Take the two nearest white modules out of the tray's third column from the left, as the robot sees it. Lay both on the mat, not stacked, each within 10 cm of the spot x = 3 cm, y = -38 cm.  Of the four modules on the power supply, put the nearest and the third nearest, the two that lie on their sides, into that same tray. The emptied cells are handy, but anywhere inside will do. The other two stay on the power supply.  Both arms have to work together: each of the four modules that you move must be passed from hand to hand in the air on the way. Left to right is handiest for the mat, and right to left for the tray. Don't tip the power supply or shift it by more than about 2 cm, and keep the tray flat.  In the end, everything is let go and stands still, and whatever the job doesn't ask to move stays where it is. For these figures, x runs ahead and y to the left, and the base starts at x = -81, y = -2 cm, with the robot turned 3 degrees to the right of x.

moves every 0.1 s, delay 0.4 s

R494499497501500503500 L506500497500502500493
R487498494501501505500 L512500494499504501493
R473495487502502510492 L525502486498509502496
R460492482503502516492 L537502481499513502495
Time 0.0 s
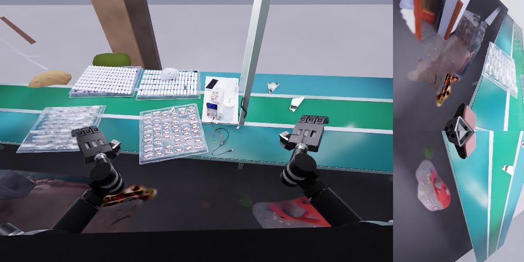C552 R619699383484563576598504518117e621656265 L373701373514564575599494486122e380656256 E500550

R451492477504502520493 L547503475498515502494
R445490474505503522492 L553503472497518503493
R443490473505503522493 L555503472497519503495
R442490472505503523492 L555503471497519503493
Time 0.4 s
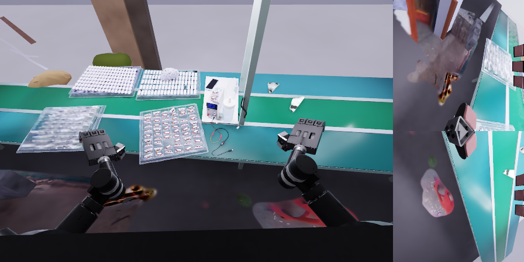C552 R611697379478559578598515516109e617656261 L382701370521566573597496476109e379657252 E500550

R442490472504503523494 L555502471498519503494
R442489472504503523491 L556502471498519503492
R443490472505503522493 L555503472497518503494
R443490472505503522492 L554502472497518503493
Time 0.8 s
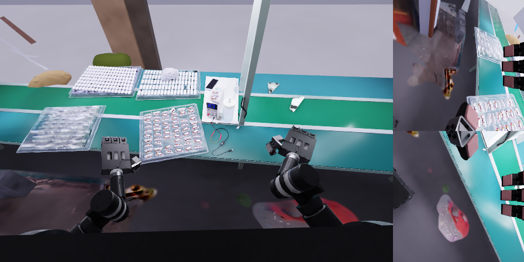C552 R587693367464543583588546514093e608658252 L405702359536570562587499451096e378658241 E500550

R442490471504503523493 L556502472497519503495
R444490472504503522492 L555502472498519502493
R443490472504503522494 L556501472498519502495
R443490472504502522492 L555501473497518503492
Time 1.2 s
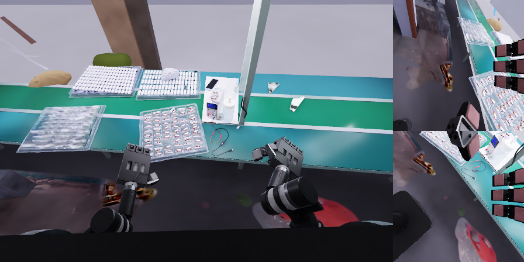C552 R562688355457523587567573514077e597658240 L430703347548574547569500428081e376659236 E500550

R448491474504502520495 L557501473497519503494e512502500
R455493477503502517493e491497490 L557501473498519503493e513502503
R470496484502501511500e498500499 L548502475497515502496
R482497491502500506500 L542501479498514502495
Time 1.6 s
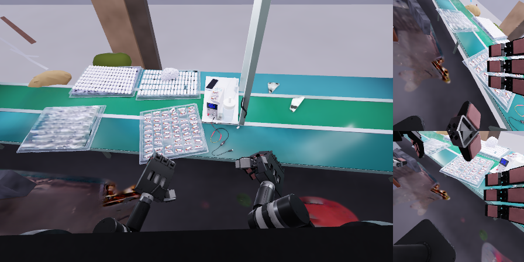C552 R538682343457501590538591517061e588655229 L455704335556578528545500411067e377659235 E500550

R492499496 L530500486499510501500
L517499493499505500500
L508499497
Re502502506 L502500500
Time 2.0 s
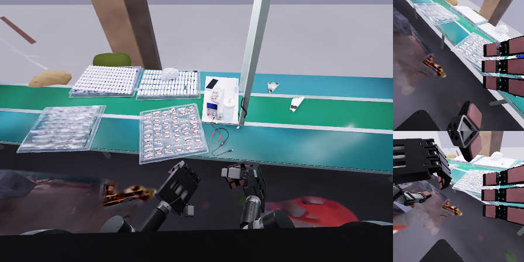C552 R522680334461488591517596520055e585654225 L478705325557582510520497402054e381659239 E500550

Re502502506
hold
hold
hold
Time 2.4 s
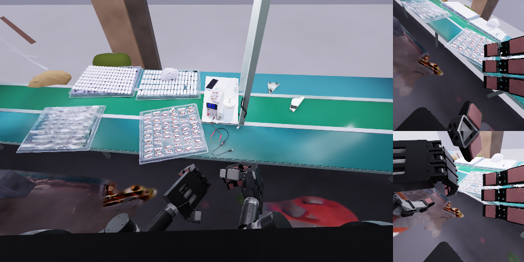C552 R521680333461487591516597520055e585653224 L484705322557582504513496401055e382659243 E500550

B505498503
B510497506
B514496508
B518494509
B520493510
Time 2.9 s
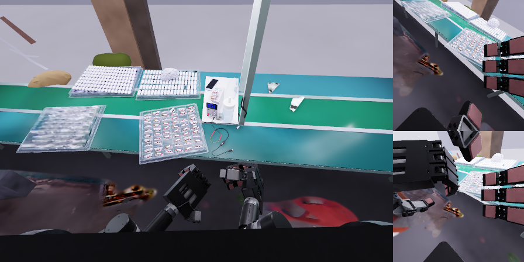C552 R521680333461487591516597520055e585654225 L484705322557582504513496401055e382659243 E500550

B521493510
B521493511
B521493511
B521492511
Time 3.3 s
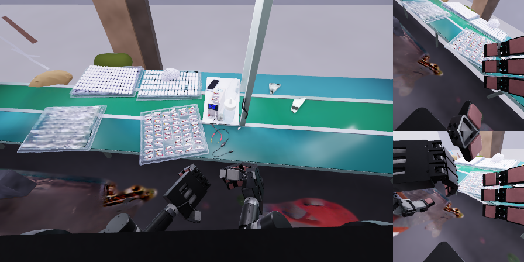C552 R520675333461487591516597520055e584650225 L483700322557582504512496401055e381655244 E500550

B521492511
B521492511
B521492511
B521493511
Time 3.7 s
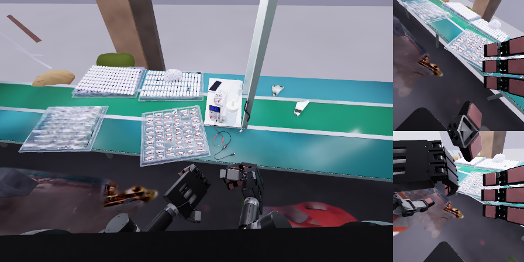C552 R522677332462487592516597520055e585651223 L485702321557582504512496401055e382657243 E500550

B521493511
B521493511
B521492512
B521492511
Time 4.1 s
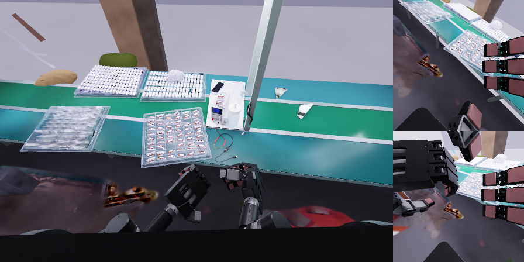C553 R520677330461487591516597520055e584652222 L483702319557582504513496401055e381657240 E500550

B522492511
B522492512
B522493511
B521493511
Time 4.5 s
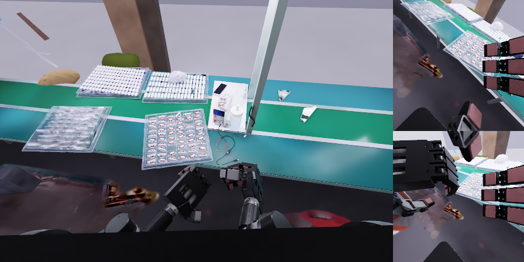C552 R519673332461487591516597520055e584647224 L483698321557582504513496401055e381653242 E500550

B521493511
B521492511
B521492512
B521492512
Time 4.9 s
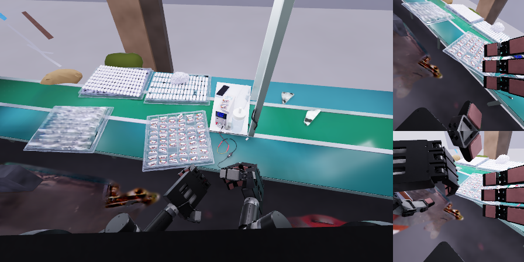C552 R519678333462487592516597520055e582652224 L482703322557582504511496401055e379657245 E500550

B521492512
B521492511
B521492511
B521493511
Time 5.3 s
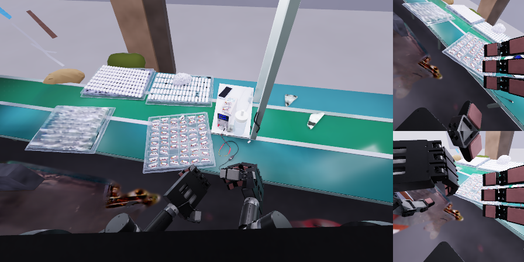C552 R522680336461487591516597520055e586655228 L486706324557582504513496401055e384660245 E500550

B521493511
B521493511
B521492511
B521492511
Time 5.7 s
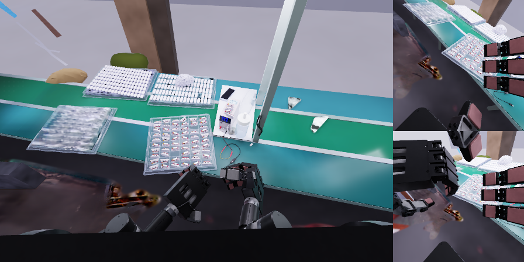C552 R521676331462487592516597520055e584650223 L484701321557582504512496401055e381655243 E500550

B521492511
B521492511
B521492511
B521492512
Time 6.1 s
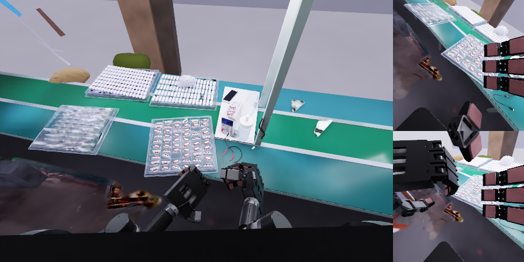C552 R518676335463487592516597520055e579651225 L481702324557582503510496401055e377656248 E500550

B521492512
B521493512
B521493512
B521493511
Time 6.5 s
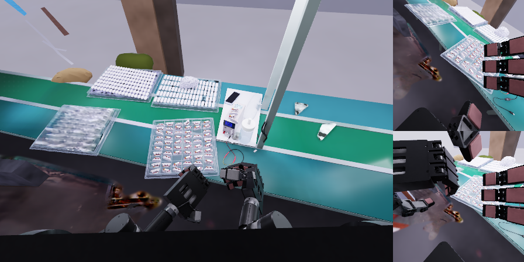C552 R520677334461487591516597520055e584651225 L484702322557582504512496401055e381657244 E500550

B521492511
B521492511
B521492511
B521492511
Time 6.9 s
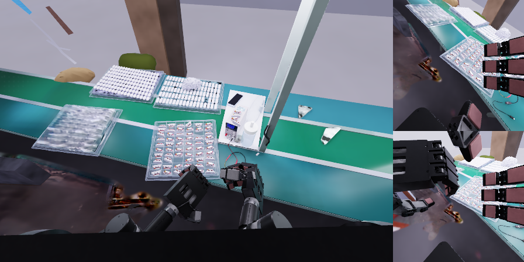C552 R525679330461487591516597520055e588654222 L488704319557582504512496401055e385659241 E500550

B521492511
B521492511
B521492511
B521492511
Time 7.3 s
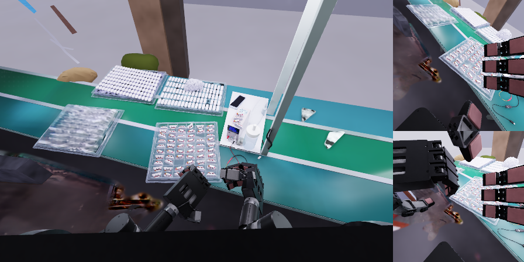C552 R523674336462487592516597520055e586649227 L486699325557582504512496401055e383654247 E500550

B521492512
B521492512
B521492511
B521493511
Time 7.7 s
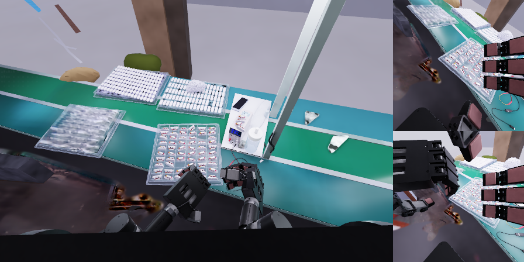C552 R521676331461487591516597520055e585650223 L485701320557582504513496401055e383656241 E500550

B521493511
B521493511
B521492511
B521492511
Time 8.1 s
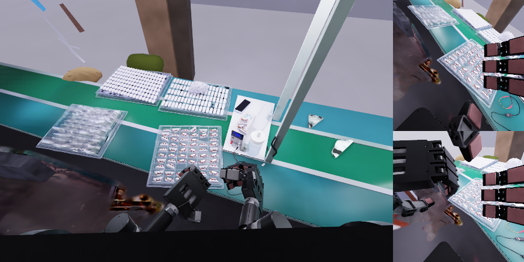C552 R521675333462487592516597520055e584650224 L485701322557582504512496401055e382655245 E500550

B521492511
B521492512
B520492511
B520492511
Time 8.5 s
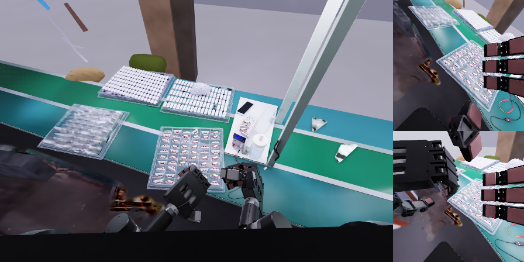C552 R522680333462487591516597520055e585654224 L485705322557582504512496401055e383659244 E500550

B520492511
B521492511
B521492511
B521492512
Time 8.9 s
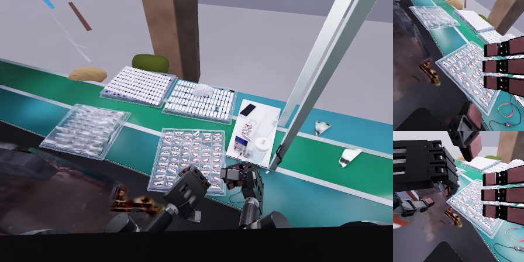C552 R518678332462487592516597520055e581652223 L481703321557582504512496401055e379658243 E500550

B521492512
B521492511
B521492511
B521492511
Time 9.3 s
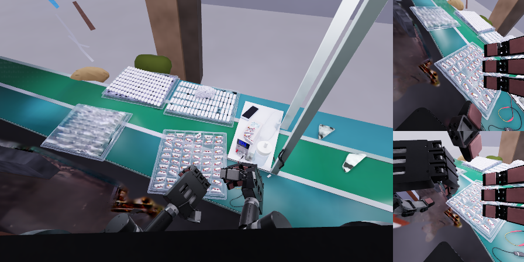C552 R518676331462487592516597520055e580650221 L481701320557582503511496401055e378655243 E500550

B521492511
B520492511
B520492512
B520492512
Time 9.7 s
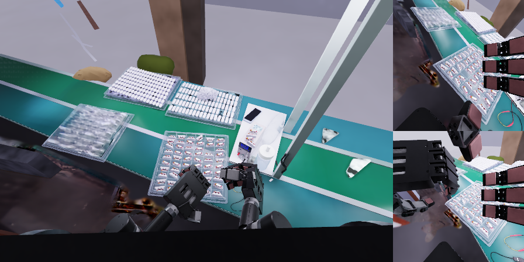C552 R523672332462487592516597520055e586647223 L486698321557582504512496401055e383652243 E500550

B520492511
B521492511
B521492511
B521493511
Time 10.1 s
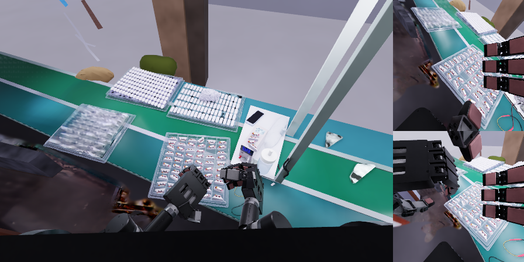C552 R519677332461487591516597520055e583652223 L482702321557582504512496401055e380657242 E500550

B521493511
B521493511
B521493512
B521493512
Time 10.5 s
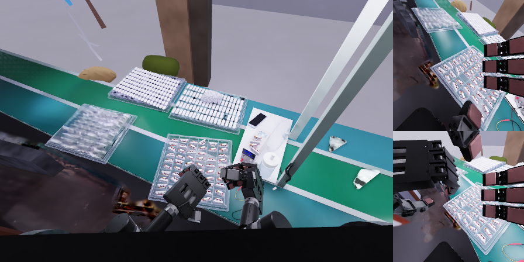C552 R516675330462487592516597520055e579650221 L480701319557582504512496401055e377655241 E500550

B521493512
B521494511
B521494511
B521494511
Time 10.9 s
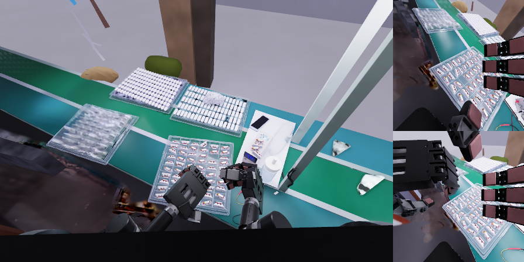C553 R522678328461487591516597520055e586652220 L485703317557582504513496401055e383658238 E500550

B521495511
B522495511
B522495511
B522495511
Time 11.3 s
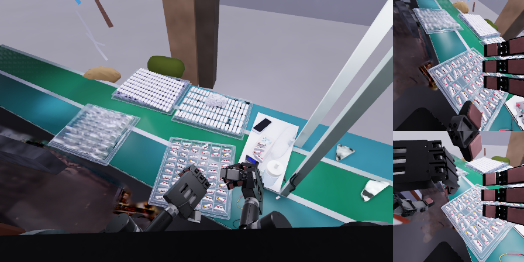C552 R522676334460487591516597520055e587651226 L485702322557582505514496401055e384656243 E500550

B522495511
B522495511
B522495512
B522495511
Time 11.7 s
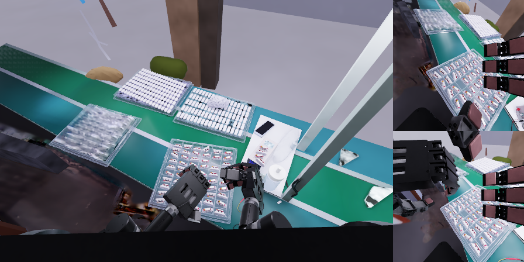C552 R518675334461487591516597520055e582649226 L481700323557582504513496401055e379654244 E500550

B522495512
B522495512
B522496511
B522496511
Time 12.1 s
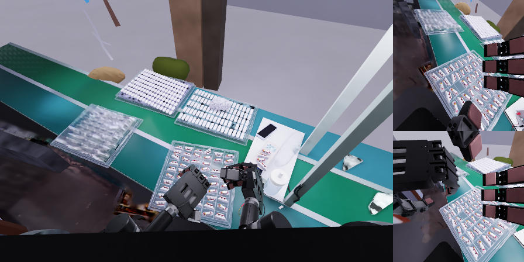C553 R520678332462487591516597520055e583652224 L483703322557582504512496401055e381658243 E500550

B522496511
B521495511
B521495511
B521495512
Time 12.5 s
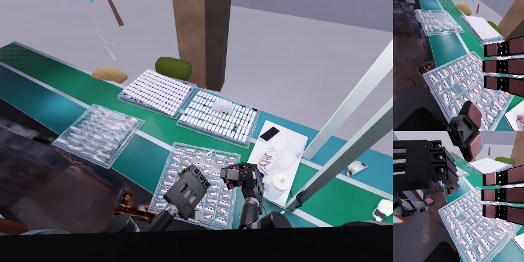C551 R525674334462487592516597520055e588649225 L489700323557582504512496401055e386654245 E500550

B522495512
B522495511
B522495511
B522495511
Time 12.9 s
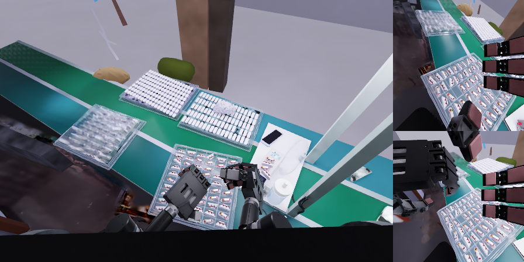C552 R518674335463487592516597520055e580649226 L481700324557582503511496401055e378654247 E500550

B522495511
B522495511
B522495511
B522495511
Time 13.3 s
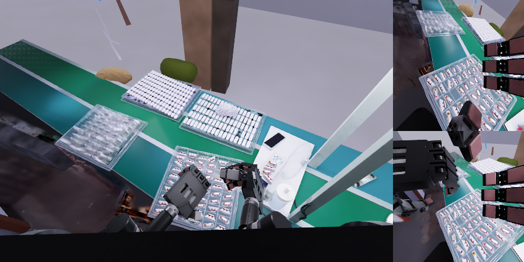C552 R521676330461487591516597520055e584650222 L484701319557582504512496401055e381656241 E500550

B517497509
B512498506
B508499504
hold
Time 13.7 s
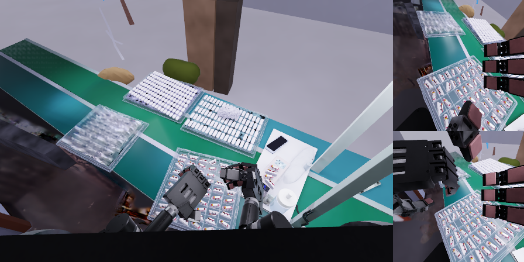C552 R519676331462487591516597520055e583651222 L483702320557582504512496401055e380656241 E500550

hold
hold
hold
hold
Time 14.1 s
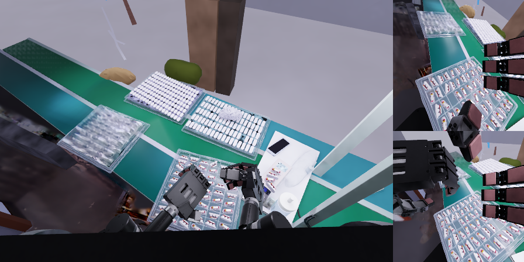C552 R520675333462487591516597520055e584650224 L484700322557582504512496401055e381655244 E500550

R500507500e498507500 L500507500e499507501
R500514500e498514500 L500514500e499514501
R500518500e499517501 L500518500e500518500
R500518500e499517501 L500518500e500517500
R499518500e499517501 L500518500e500518500
R499518500e498518501 L500518500e500518500
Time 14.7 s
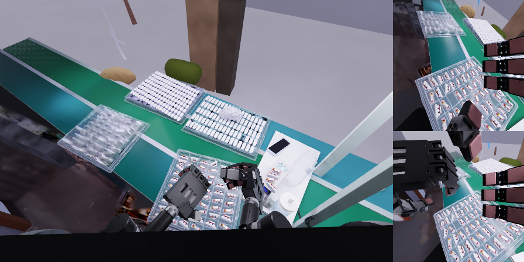C552 R520676333462487592516597520055e584650224 L484701322557582504512496401055e381656244 E500550

R500517500e499518501 L500517500e500518500
R500517500e499517501 L500517500e500518500
R500518500e499517501 L500518500e500518500
R500518500e499517501 L500518500e500518500
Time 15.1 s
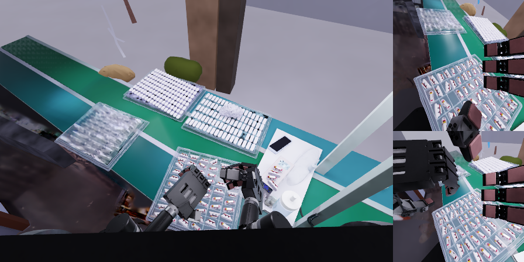C552 R521683331462487592516597520055e584658222 L484708320557582504511496401055e381663243 E500550

R500518500e499518501 L500518500e500518500
R500518500e499517501 L500518500e500518500
R500518500e499517500 L500518500e499518500
R500518500e499517501 L500518500e499518500
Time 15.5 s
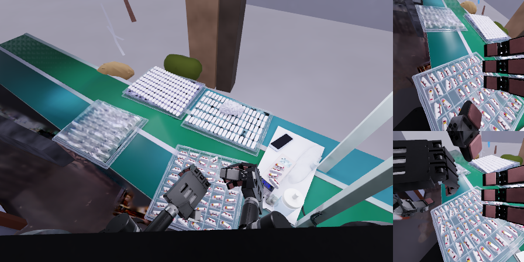C552 R521677331462487592516597520055e585652223 L485703320557582504512496401055e382657243 E500550

R500518500e499518501 L500518500e500518500
R500518500e499517501 L500517500e500518500
R500518500e499517501 L500517500e500518500
R500517500e499517501 L500518500e500518500
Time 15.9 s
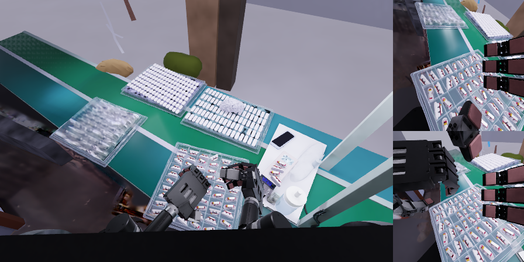C552 R519677332461487591516597520055e583651223 L483702321557582504512496401055e380657243 E500550

R500518500e499517501 L500518500e500518500
R500518500e499517501 L500518500e499518500
R500518500e499518501 L500518500e499518500
R500518500e499518501 L500518500e499518500
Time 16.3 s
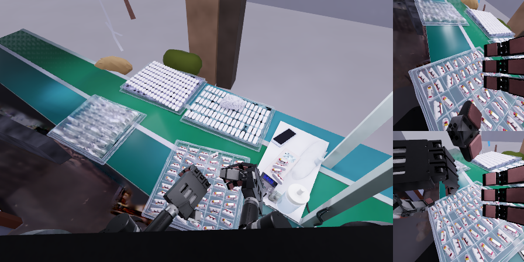C552 R521676332462487592516597520055e584650223 L485701321557582504512496401055e382656244 E500550

R500517500e499517500 L500517500e500518499
R500517500e499517500 L500517500e500517499
R500518500e499517501 L500518500e499518500
R500518500e499518501 L500518500e499518500
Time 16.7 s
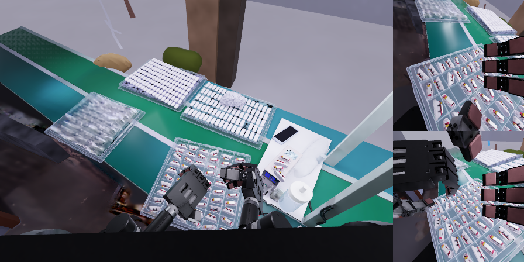C552 R515676337461487591516597520055e580650229 L479701325557582505513496401055e377656246 E500550

R500518500e499518501 L500518500e499518500
R500512500e499511501 L500512500e499512500
R500506500e499505501 L500506500e499505500
R500503500e499503500 L500503500e499503500
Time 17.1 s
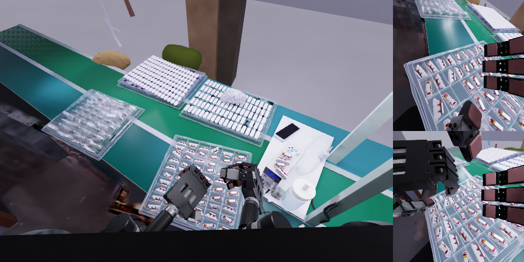C552 R521678328460487591516597520055e586652220 L485703316557582505513496401055e383657237 E500550

R500503500e498504500 L500502500e499504500
R500503500e498505500 L500502500e499505500
R500503500e498506501 L500503500e499506500
R500503500e499504501 L500504500e499505500
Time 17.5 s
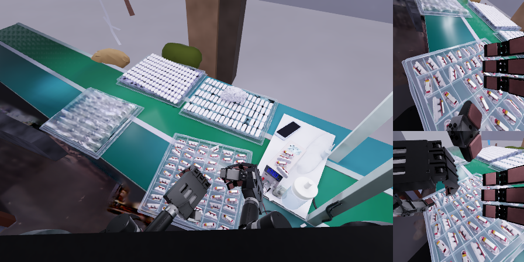C553 R521679331462487592516597520055e584653222 L484704320557582504512496401055e381658243 E500550

R500502500e499503500 L500503500e499503500
R500503500e498504500 L500503500e499504500
R500503500e498505500 L500503500e499505500
R500503500e498506500 L500502500e499506500
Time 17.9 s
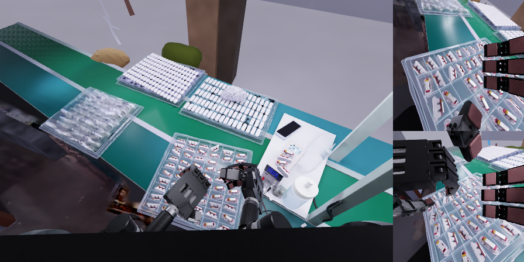C552 R520675330461487591516597520055e584649222 L483700319557582504513496401055e381655240 E500550

R500504500e499504501 L500503500e499505500
R500503500e499503501 L499503500e499503500
R500503500e498504501 L499503500e499504500
Re498504500 L500502500e500504500
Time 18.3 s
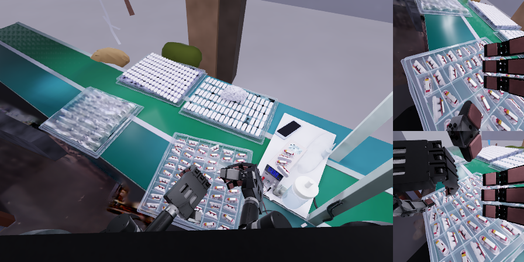C552 R520675330461487591516597520055e584649222 L484700319557582504512496401055e381655240 E500550

Re498504500 Le500504500
Re498504500 Le499504500
Re498504500 Le499504500
Re498504500 Le499504500
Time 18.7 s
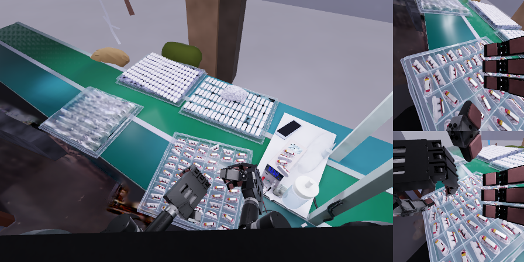C552 R520676330461487591516597520055e584649222 L483701319557582504513496401055e381654240 E500550

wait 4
L498507499500501498500
L495514499500502495500
L489527497499503491500
L485536495499504488500e496501461
L485530496499502493500e493500486
L490523496500503495500e488500508
L494510500
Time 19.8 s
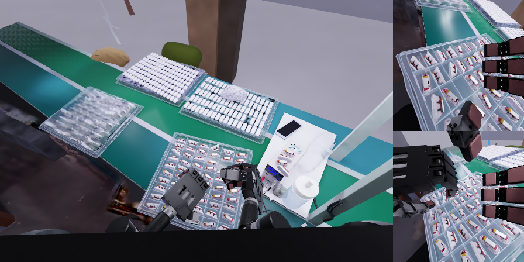C552 R520677327462487591516597520055e584651219 L484707316564577502509495401055e379656235 E500550

L498502502
hold
hold
hold
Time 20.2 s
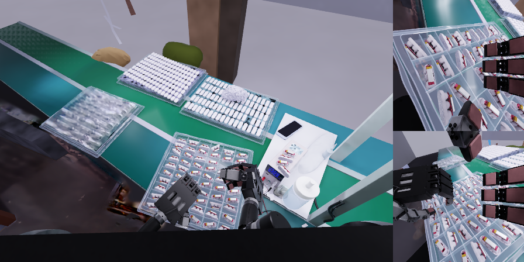C552 R520677327462487591516597520055e584651219 L479717314572569499505493400055e376656229 E500550

L501508500500500499495
L501515500500501499495
L501516501501501501496
L501516501501500501495e511502497
L501515500e512502491
L500513500
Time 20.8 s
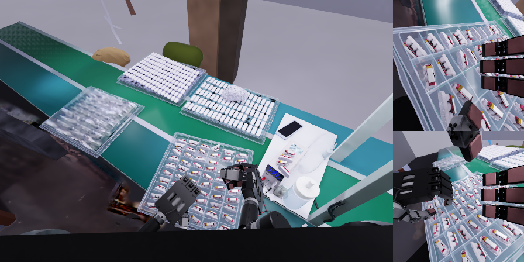C552 R520677327462487591516597520055e584651219 L479720314573569498505493400049e376656232 E500550

L500507502500500500495
L500503505500500500495
L499502506500500500489e507501493
L500501505500500500489e509501490
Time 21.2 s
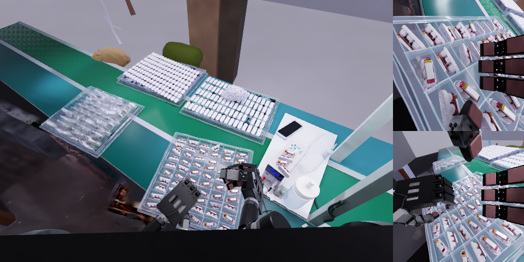C552 R520677327462487591516597520055e584651219 L479726314572569499504493400045e379657233 E500550

L499502502500500501489
L500501501500500500489
L500501500501500500496
L499501500500500500494e504501494
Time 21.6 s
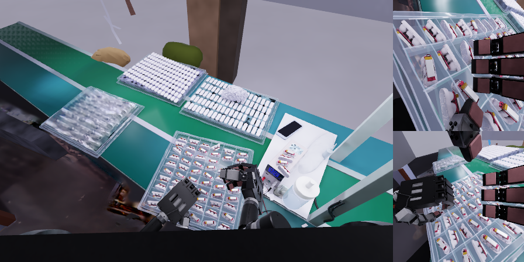C552 R520677327462487591516597520055e584651219 L479727316573569498504493400027e382657232 E500550

L499501500500500500508e504501493
hold
hold
hold
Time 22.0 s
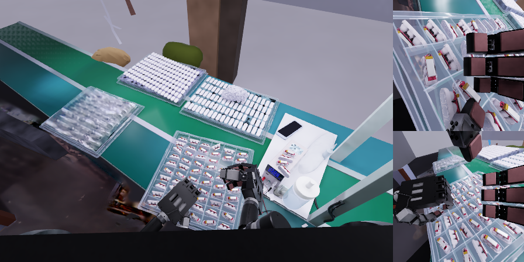C552 R520677327462487591516597520055e584651219 L479727317573569499504493400007e383657231 E500550

hold
hold
L500494500
L500487499
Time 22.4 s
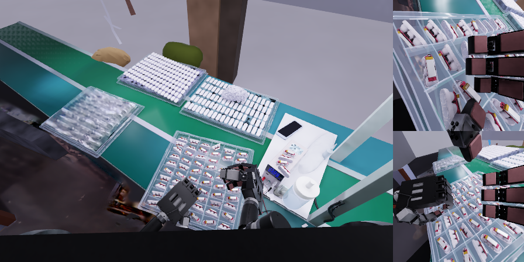C552 R520677327462487591516597520055e584651219 L479727317573569499504494400010e384657229 E500550

L500477500498500499500
L501469501496499497500
Re504503509 L502473503492495489500e504499481
Re505504510 L503482504488493483500
L504482507484491477500
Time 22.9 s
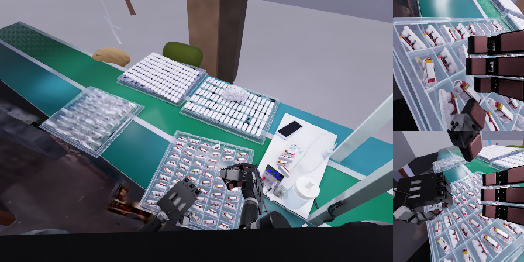C552 R520677327462487591516597520055e584651219 L480723317573569498504493400010e383657227 E500550

L506480510480489471500
L506480511479488470500
L506479511478487469500
Re505503511 L506479510478488469500
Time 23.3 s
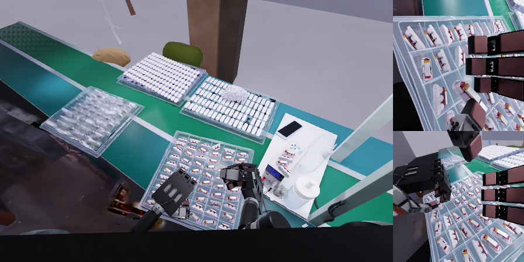C552 R520677327461487591516597520055e585652221 L481712318586551495508477403010e384656221 E500550

Re505504511 L506480509479488470500
L506481510479488470500
L507481509478488469500
R500502497498500503500 L509479509477487471500
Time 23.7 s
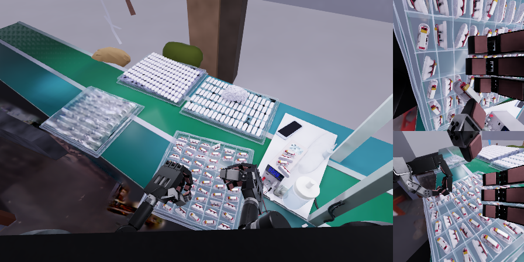C552 R520678327462487591516597520055e586652221 L484703322600504504505443418010e386656221 E500550

R501503495496500506500 L510478510476485472500
R503507491492499513500e519505498 L513477511473482480500e492504515
R504510487489498520500e528506495 L520480508472484490500e503503520
R506510487489498521500 L527483502477488508500
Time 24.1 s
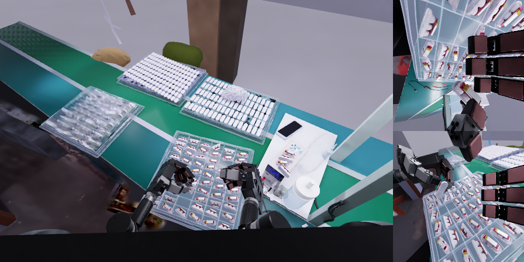C552 R520677327462487591515597520055e588653223 L487694326589463527486421440010e393656218 E500550

R506511485488498521500 L528490501481492525500
R506509490492498514500 L524491501488497527500
R504506494495499508500 L521494500492500526500
R501503497497500503500 L514497500495500518500e530488530
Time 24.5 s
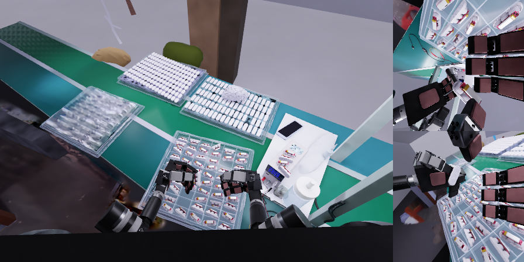C552 R521680323462491592492599506055e595654221 L493687330570465562482407469010e403654220 E500550

R500501498 L510496500497500511500e513494528
L504498502500501505500
L502499501
hold
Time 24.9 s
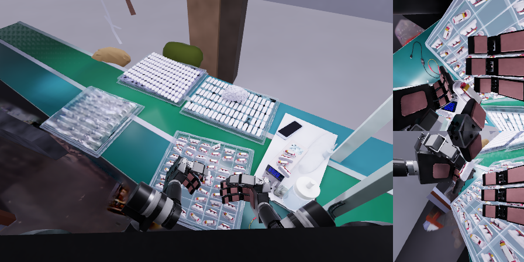C552 R523683319462494592473596495055e603655218 L501686330572507569521403487011e426648230 E500550

hold
hold
hold
hold
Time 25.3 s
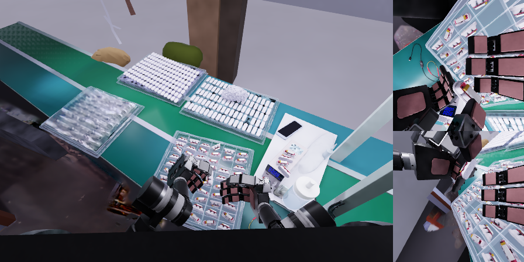C552 R523683319462494592473596495055e603654218 L503685330572512568528405488010e428647236 E500550

hold
R496503502502501499500
R492505503504502498500
R482508504506503497500
R475510506508504496500
R476504507505502497500
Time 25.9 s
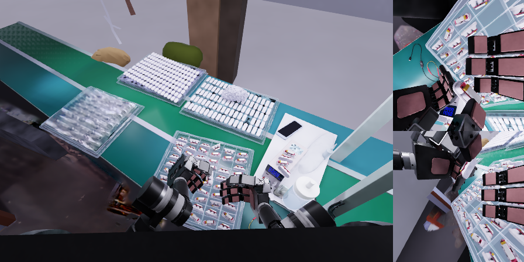C552 R522683319462494592473596495055e602654218 L503685330572512568528405488010e428647236 E500550

R479498506
R484497507
R488497505
R494501503501500500495
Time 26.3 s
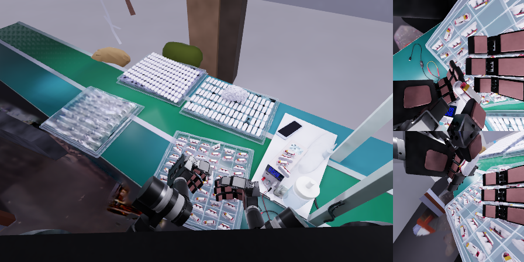C552 R515686321466487593477597506055e595654218 L503685330572512568528405488010e428647236 E500550

R497505502501500500495
R498506502500500500489
R499504502500500500495e503502508
R499503501500500500489e504502508
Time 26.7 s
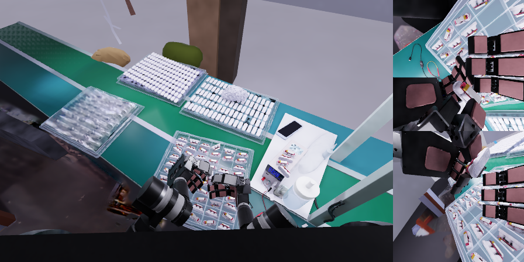C552 R509685324466486593478597506052e589653221 L503685330572512568528405488010e428647236 E500550

R500502500500499499489
R500501500500499499494
R500500500500500500489
hold
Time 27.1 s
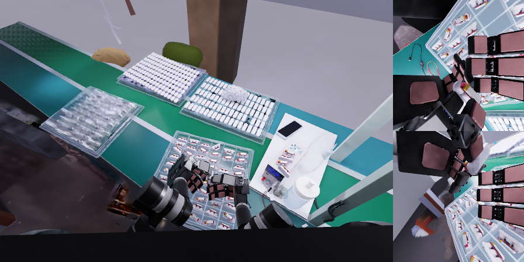C552 R508687324466486593477597507034e590653223 L503685330572512568528405488010e428647236 E500550

hold
hold
hold
hold
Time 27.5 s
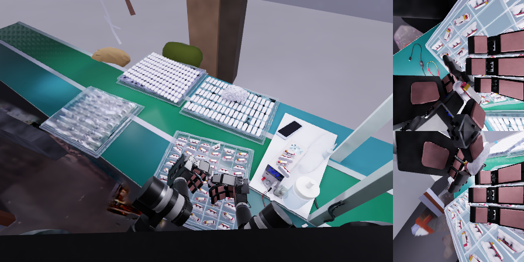C552 R508687325466486593478597507020e590653224 L503685330572512568528405488010e428647236 E500550

L500500500500500500520
L500499500500500500520
L500498500500500500515
L501497500500500500509e493502514
R505503496501499498500 L494496500e487505516
R511505492502498495500 L487495502
R523511483505497489500 L478496501501502501500
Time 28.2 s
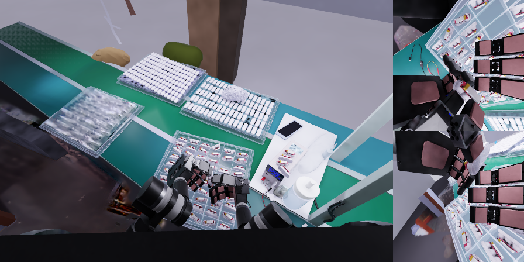C552 R508687324466486593478597507020e591653223 L503685330572512568528405488034e428647236 E500550

R533516475507495485500 L470496499503505502500
R542520468508493481500e543503479 L477503496507511504500e456515502
R548522464509492478500 L486511492511517506500e450514504
R549521462509492476500 L488519488516525508500
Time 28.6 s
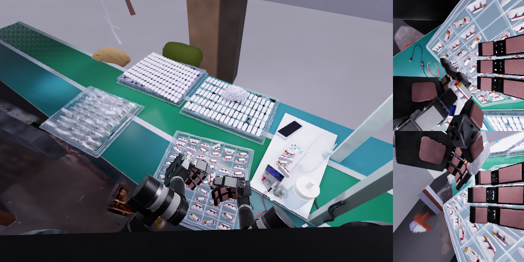C552 R512689322463485592484598509020e595654221 L499683330573512568528405488039e422649239 E500550

R548521461508492474500 L489524485519531510500
R548519462507491472500 L486526485519531511506
R549517461505491470500e526486463 L486526485520532511506
R549515460505492468500e518482458 L487526485521533512500
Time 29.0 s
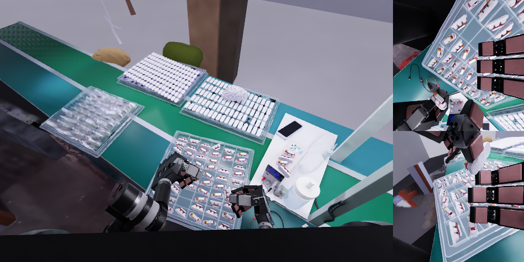C552 R531697308449486585512597523020e611654212 L492685327585510552530410468039e403654240 E500550

R549515458504493468500 L487526485520532512500e458492509
R548513459503493466500 L487525486520532511505e468492504
R549512459502493463500e507481466 L488526485520533510500
R548510459501493461500e500479463 L487526486520533511500
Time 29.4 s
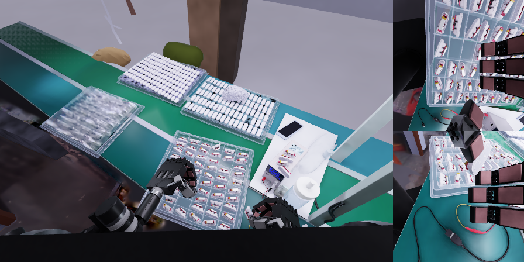C552 R553704293436503577549579537020e625650199 L488695320598516508517430431045e375654245 E500550

R548509458501494461500 L487525487520531511500
R542508462501494464500 L490522488518528510500
R535508468500495469500e492487480 L492519490514523508500e504500508
R523505479500497480500e488488481 L495512495510516505500
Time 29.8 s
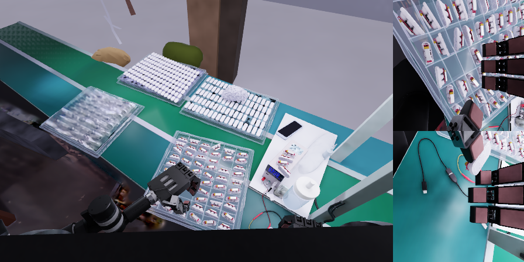C552 R575709276439535570578540548020e630642186 L483706313587536467484456412050e362651248 E500550

R514504486499499488500 L497507498506509503500
R507502494500499494500 L499503499503504501500
R501500498 Le503502495
Re497498497 Le503502495
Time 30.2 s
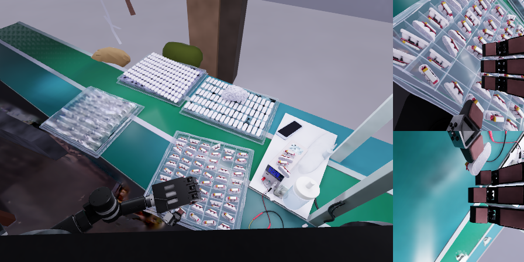C552 R592712261458561568583496555020e629637177 L479715307563558448454474415049e361651249 E500550

hold
hold
hold
hold
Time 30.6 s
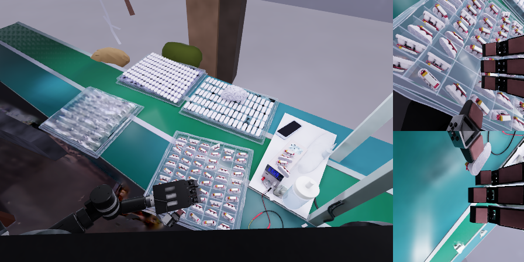C552 R595713259462564567582490556020e628635175 L479716307559561447450476417049e362651250 E500550

hold
hold
hold
hold
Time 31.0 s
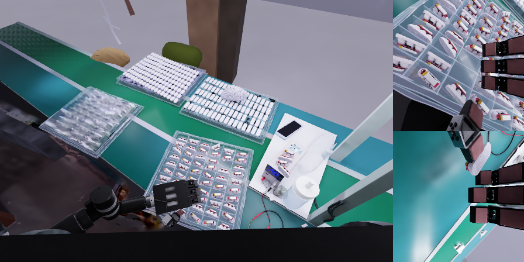C552 R595713259462564567582490556020e627635175 L479716307559561447450476417049e363651250 E500550

R500505500499500501500
R500510500
R501517501499500502500
R501523501498500504500e488504503
R501520501e485503501
R501517499
R500512501
R500509501
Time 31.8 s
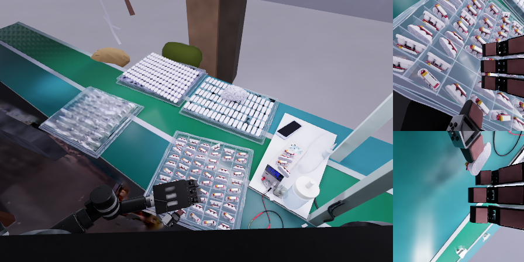C552 R595718259460564566582494557020e626636176 L479716307559561447450476417049e363651250 E500550

R500505500500500500516
R499501500500500500516e493498496
R498500499500500500512e492497495
R498500497499500500508
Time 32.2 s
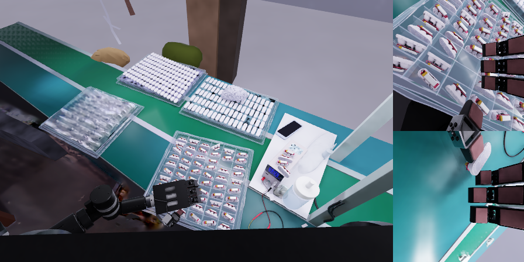C552 R595725259459564565582495556020e621638177 L479716307559561447450476417049e363651250 E500550

R498493499
R500486500
R500474500500502501500
R499464500500503503500
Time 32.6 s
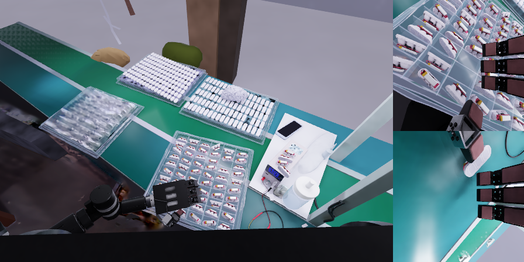C552 R595725259459564565582495556043e619637176 L479716307559561447450476417049e363651250 E500550

R496469502501506510500
R493476505501510516500
R489483509500516522507
R486487511500520529507
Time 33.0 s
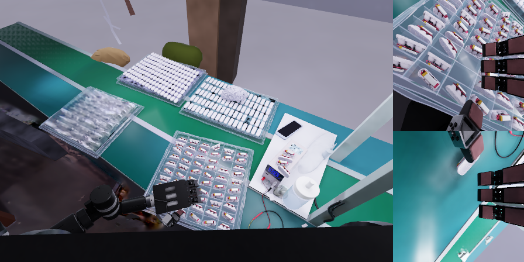C552 R594717259459564565583496555044e621634172 L479716307559561447450476417049e363651250 E500550

R484487512501522532506
R484486512501523532505
R484486512500523533506
R484487512500523532505
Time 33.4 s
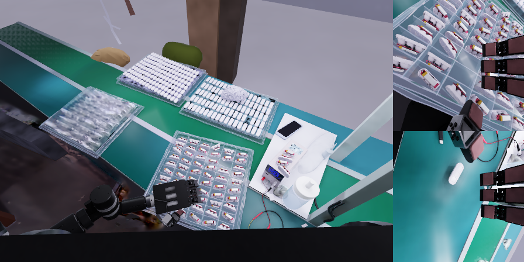C552 R590707262456551574590522538050e619629167 L479716307559561447450476417049e363651250 E500550

R484486513501523533505
R483486513501523533500
R480487516499522533506
R476487519498521534505e477500506
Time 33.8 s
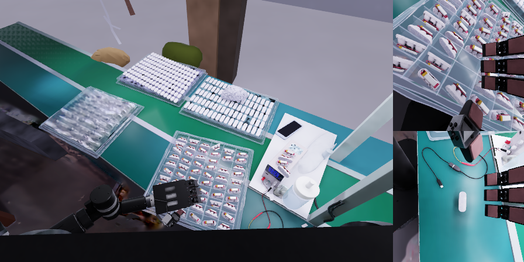C552 R583701267464531588576565508060e610626165 L479716307559561447450476417049e363651250 E500550

R471487527496519533500
R462487533494517535500
R458488539492513531506
R456491542491508527506
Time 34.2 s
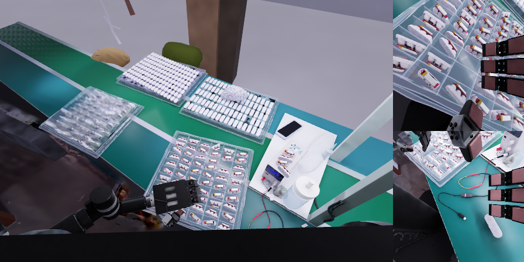C552 R574696273484519597532594487069e599625165 L479716307559561447450476417049e363651250 E500550

R455492544492503523500e476531556
R456495543492498519500e485533563
R454496545492495516500
R454497544491494515500
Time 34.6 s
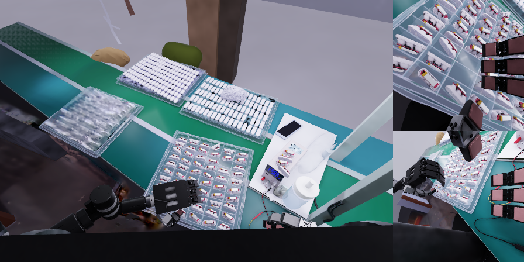C552 R556691286495527596481594472075e585630176 L479716307559561447450476417049e363651250 E500550

R460496539493495513500e499520566
R465496535494496512500e509518560
R478499523496496507500
R486499514498498504500
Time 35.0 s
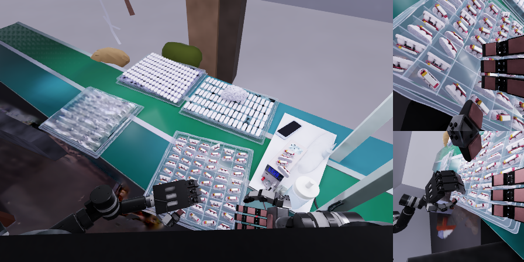C552 R536690304482538591458580458075e576641202 L479716307559561447450476417049e363651249 E500550

R493500506e509506514
Re510506508
hold
hold
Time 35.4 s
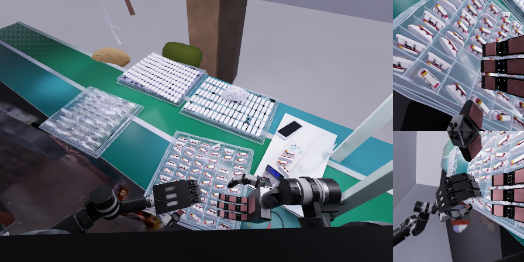C552 R522689315471542586450569449075e575646223 L479716307559561447450476417049e363651250 E500550

hold
L495504501500502499500
L490508503500503498500
L488516504499503498495
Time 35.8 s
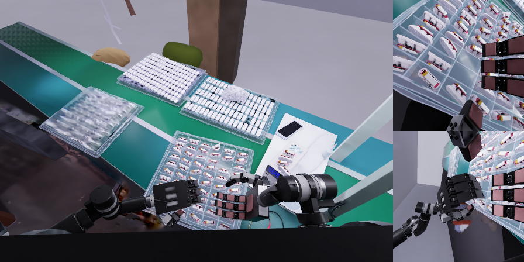C552 R521689316470542586449569448075e577647226 L479716307559561447450476417049e363651250 E500550

L487522504499503497495
L492518503e515504498
L498515501
L501512500
L501510500
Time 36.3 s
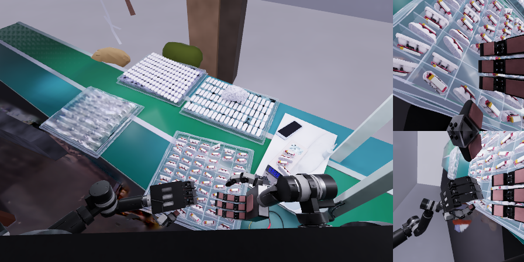C552 R521689316470542586449569448075e577647226 L474722308558560444445478420044e365651250 E500550

L501506500499500500496
L501502501
L501501502
L501501502
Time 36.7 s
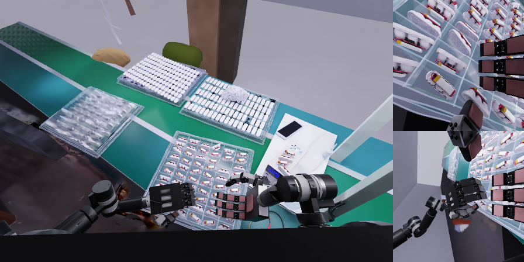C552 R521689316470542586449569448075e577647226 L473728308558559444444478420044e369652250 E500550

L501500501501500500495
L501500500501500500495
L500501500500500500489
L500501500500500500495
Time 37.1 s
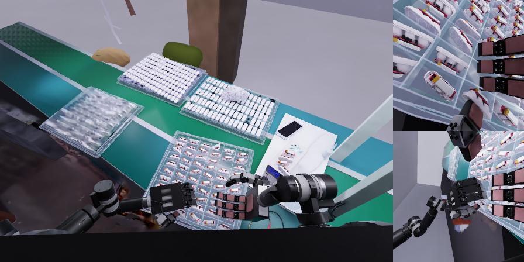C552 R521689316470542586449569448075e577647226 L473729309558558443444477420039e371653250 E500550

hold
L500500500500500500495
L500500500500500500492
hold
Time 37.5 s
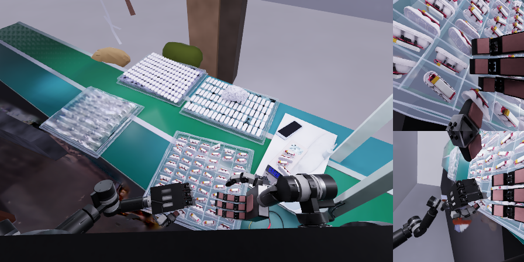C552 R521689316470542586449569448075e577647226 L474729309558558443444478420024e371653250 E500550

hold
hold
L500494500
L500487501
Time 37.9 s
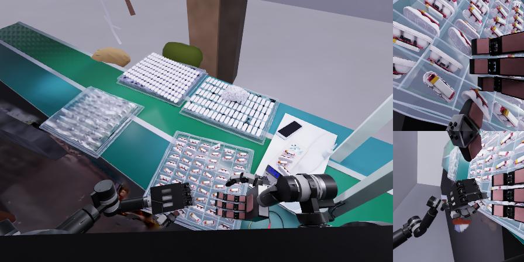C552 R521689316470542586449569448075e577647226 L474729309558558443444478420021e371653250 E500550

Re513506508 L500478502499499499500
Re517508509 L501470503497498498500
L507473507493492494500
L512480512490486490500
L518481515484480485500
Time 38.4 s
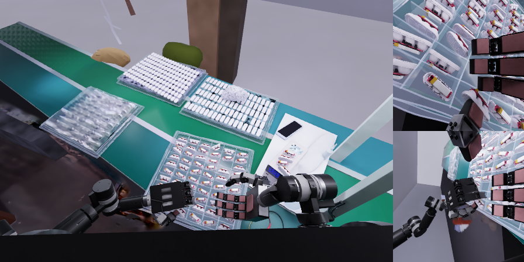C552 R521689316470542586449569448075e577648226 L474724309559558443444478420021e369652250 E500550

Re516507510 L521480518480476482500
Re517507511 L523479518479475481500
L524479518478474480500
R495500504500498502500 L523478520478473480500
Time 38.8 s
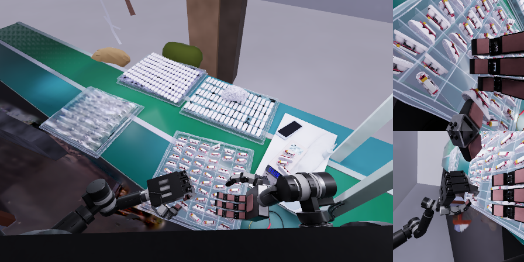C552 R521689316470542586449569448075e580649228 L478713314574542448455473415021e368653245 E500550

R490500509501496504500 L524478519478474480500
R490500511502495504500e514505516 L522481516481478483500
R490500511502495505500e516505517 L519483514484480485500
R496501506501498502500 L514488508490487489500
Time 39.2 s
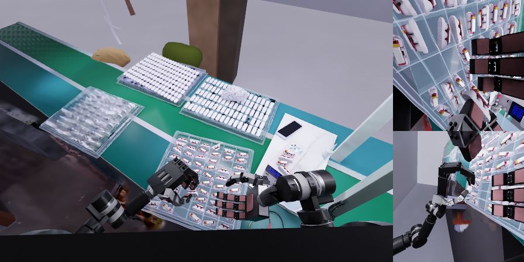C552 R521689317469542585449569448075e584651230 L487704323597503476479455413021e384656233 E500550

L508494505493492493500
L504497503496496497500
hold
hold
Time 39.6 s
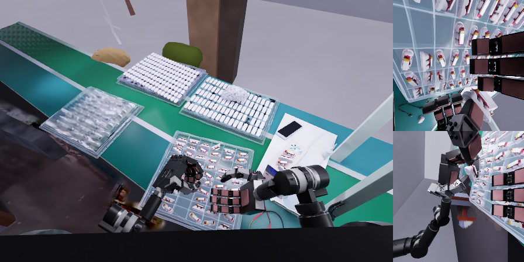C552 R516689321461537584449567446075e586651235 L495696330597477510493437423021e404654222 E500550

hold
hold
hold
hold
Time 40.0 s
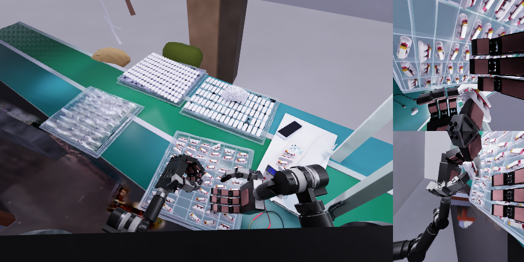C552 R516689321461537584449567446075e586652235 L497695331595473516494434425021e409653220 E500550

hold
R496500502501499500500
R492500504
R484500508502498499500
R477500512503497498500
R478498512501498499500e495497521
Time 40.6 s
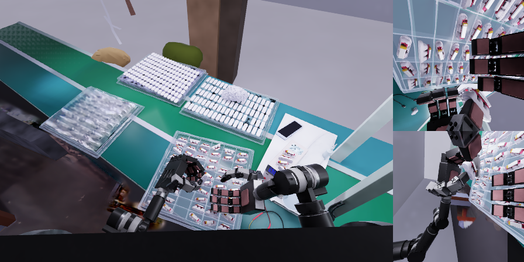C552 R516689321461537584449567446075e587652236 L497695331595473516494434425021e409653220 E500550

R482496510e498498521
R487497509
R490498506
R493501502501499500495
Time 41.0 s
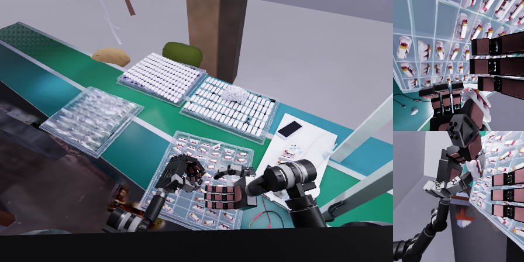C552 R509689325459536584451569447075e584650240 L497695331595473516494434425021e409653220 E500550

R495503499501499500495
R496504498500500500491e507502505
R497504498499500500491e508502506
R499503499500500499489
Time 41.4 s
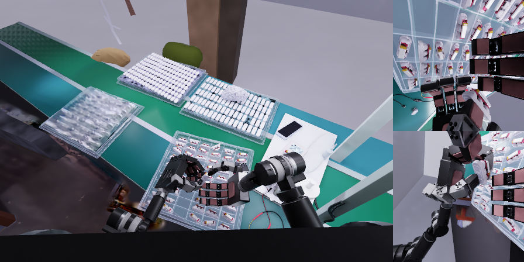C552 R503688328458536584452569446072e582649246 L497695331595473516494434425021e409653220 E500550

R499501500500500500489
hold
Re505501503
Re504501503
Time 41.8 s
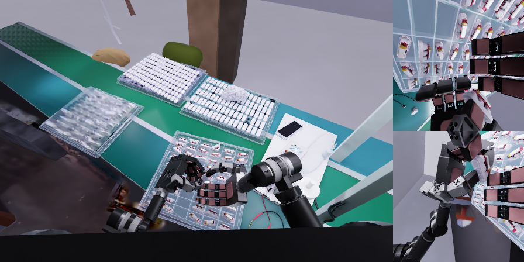C552 R502690327458536583452569446054e584650247 L497695331595473516494434425021e409653220 E500550

hold
hold
hold
hold
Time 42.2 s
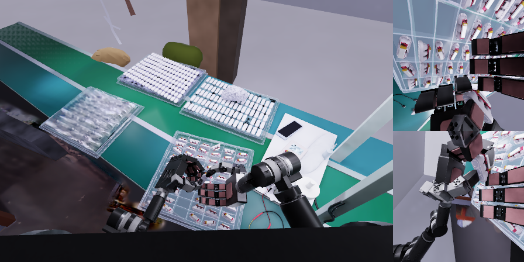C552 R502690327458536583452569446050e584650248 L497695331595473516494434425021e409653220 E500550

hold
hold
hold
L500500499500500500520
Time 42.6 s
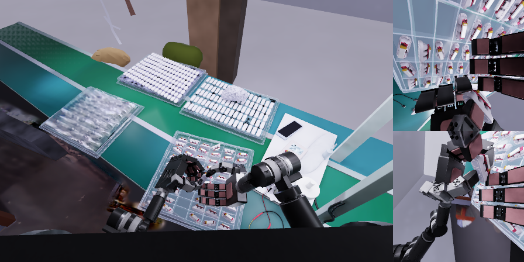C552 R502690327458536583452569446050e584650248 L497695331595473516494434425021e409653220 E500550

L500499499500500500520
L500499499500500500515
L500498498501500500509
R506501496503499498500e511504499 L495497500
R511502491506498496500e517507494 L491497503
R522505482512495491500 L481494507
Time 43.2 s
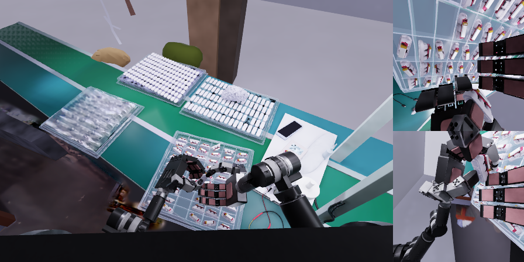C552 R502690327458536583452569446050e585650248 L497695331595473516494434425045e409653219 E500550

R532506474518493487500 L472490511
R541507466523491484500 L469490512
R547508461525490482500 L470490512
R548510458525490481500 L479493509
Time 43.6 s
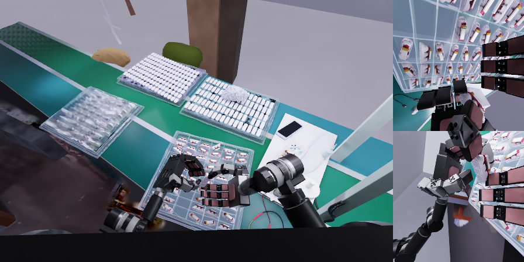C552 R505690324457531585457576451050e591652245 L494693332595473516494434425050e406653219 E500550

R548511458525489481500 L488495505
R548510458523488479500 L494497502
R549512458521488477500e549484454
R547512459518488476500e540481455
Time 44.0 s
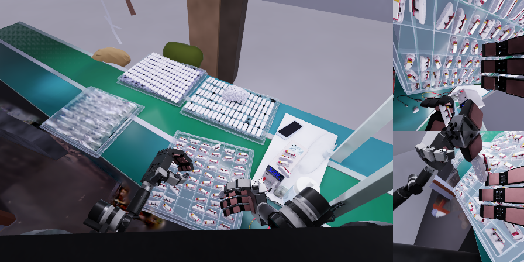C552 R524692311451511586483596479050e611656228 L482689336595473516494434425050e394655221 E500550

R548513458516489475500
R547513460513489473500
R546515459510490470500e519476460
R547515460509490468500e510474456
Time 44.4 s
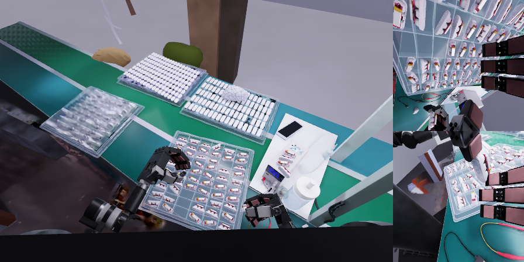C552 R545696294437499578516598515050e634651209 L479688337595473516494434425050e391656222 E500550

R547517459506491466500
R545516461503493465500
R544516462501494464500e493481468
R544517463501495463500e484482466
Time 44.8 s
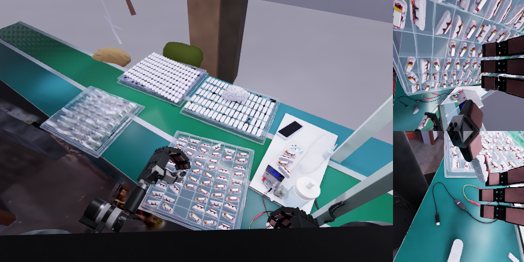C552 R567701278427513568551577539050e645642194 L479688337595473516494434425050e391656222 E500550

R545519460500495461500
R538516466499496466500
R531513472499497472500e477493482
R521509481500497480500e477492482
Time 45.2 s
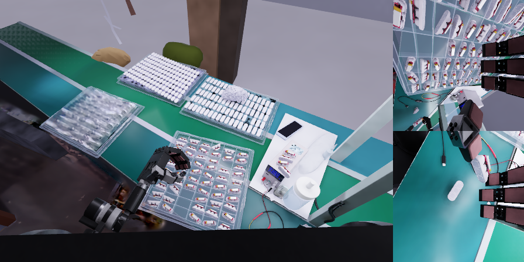C552 R588708262438549562578536551050e645634181 L479688337595473516494434425050e391656222 E500550

R513506487499499488500
R506503494500500495500
R501501498
hold
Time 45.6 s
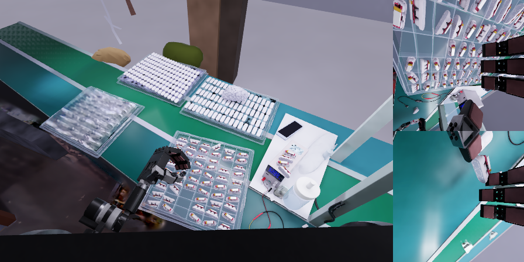C552 R604715249464572559583495555050e638631173 L479688337595473516494434425050e391656222 E500550

hold
hold
R500508500
R500516500
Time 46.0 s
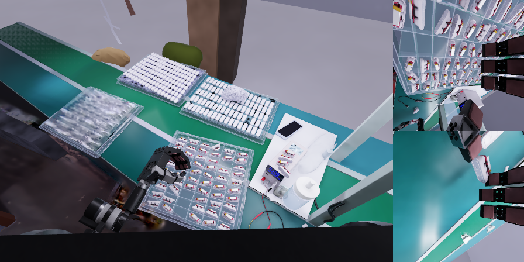C552 R606716247470575559582489556050e635630171 L479688337595473516494434425050e391656222 E500550

R500522501499500500500
R499525501e478507502
R499520501e477504499
R501514498
R500507500500500499513
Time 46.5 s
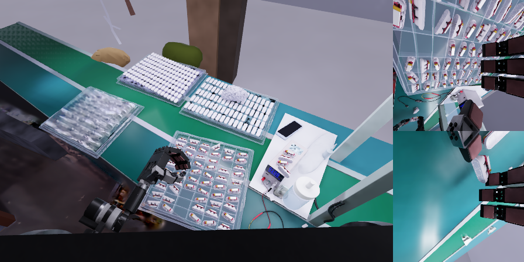C552 R606720247469575559582490556050e633632173 L479688337595473516494434425050e391656222 E500550

R499502500500500500513
R498499499500500500513
R497499498500500500509e492496494
R498494498e494492490
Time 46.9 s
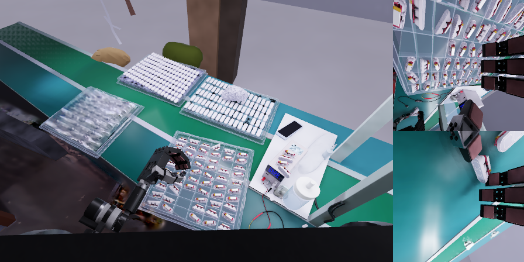C552 R606728247470575558582490556054e626634174 L479688337595473516494434425050e391656222 E500550

R501489498
R500476500
R498465501500499500500
R490460508499494500500
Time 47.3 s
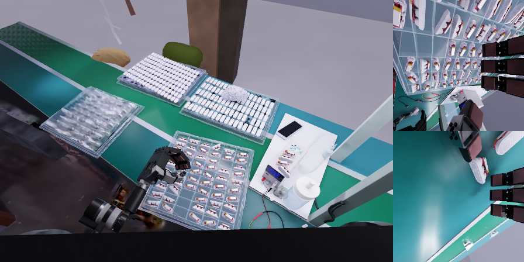C552 R605727247469575559582490556072e625633172 L479688337595473516494434425050e391656222 E500550

R482458515498491500500
R476459521499488500500
R470462526498485500500
R469463528498485500500
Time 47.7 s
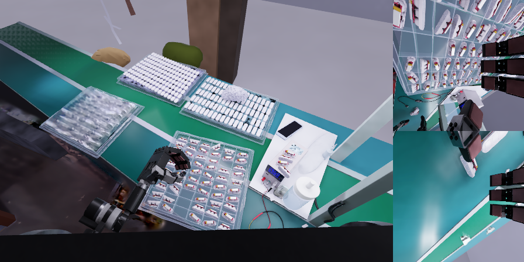C552 R604715248468576557581489558072e629627166 L479688337595473516494434425050e391656222 E500550

R469463528498485500500
R474468524498487500505
R478472520499489501505e506495499
R485481513499492500500e503497499
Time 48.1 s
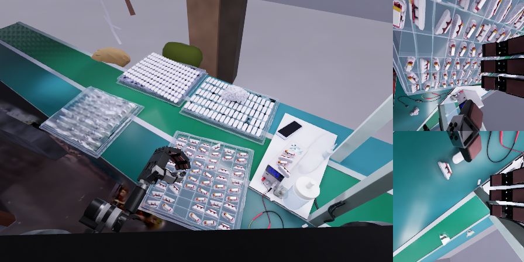C552 R592698258458578547567491574072e638619162 L479688337595473516494434425050e391656222 E500550

R492489508500496500500
R497496504
hold
hold
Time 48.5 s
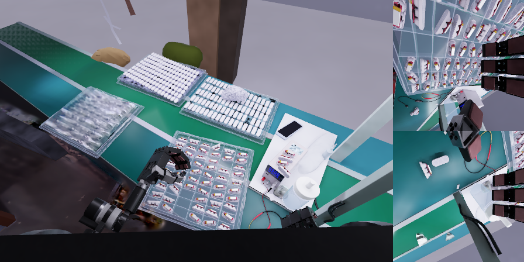C552 R580685267450579536552493585077e641616161 L479688337595473516494434425050e391656222 E500550

hold
B503505499
B506509499
B508513498
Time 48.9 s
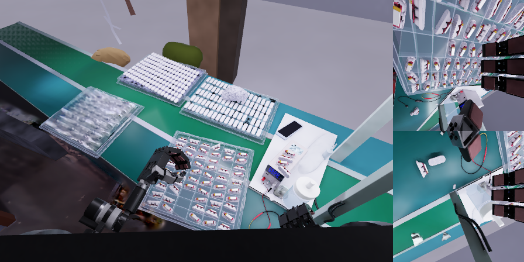C552 R579683269449579536550493586076e641615161 L479688337595473516494434425050e391656222 E500550

B511516498
B512517498
B513517497
B513517497
B513517497
B513517497
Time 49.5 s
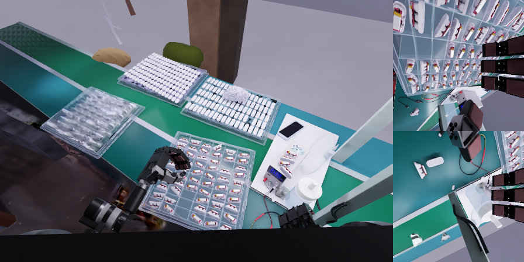C552 R583685277449579535550493586076e645618169 L483690345595473516494434425050e395658230 E500550

B513517496
B513517496
B513517496
B514517496
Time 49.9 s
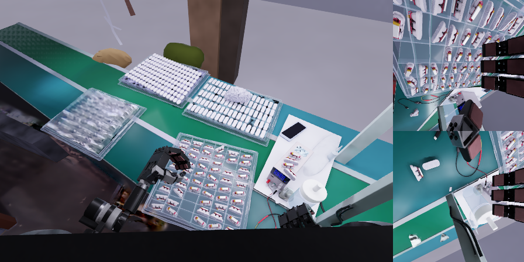C552 R578681270450579536550493586076e639613162 L479686339595473516494434425050e390653225 E500550

B514517497
B514517497
B513517497
B513517496
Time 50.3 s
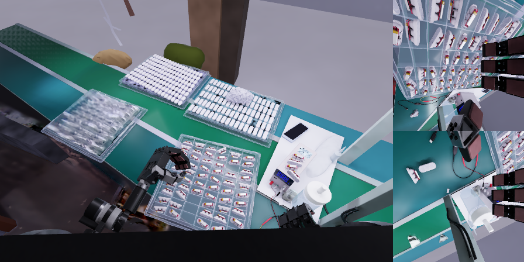C552 R578681275450579536551493586076e639614167 L479686345595473515493434425050e390654230 E500550

B513517496
B513517496
B513518496
B514518497
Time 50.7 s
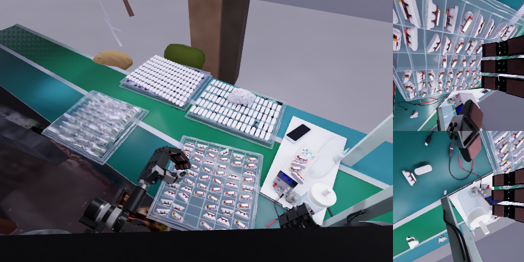C551 R576680275450579536551493586076e637612167 L477685344595473515493434425050e388652230 E500550

B514518497
B514517497
B514517497
B513517496
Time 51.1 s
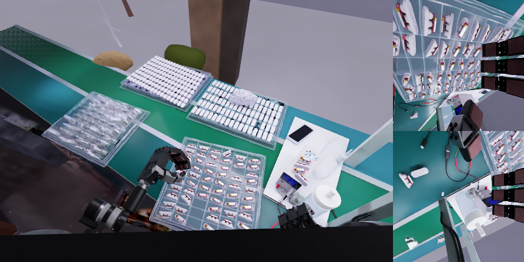C552 R579684273450579536550493586076e640616165 L480688342595473516494434425050e391656227 E500550

B513517496
B513517496
B513517496
B513517497
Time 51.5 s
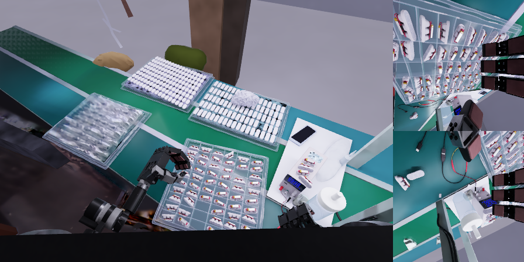C552 R576689272449579535549493587076e638621165 L476693340595473516494434425050e388661225 E500550

B511513497
B508509498
B505506499
hold
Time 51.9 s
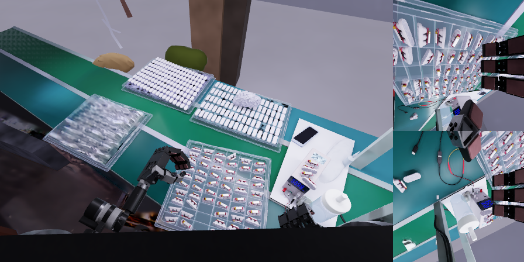C553 R576686271449579535549493587076e639619164 L476691339595473517494434425050e389659223 E500550

hold
hold
hold
hold
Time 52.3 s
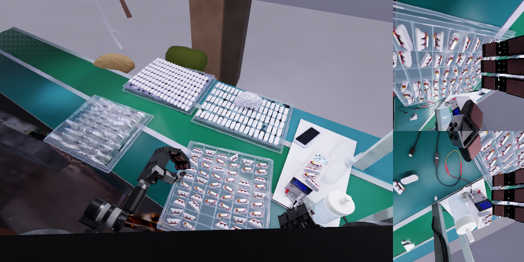C552 R580683277450579536550493586076e641615169 L481688347595473515493434425050e392655232 E500550

R502500506502501503500
R503500512505502506500
R507500526513504512500
R511500539518507518500
R514499551519510519508
R515499558519513519508
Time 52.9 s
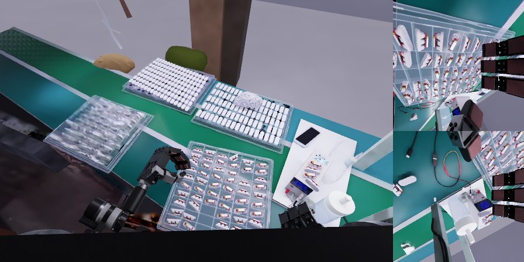C552 R580683279447576538552493585076e642618172 L481688347595473515493434425050e392655232 E500550

R516497561513515515500
R517495561507517511500
R516492559498519505500
R516491560489520500500
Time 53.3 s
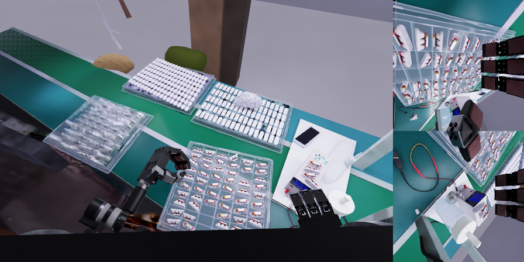C552 R585683297437546562566489574083e645633188 L481688347595473515493434425050e392655232 E500550

R515490553481520496505
R508492529486512496505
R506492526487511497500e442503520
R507495522486509495500e448502522
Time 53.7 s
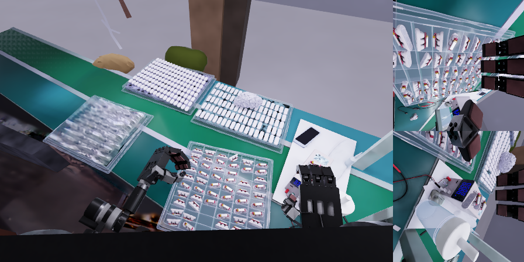C552 R593681323452538579584495553084e627645200 L481688347595473515493434425050e392655232 E500550

R503491522486509497500
R507493526478512491500
R503494522485510496500
R498496514493506500500e491504534
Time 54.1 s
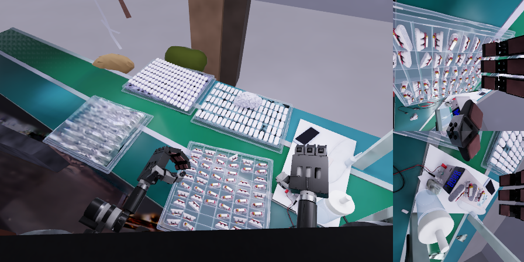C552 R597678338474562574593496536088e599648208 L481688347595473515493434425050e391655232 E500550

R500498506496502499500e508508519
R500497504
hold
hold
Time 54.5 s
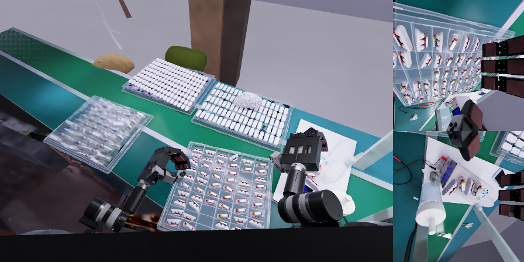C552 R599676347490580559597495524088e577645221 L481688347595473515493434425050e391655232 E500550

hold
R503502499501504500500
R505503499502508499500
R510504500505516498500e505506526
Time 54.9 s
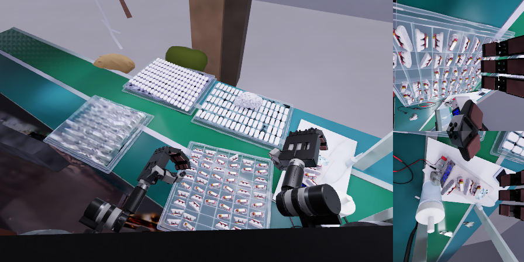C552 R599675348491581558597495523088e578647226 L481688347595473515493434425050e391655232 E500550

R515506500508523497500e506508540
R519505502510528495500
R521507500511533496500
R518506501510529497500
R516505501509526497500e503489564
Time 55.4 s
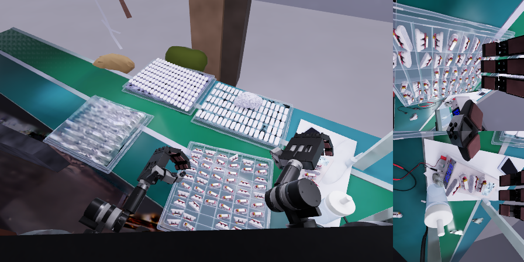C552 R603678347504577563600493503088e578648234 L481688347595473515493434425050e391655232 E500550

R511503502506518497495e508492548
R508498506504509498495
R503501501501504499500
hold
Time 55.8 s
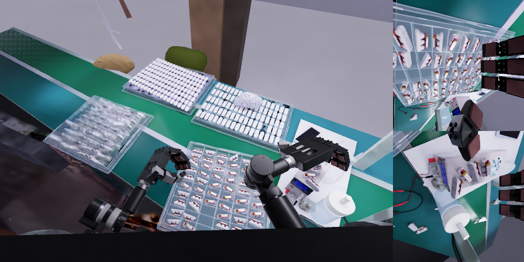C552 R612682346538566565590492456088e575645257 L481688347595473515493434425050e392655232 E500550

hold
hold
hold
R504503500499500501500
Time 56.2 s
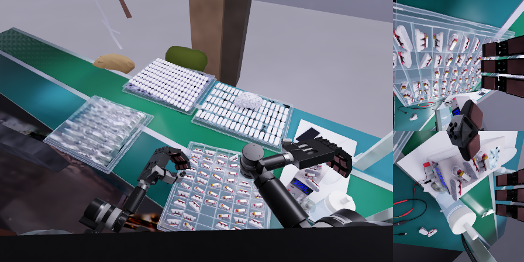C552 R615682347548562562583492444083e576643270 L481688347595473515493434425050e392655232 E500550

R507507500497500501500
R507512500497500500500
R506516500498500500500
R504515500e509502507
R501512500e509502507
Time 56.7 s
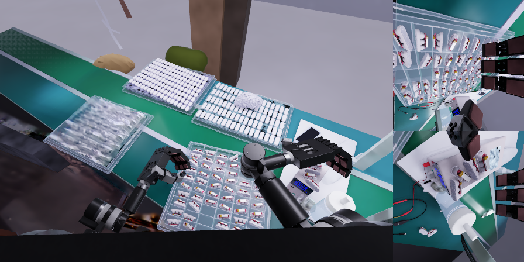C552 R616683347548563561583492444083e577643270 L481688347595473515493434425050e392655232 E500550

R501509501
R501508500
R502505499499500500495
R504501498499500500495
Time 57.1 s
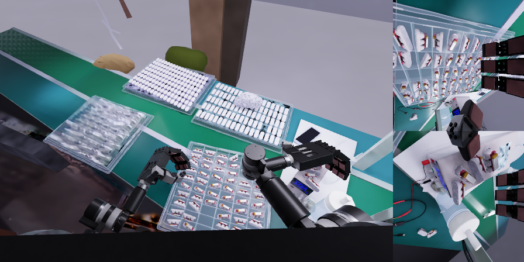C552 R617690347547565560583491445083e579643272 L481688347595473515493434425050e392655232 E500550

R504500498500500500489
R503501498500500500489
R502501499500500500489e508503501
R501500500500500500489e508503502
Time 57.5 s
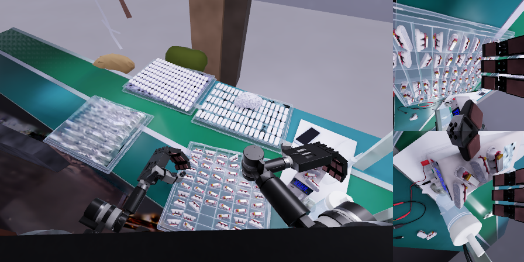C552 R618692346547565559583490445078e580643273 L481688347595473515493434425050e392655232 E500550

R501498502500500500494
R501500500500500500490
hold
hold
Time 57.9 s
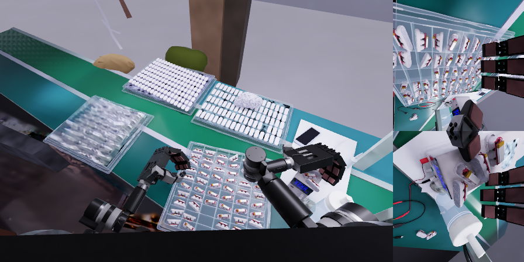C552 R619692346547565559583490445055e582644273 L481688347595473515493434425050e392655232 E500550

hold
hold
hold
R500492500
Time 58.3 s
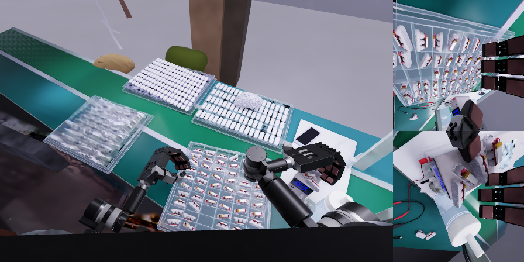C552 R619692346547565560583490445046e583645273 L481688347595473515493434425050e392655232 E500550

R500485500
R500484500
R500483500
R500491500
hold
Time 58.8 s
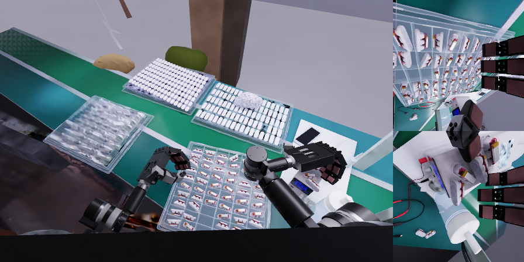C552 R619690346547565559583490445046e583645272 L481688347595473515493434425050e392655232 E500550

hold
hold
R498495499501500501500
R496490499501499501500
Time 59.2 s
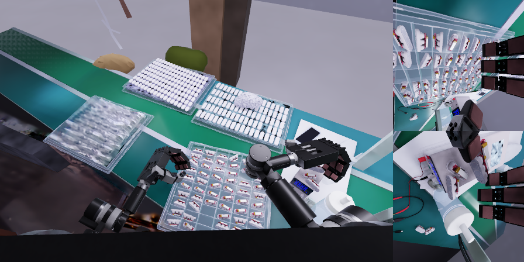C552 R619685346547565559583490445046e584646271 L481688347595473515493434425050e392655232 E500550

R482488495505496508500
R468487492510494515500
R456488487513492520500e499509464
R446487485516490525500e502509459
R446488485517491526500
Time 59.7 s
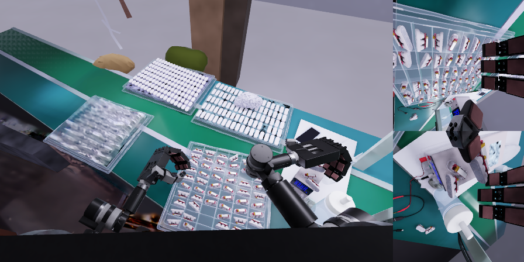C552 R617681345544565562584494446046e583647268 L481688347595473515493434425050e392655232 E500550

R444489484516492527500
R443493484514497530500
R444497484512501533500e500501477
R444501484510505535500e502501482 L506498497501502501500
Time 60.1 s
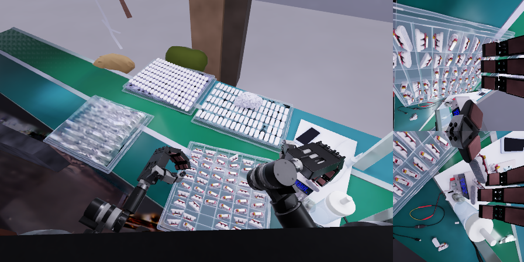C552 R597676340514560579585533460046e583650252 L481688347595473515493434425050e391655232 E500550

R447503485508508536500 L511496494503504502500
R450507485505510536500 L522490486508507503500
R453510486502512536500 L532486480511510504500
R457512487500513535500e505499480 L540482475513512504506
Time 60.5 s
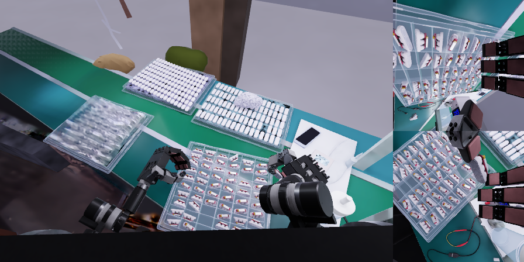C552 R572673334487541590558577474046e580650238 L481688346595473515493434425050e392655232 E500550

R457513487499514535500e511500479 L547478471515514505506
R461514488499513534500 L542481474513513505500
R459515487499514535500 L537483477513511505500
R466513488499512529500 L525489485509507503500
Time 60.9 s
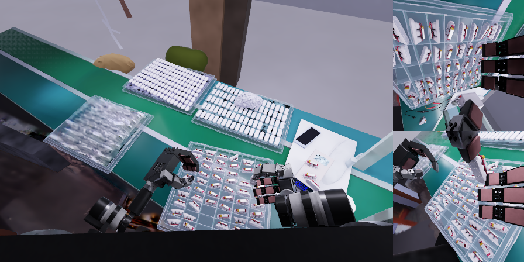C552 R550676328485526596503597475046e578648226 L492683339597477500487444418052e392656234 E500550

R471512489498509525500e515499479 L515493491504504501500
R481509492498507517500e517503490 L506497496
R490506495500503509500
R494503498500501505500
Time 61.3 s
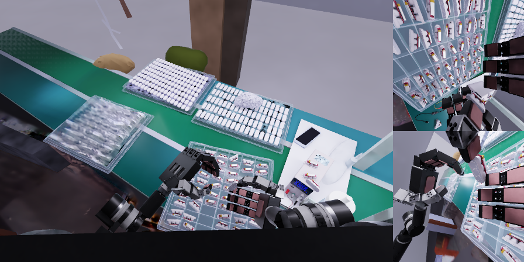C552 R532681324494520598448583480046e582646215 L509676329597487479475460412055e394656238 E500550

R499502498
hold
hold
L507504501
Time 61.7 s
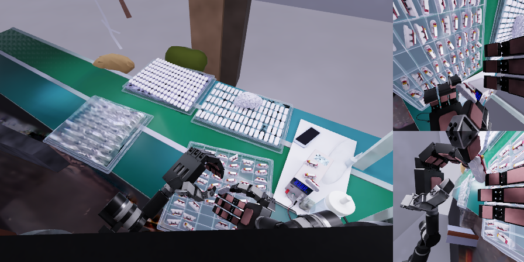C552 R524684321498521598429568484046e586646210 L512674327596488476473462412055e395656239 E500550

L513509501501500499500
L519514497
L523518494500499499500
L519513493
L513509492
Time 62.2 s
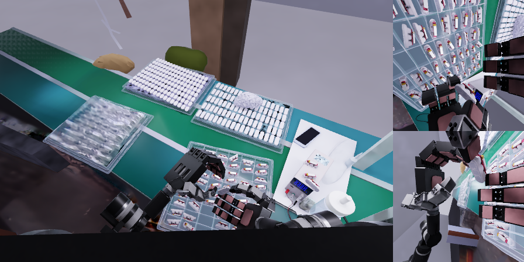C552 R524684321498521598428568484046e586646209 L514676328596488476473462411055e397656239 E500550

L508506498500500499495
L505504503500500499495
L503502505500500500489
L502502505500500500489
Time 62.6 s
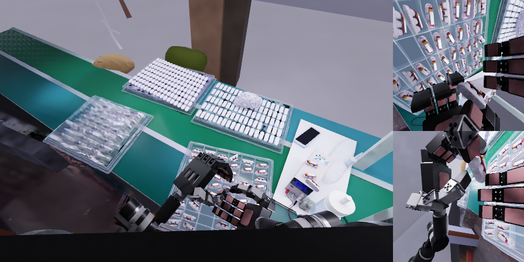C552 R524684321498521598428568484046e586646209 L522682325596488477474463411056e408654238 E500550

L501501503500500500489
L501500501500500500489
L501500500500500500496
L500500500500500500493
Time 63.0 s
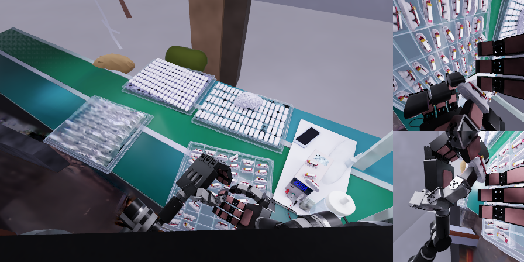C552 R524684321498521598429568484046e586646209 L524683326596487476473463411038e411653239 E500550

hold
hold
hold
hold
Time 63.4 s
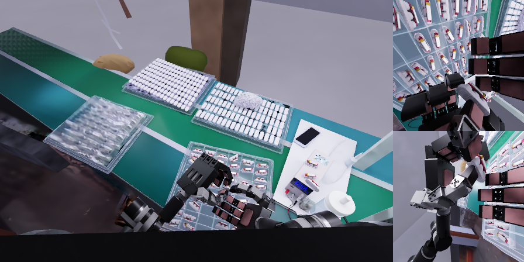C552 R524684321498521598428568484046e586645209 L524684327596487476473463411020e411653240 E500550

hold
R500500500500500500519
R500500501500500500519
R502499501500500500514
R503497501500500500509e508505505
R505500496e513505500
R507504491
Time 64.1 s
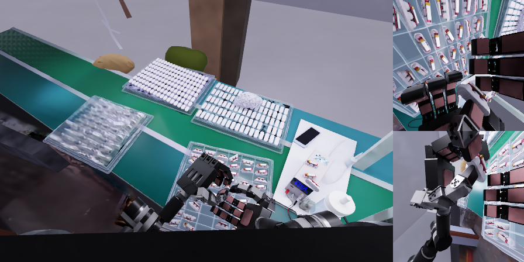C552 R524684321498521598429568484062e587646209 L524684327596487476473463411021e411653240 E500550

R513508483501499498500
R518510478502499496500
R519505489505496489500 L499504499503502503500
R519499500507493483500 L498507497506504506500
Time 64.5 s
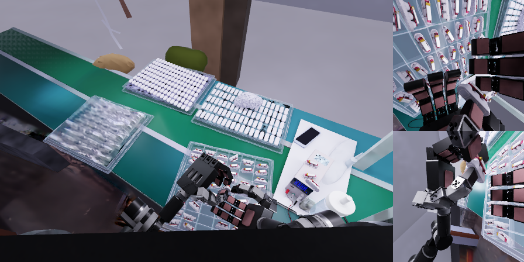C552 R526684319498521598428568484074e590647209 L524684327596487476473463411021e411653240 E500550

R522494510511491476495 L494516494514509511500
R524491516515488470495 L491524491521513516500
R525489517515487468500 L489529490525515521500
R528489518516487467500 L488532487528518523500
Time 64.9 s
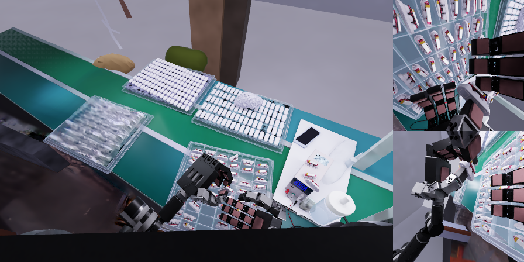C552 R533686314495516599438577484074e597646204 L524685326596491474472465410021e409654241 E500550

R526490518516487468495 L488533487529519523500
R526491517515487467495 L489533487529518524500
R527490517515487467500 L489529489526516521500
R528490517515487468500 L491525490523515518500
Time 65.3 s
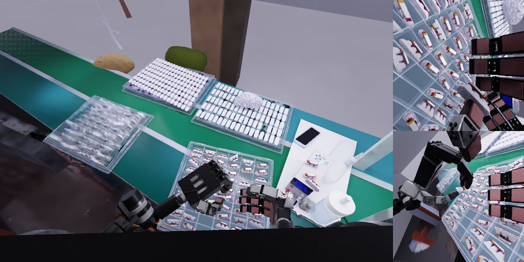C552 R544683320480500598482598497069e602649209 L520696321586528457460486409021e401655250 E500550

R532492515514487466495 L494517493516510512500
R536494514512487464495e536500507 L496510496510506507500
R542497511508488463500e537497504 L498505498504503504500
R548499508505490463500 Le507502490
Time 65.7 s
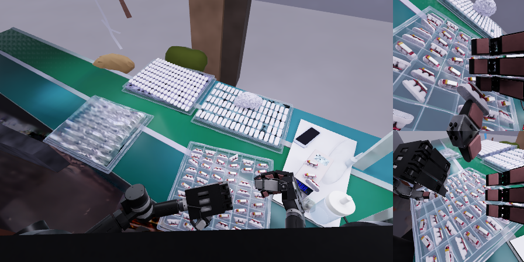C552 R556679328458493590530593522063e613652215 L515709316557571459438504421021e392654259 E500550

R554502504501493463500 Le509503486
R558505501497495463500
R558507497494498466500
R559509494492502469500
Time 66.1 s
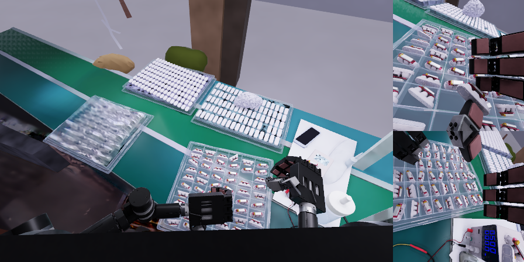C552 R573677333441509580568559544058e628652218 L514713314546581464431507427021e391654262 E500550

R550510492491504475500
R542509492492504480500 Le505501492
R528507494495503487500e500497492 Le506501492
R516504497497502493500e497499493
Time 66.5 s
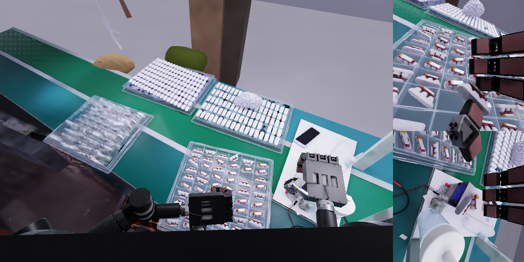C552 R598680333451545575587518546058e642649219 L514713314546581464432507427021e393654260 E500550

R508502498498501497500
hold
hold
hold
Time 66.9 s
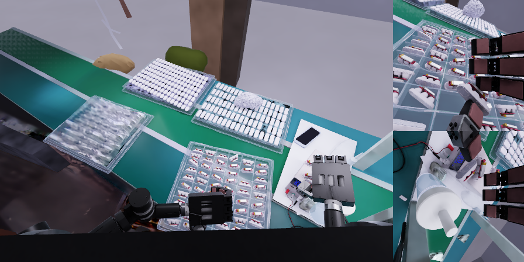C552 R614683330469563571591498541058e645647217 L514713314546581464432507427021e394655258 E500550

hold
hold
hold
L499507499
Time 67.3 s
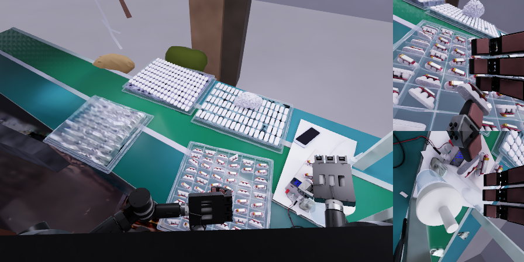C552 R615683330471564571591497540058e645647216 L514713314546581464432507427021e394655258 E500550

L497515498500499499500
L497520497
L498523497
L499519499
L500513499
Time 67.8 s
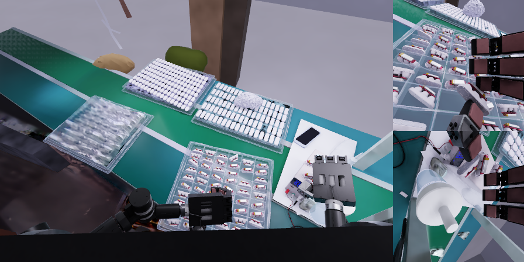C552 R615683330471564571591497540058e645647216 L513715314547581465432508427021e395655257 E500550

L500506500499500500517
L500501500499500500517
L499499499500500500512
L497499498500500500507
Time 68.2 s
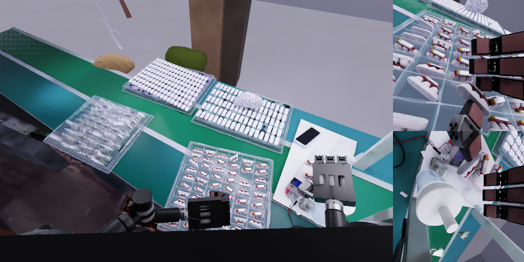C552 R615683330471564571591497540058e645647216 L513724313547581465432508427021e399654257 E500550

L498492498
L499485499
L499471502499499498500
L499458505497497497500
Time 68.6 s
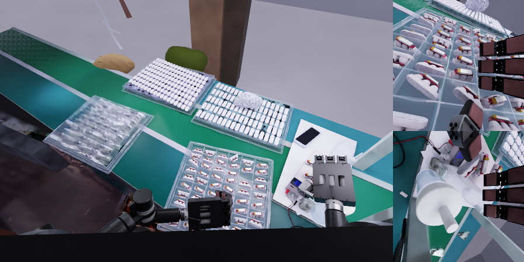C552 R615683330471564571591497540058e645647216 L513724313547580464432507427044e399654257 E500550

L499457512488492490500
L498460519481488483500
L496459525475484479507
L497458527472482477507
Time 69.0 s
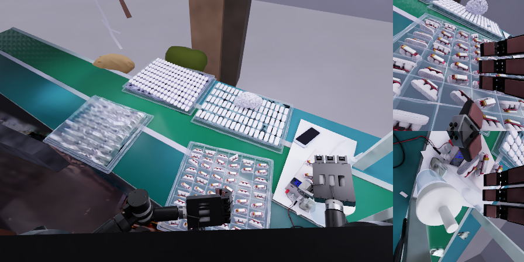C552 R615683330471564571591497540058e645647216 L512714313549578462434506425045e394655255 E500550

L497457527470481476505
L497457526471481477500
L497461524474483479500
L498467521478485481500
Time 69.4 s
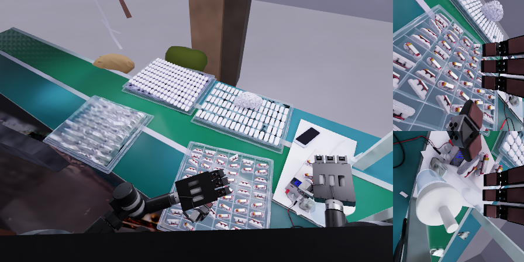C552 R615683330471564571591497540058e645647216 L511695322576547455451496413051e392655252 E500550

L499476514485490487500
L499487507491495493500
L500494504496497497500
hold
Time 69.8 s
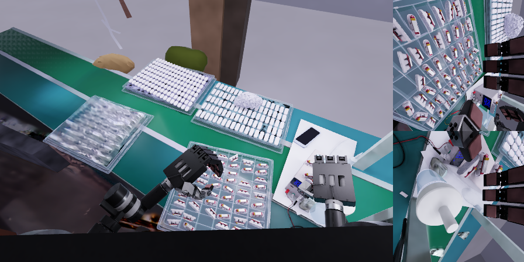C552 R615683330471564571591497540058e645647216 L510678333595500468470471409055e397656244 E500550

hold
hold
hold
R505503501504500500495
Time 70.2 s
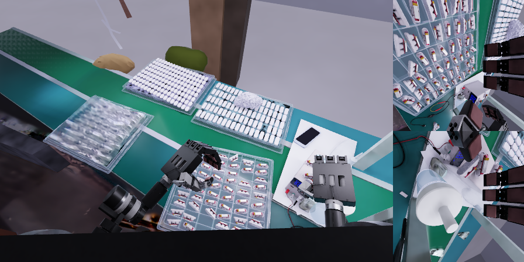C552 R615683330471564571591497540058e645647216 L510673336596487477473463411055e400655241 E500550

R509506502507500500495
R510513501506500500500
R510517502507500500500
R506516501504500499500
R502514500
R500511500
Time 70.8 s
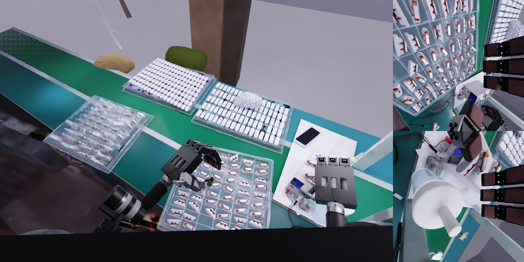C552 R617685330470559575591495540053e646647216 L510673336596487477474463411055e400655241 E500550

R500509500
R501505501500500500495
R502502502500500500495
R502501501500500500491
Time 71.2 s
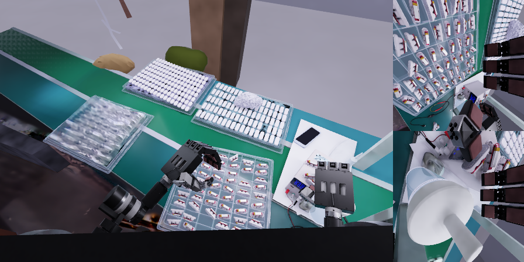C552 R620692331470555578591493540053e647647217 L510673336596487477474463411055e400655241 E500550

R502501501500500500490
R501500501500500500489
R501500500500500500489
hold
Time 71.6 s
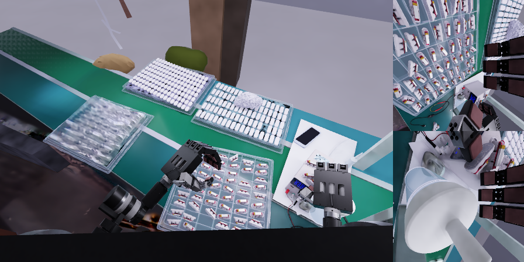C552 R620694331470555578591493540041e646647218 L510673336596487477474463411055e400655241 E500550

hold
hold
hold
hold
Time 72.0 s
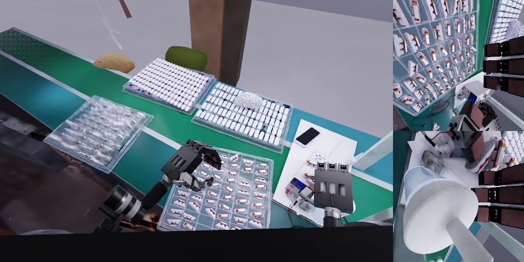C552 R621694331470555578591493540026e647647218 L510673336596487477474463411055e400655241 E500550

R500493500 L499501498495499498505
R500486501 L498501497491498497505
R499474503 L497503495482497494500
R498465505 L497505492473495491500
R489469505499500501500 L495508490468493490500
R481476505 L495508489464493489500
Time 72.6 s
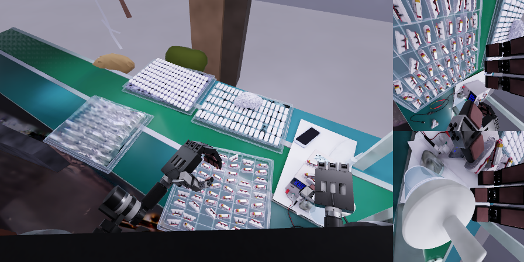C552 R621692331470555578591493540026e647647217 L510673335596484479474459412059e399655240 E500550

R462488503497499504500 L495508489462493488505
R447498500495499505500 L495507489463493488505
R438500499494499505500 L494507488462493488500
R435502498494499506500 L495506489463493488500
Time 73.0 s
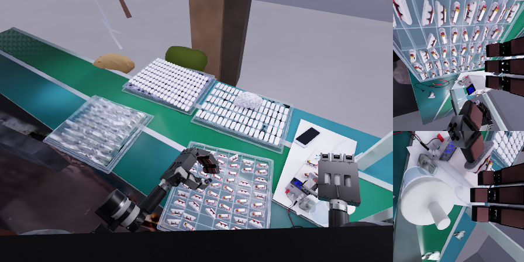C552 R617679333471556577591493540026e646647217 L508675332593464500472429436059e391656242 E500550

R433503498492497508500 L495507490462492488500
R432503497490495509500 L495507489461492487500
R435503497489493511500e458502504 L495506489463493487506
R436504497488491512500e463500506 L494507490463492488506
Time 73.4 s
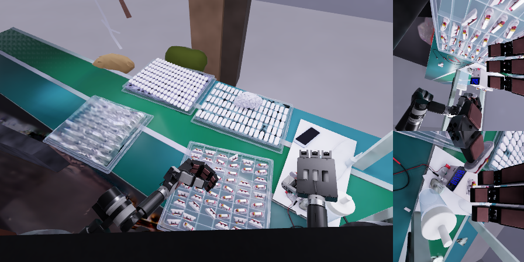C552 R595678333466561572591502541026e629652220 L506679327583456535460410481064e383656248 E500550

R435505496486489515500 L494508490461492488500
R436504496485488516500 L495507489462493487500e502500498
R437504496484487517500 L495507490462492487500
R437505496483486517500 L495507490462492488500
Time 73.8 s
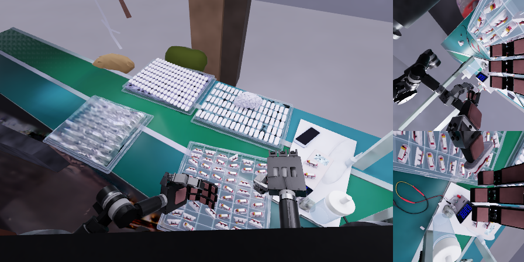C552 R566680331452566557585521548026e610654223 L504682322569472567442423527069e383656247 E500550

R443505497484487516500 L496506490466493489505
R450504498486488515500 L496506491470494490505
R466503499490492511500 L497504494479496493500
R481501500494495506500 L498502497488497496500
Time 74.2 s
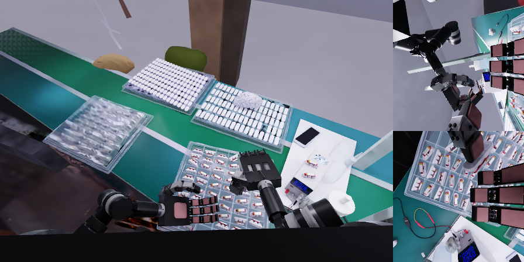C552 R537683328427562528566553553026e600655232 L501685317557505582425462554069e385656245 E500550

R492501500498498503500 L499501499495499498500
hold
hold
hold
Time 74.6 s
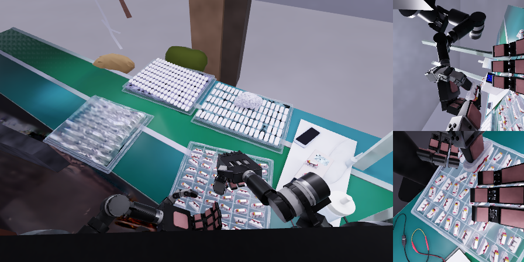C552 R519685326414551505546573550026e597655243 L500687314553529580418494557074e387656243 E500550

hold
L504498502499499502500
L508497504498498503500
L515492509498498504500
L520489513498497505500
L517489514499498503500
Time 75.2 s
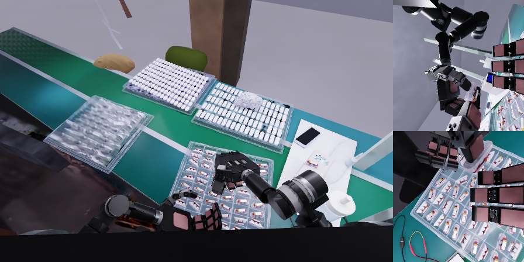C552 R518685326413549504544575550026e597655245 L500687314552532579417496556074e388656243 E500550

L513491514
L509493512
L507495509
L506498504500500500495
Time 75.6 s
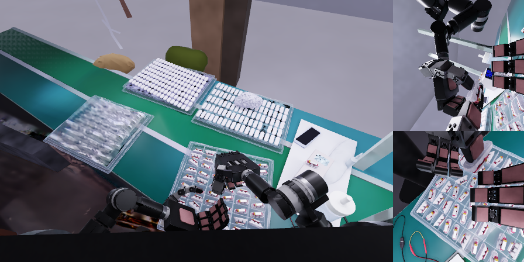C552 R518685326413549504544574550026e597655245 L506684318547538580415493553074e393655248 E500550

L506499499500500500495
L506500498500500500492
L505501498500500500491
L503501499500500500489
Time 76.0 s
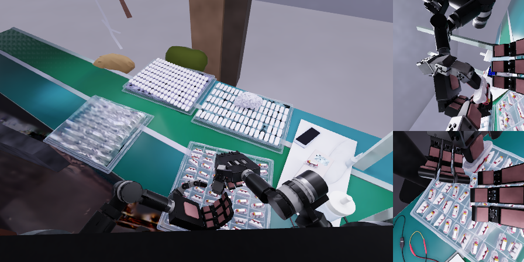C552 R518685326413549504544575550026e597655245 L510682322547538580415493553071e397655253 E500550

L502500499500500500489
hold
hold
hold
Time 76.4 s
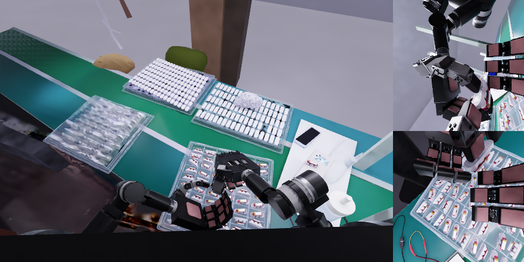C552 R518685326413549504544574550026e597655245 L512682322546538580415493553053e399654253 E500550

hold
hold
R499499500500500500516
R499499499500500500516
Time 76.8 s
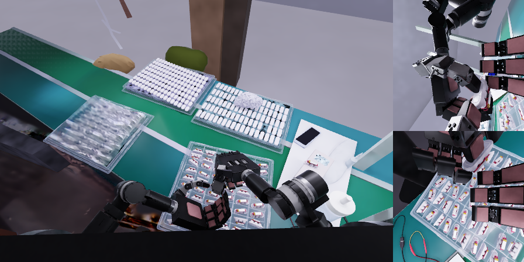C552 R518685326413549504544574550026e597655245 L512682322546538580415493552049e399654253 E500550

R499498499500500499514
R499497498500500499509
R501494502 L499502499497498499500
R505493506 L498504498494496498500
R512486512 L495509494486490494500
R518480515 L493513491479485492500
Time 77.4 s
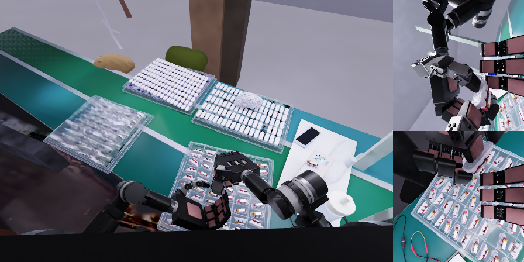C552 R518684326413550504545574550050e597654245 L512682322546538580415493553049e399654252 E500550

R526480507500500501515 L492517487473481490500
R533484496500500501515 L492517486470479488500
R535488491500500499516 L491519484469479488500
R534490488500500499512 L491519484468478488500
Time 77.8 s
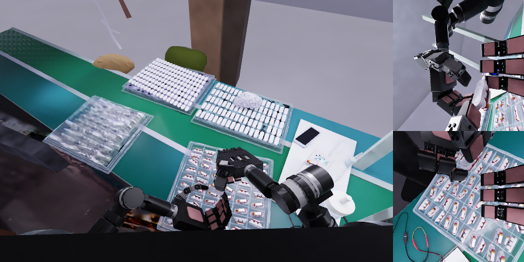C552 R521679329413550504545574550051e598654248 L511684320540548578410506543049e400655245 E500550

R523494491500500500508 L491518485469478488500
R515497494 L491518485469478488500
R507499498 L492519485469479488500e525483467
L492518485470479488500e525482471
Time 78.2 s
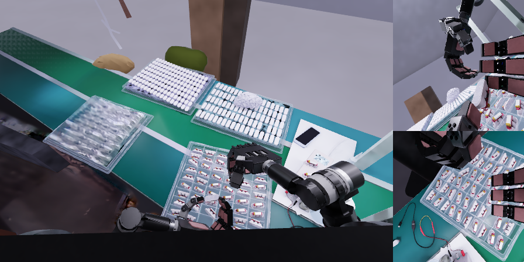C552 R535673327413549504544575550077e606655249 L507692315528574560406534502049e406653228 E500550

L491518485469478488500
L491518485469478489500
L491518486469478488500
Re495500494 L492517486469478488500
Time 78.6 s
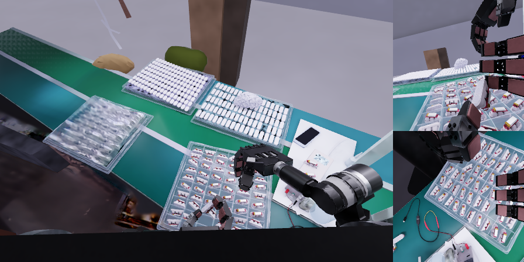C552 R540671325413549504544575550083e611655247 L503700309529591529421540453049e416647212 E500550

Re494500494 L493515488473481490500e509491490
L493513490478484491500e502495493
L495510493485489494500
L498505497492494497500
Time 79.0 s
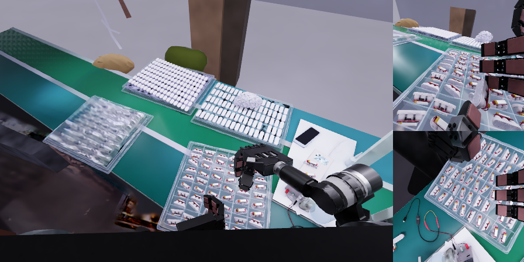C552 R540671325413550504545574550083e611655247 L499708302542591496450519415049e425640203 E500550

L499502498496497499500
Le493504499
Le492505500
hold
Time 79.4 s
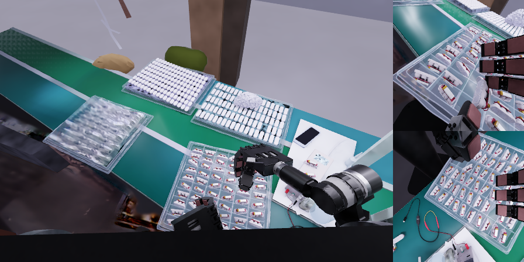C552 R540671325413549504544575550083e610655246 L497713299555581481471497404049e429636200 E500550

hold
hold
hold
hold
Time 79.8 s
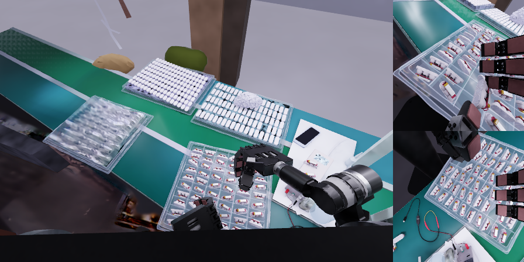C552 R540671325413549504544575550083e609655246 L497713298556581480473495404049e428637200 E500550

hold
L499507499
L497514499
L497519499
L498521499500501499500e489511511
L499517499e488511510
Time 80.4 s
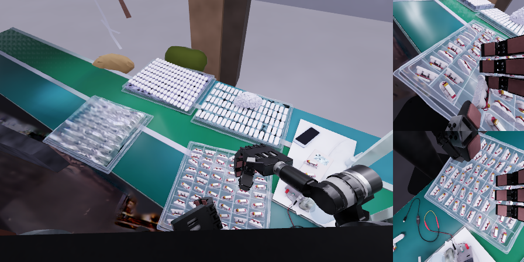C552 R540671325413549504544575550083e609655246 L496714298556581480473495404049e427637200 E500550

L499513500
L500507500500500500514
L500501500500500500514
L500499498500500500510
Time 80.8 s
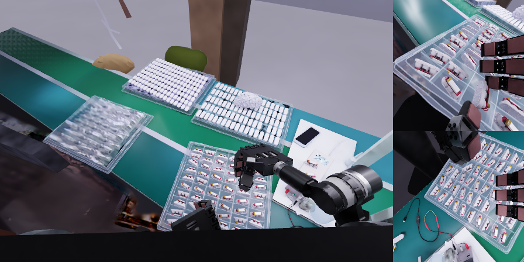C552 R540671325413549504544575550083e609655246 L496721298556580480472496404049e425640203 E500550

L499499497500500500506e492503496
L499492497e489502493
L500485499
L498469501
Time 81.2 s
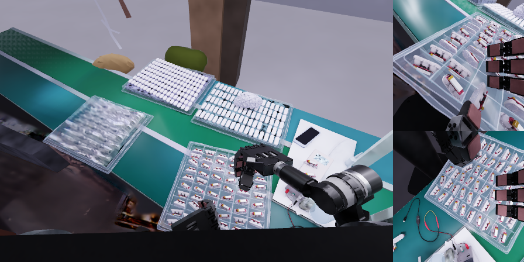C552 R540671325413549504544575550083e609655246 L495724298556580480472496404065e424641205 E500550

L497455502
L492452507501500501511
L486453511501500501511
L489467509501500500505e483506498
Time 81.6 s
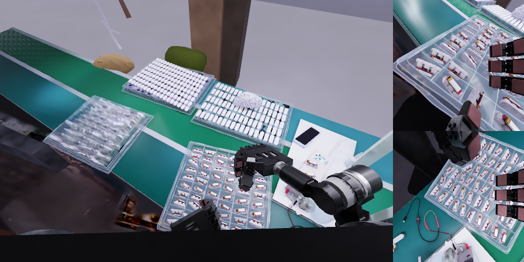C552 R540671325413549504544575550083e609655246 L495718297557580479472495404068e421641202 E500550

L492481506e486506501
L496491503
L499498501
hold
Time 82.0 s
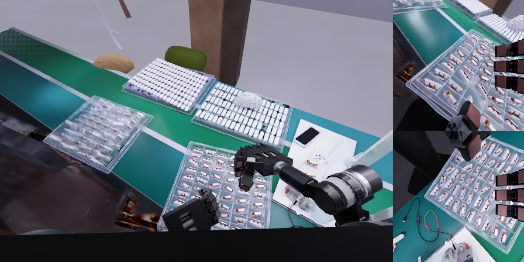C552 R540671325413549504544575550083e609655246 L491698300557580479472495404080e416640196 E500550

hold
hold
hold
hold
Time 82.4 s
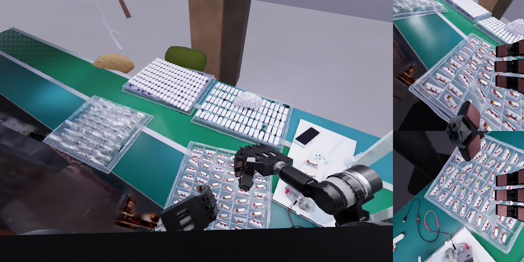C552 R540671325413549504544575550083e609655246 L490695301556580480472495404082e413641196 E500550

hold
hold
hold
hold
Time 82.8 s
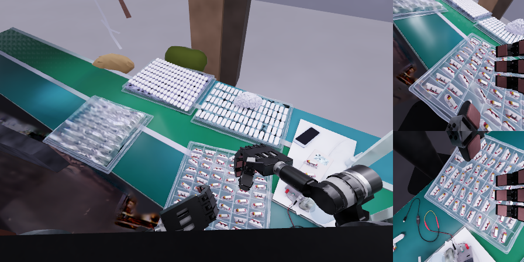C552 R540671325413549504544575550083e609655246 L490695301556580480472495404082e413641196 E500550

hold
hold
hold
hold
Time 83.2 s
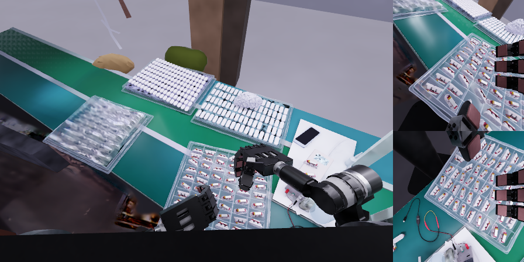C552 R540671325413549504544575550083e609655246 L490695301556580480472495404082e413641196 E500550

done
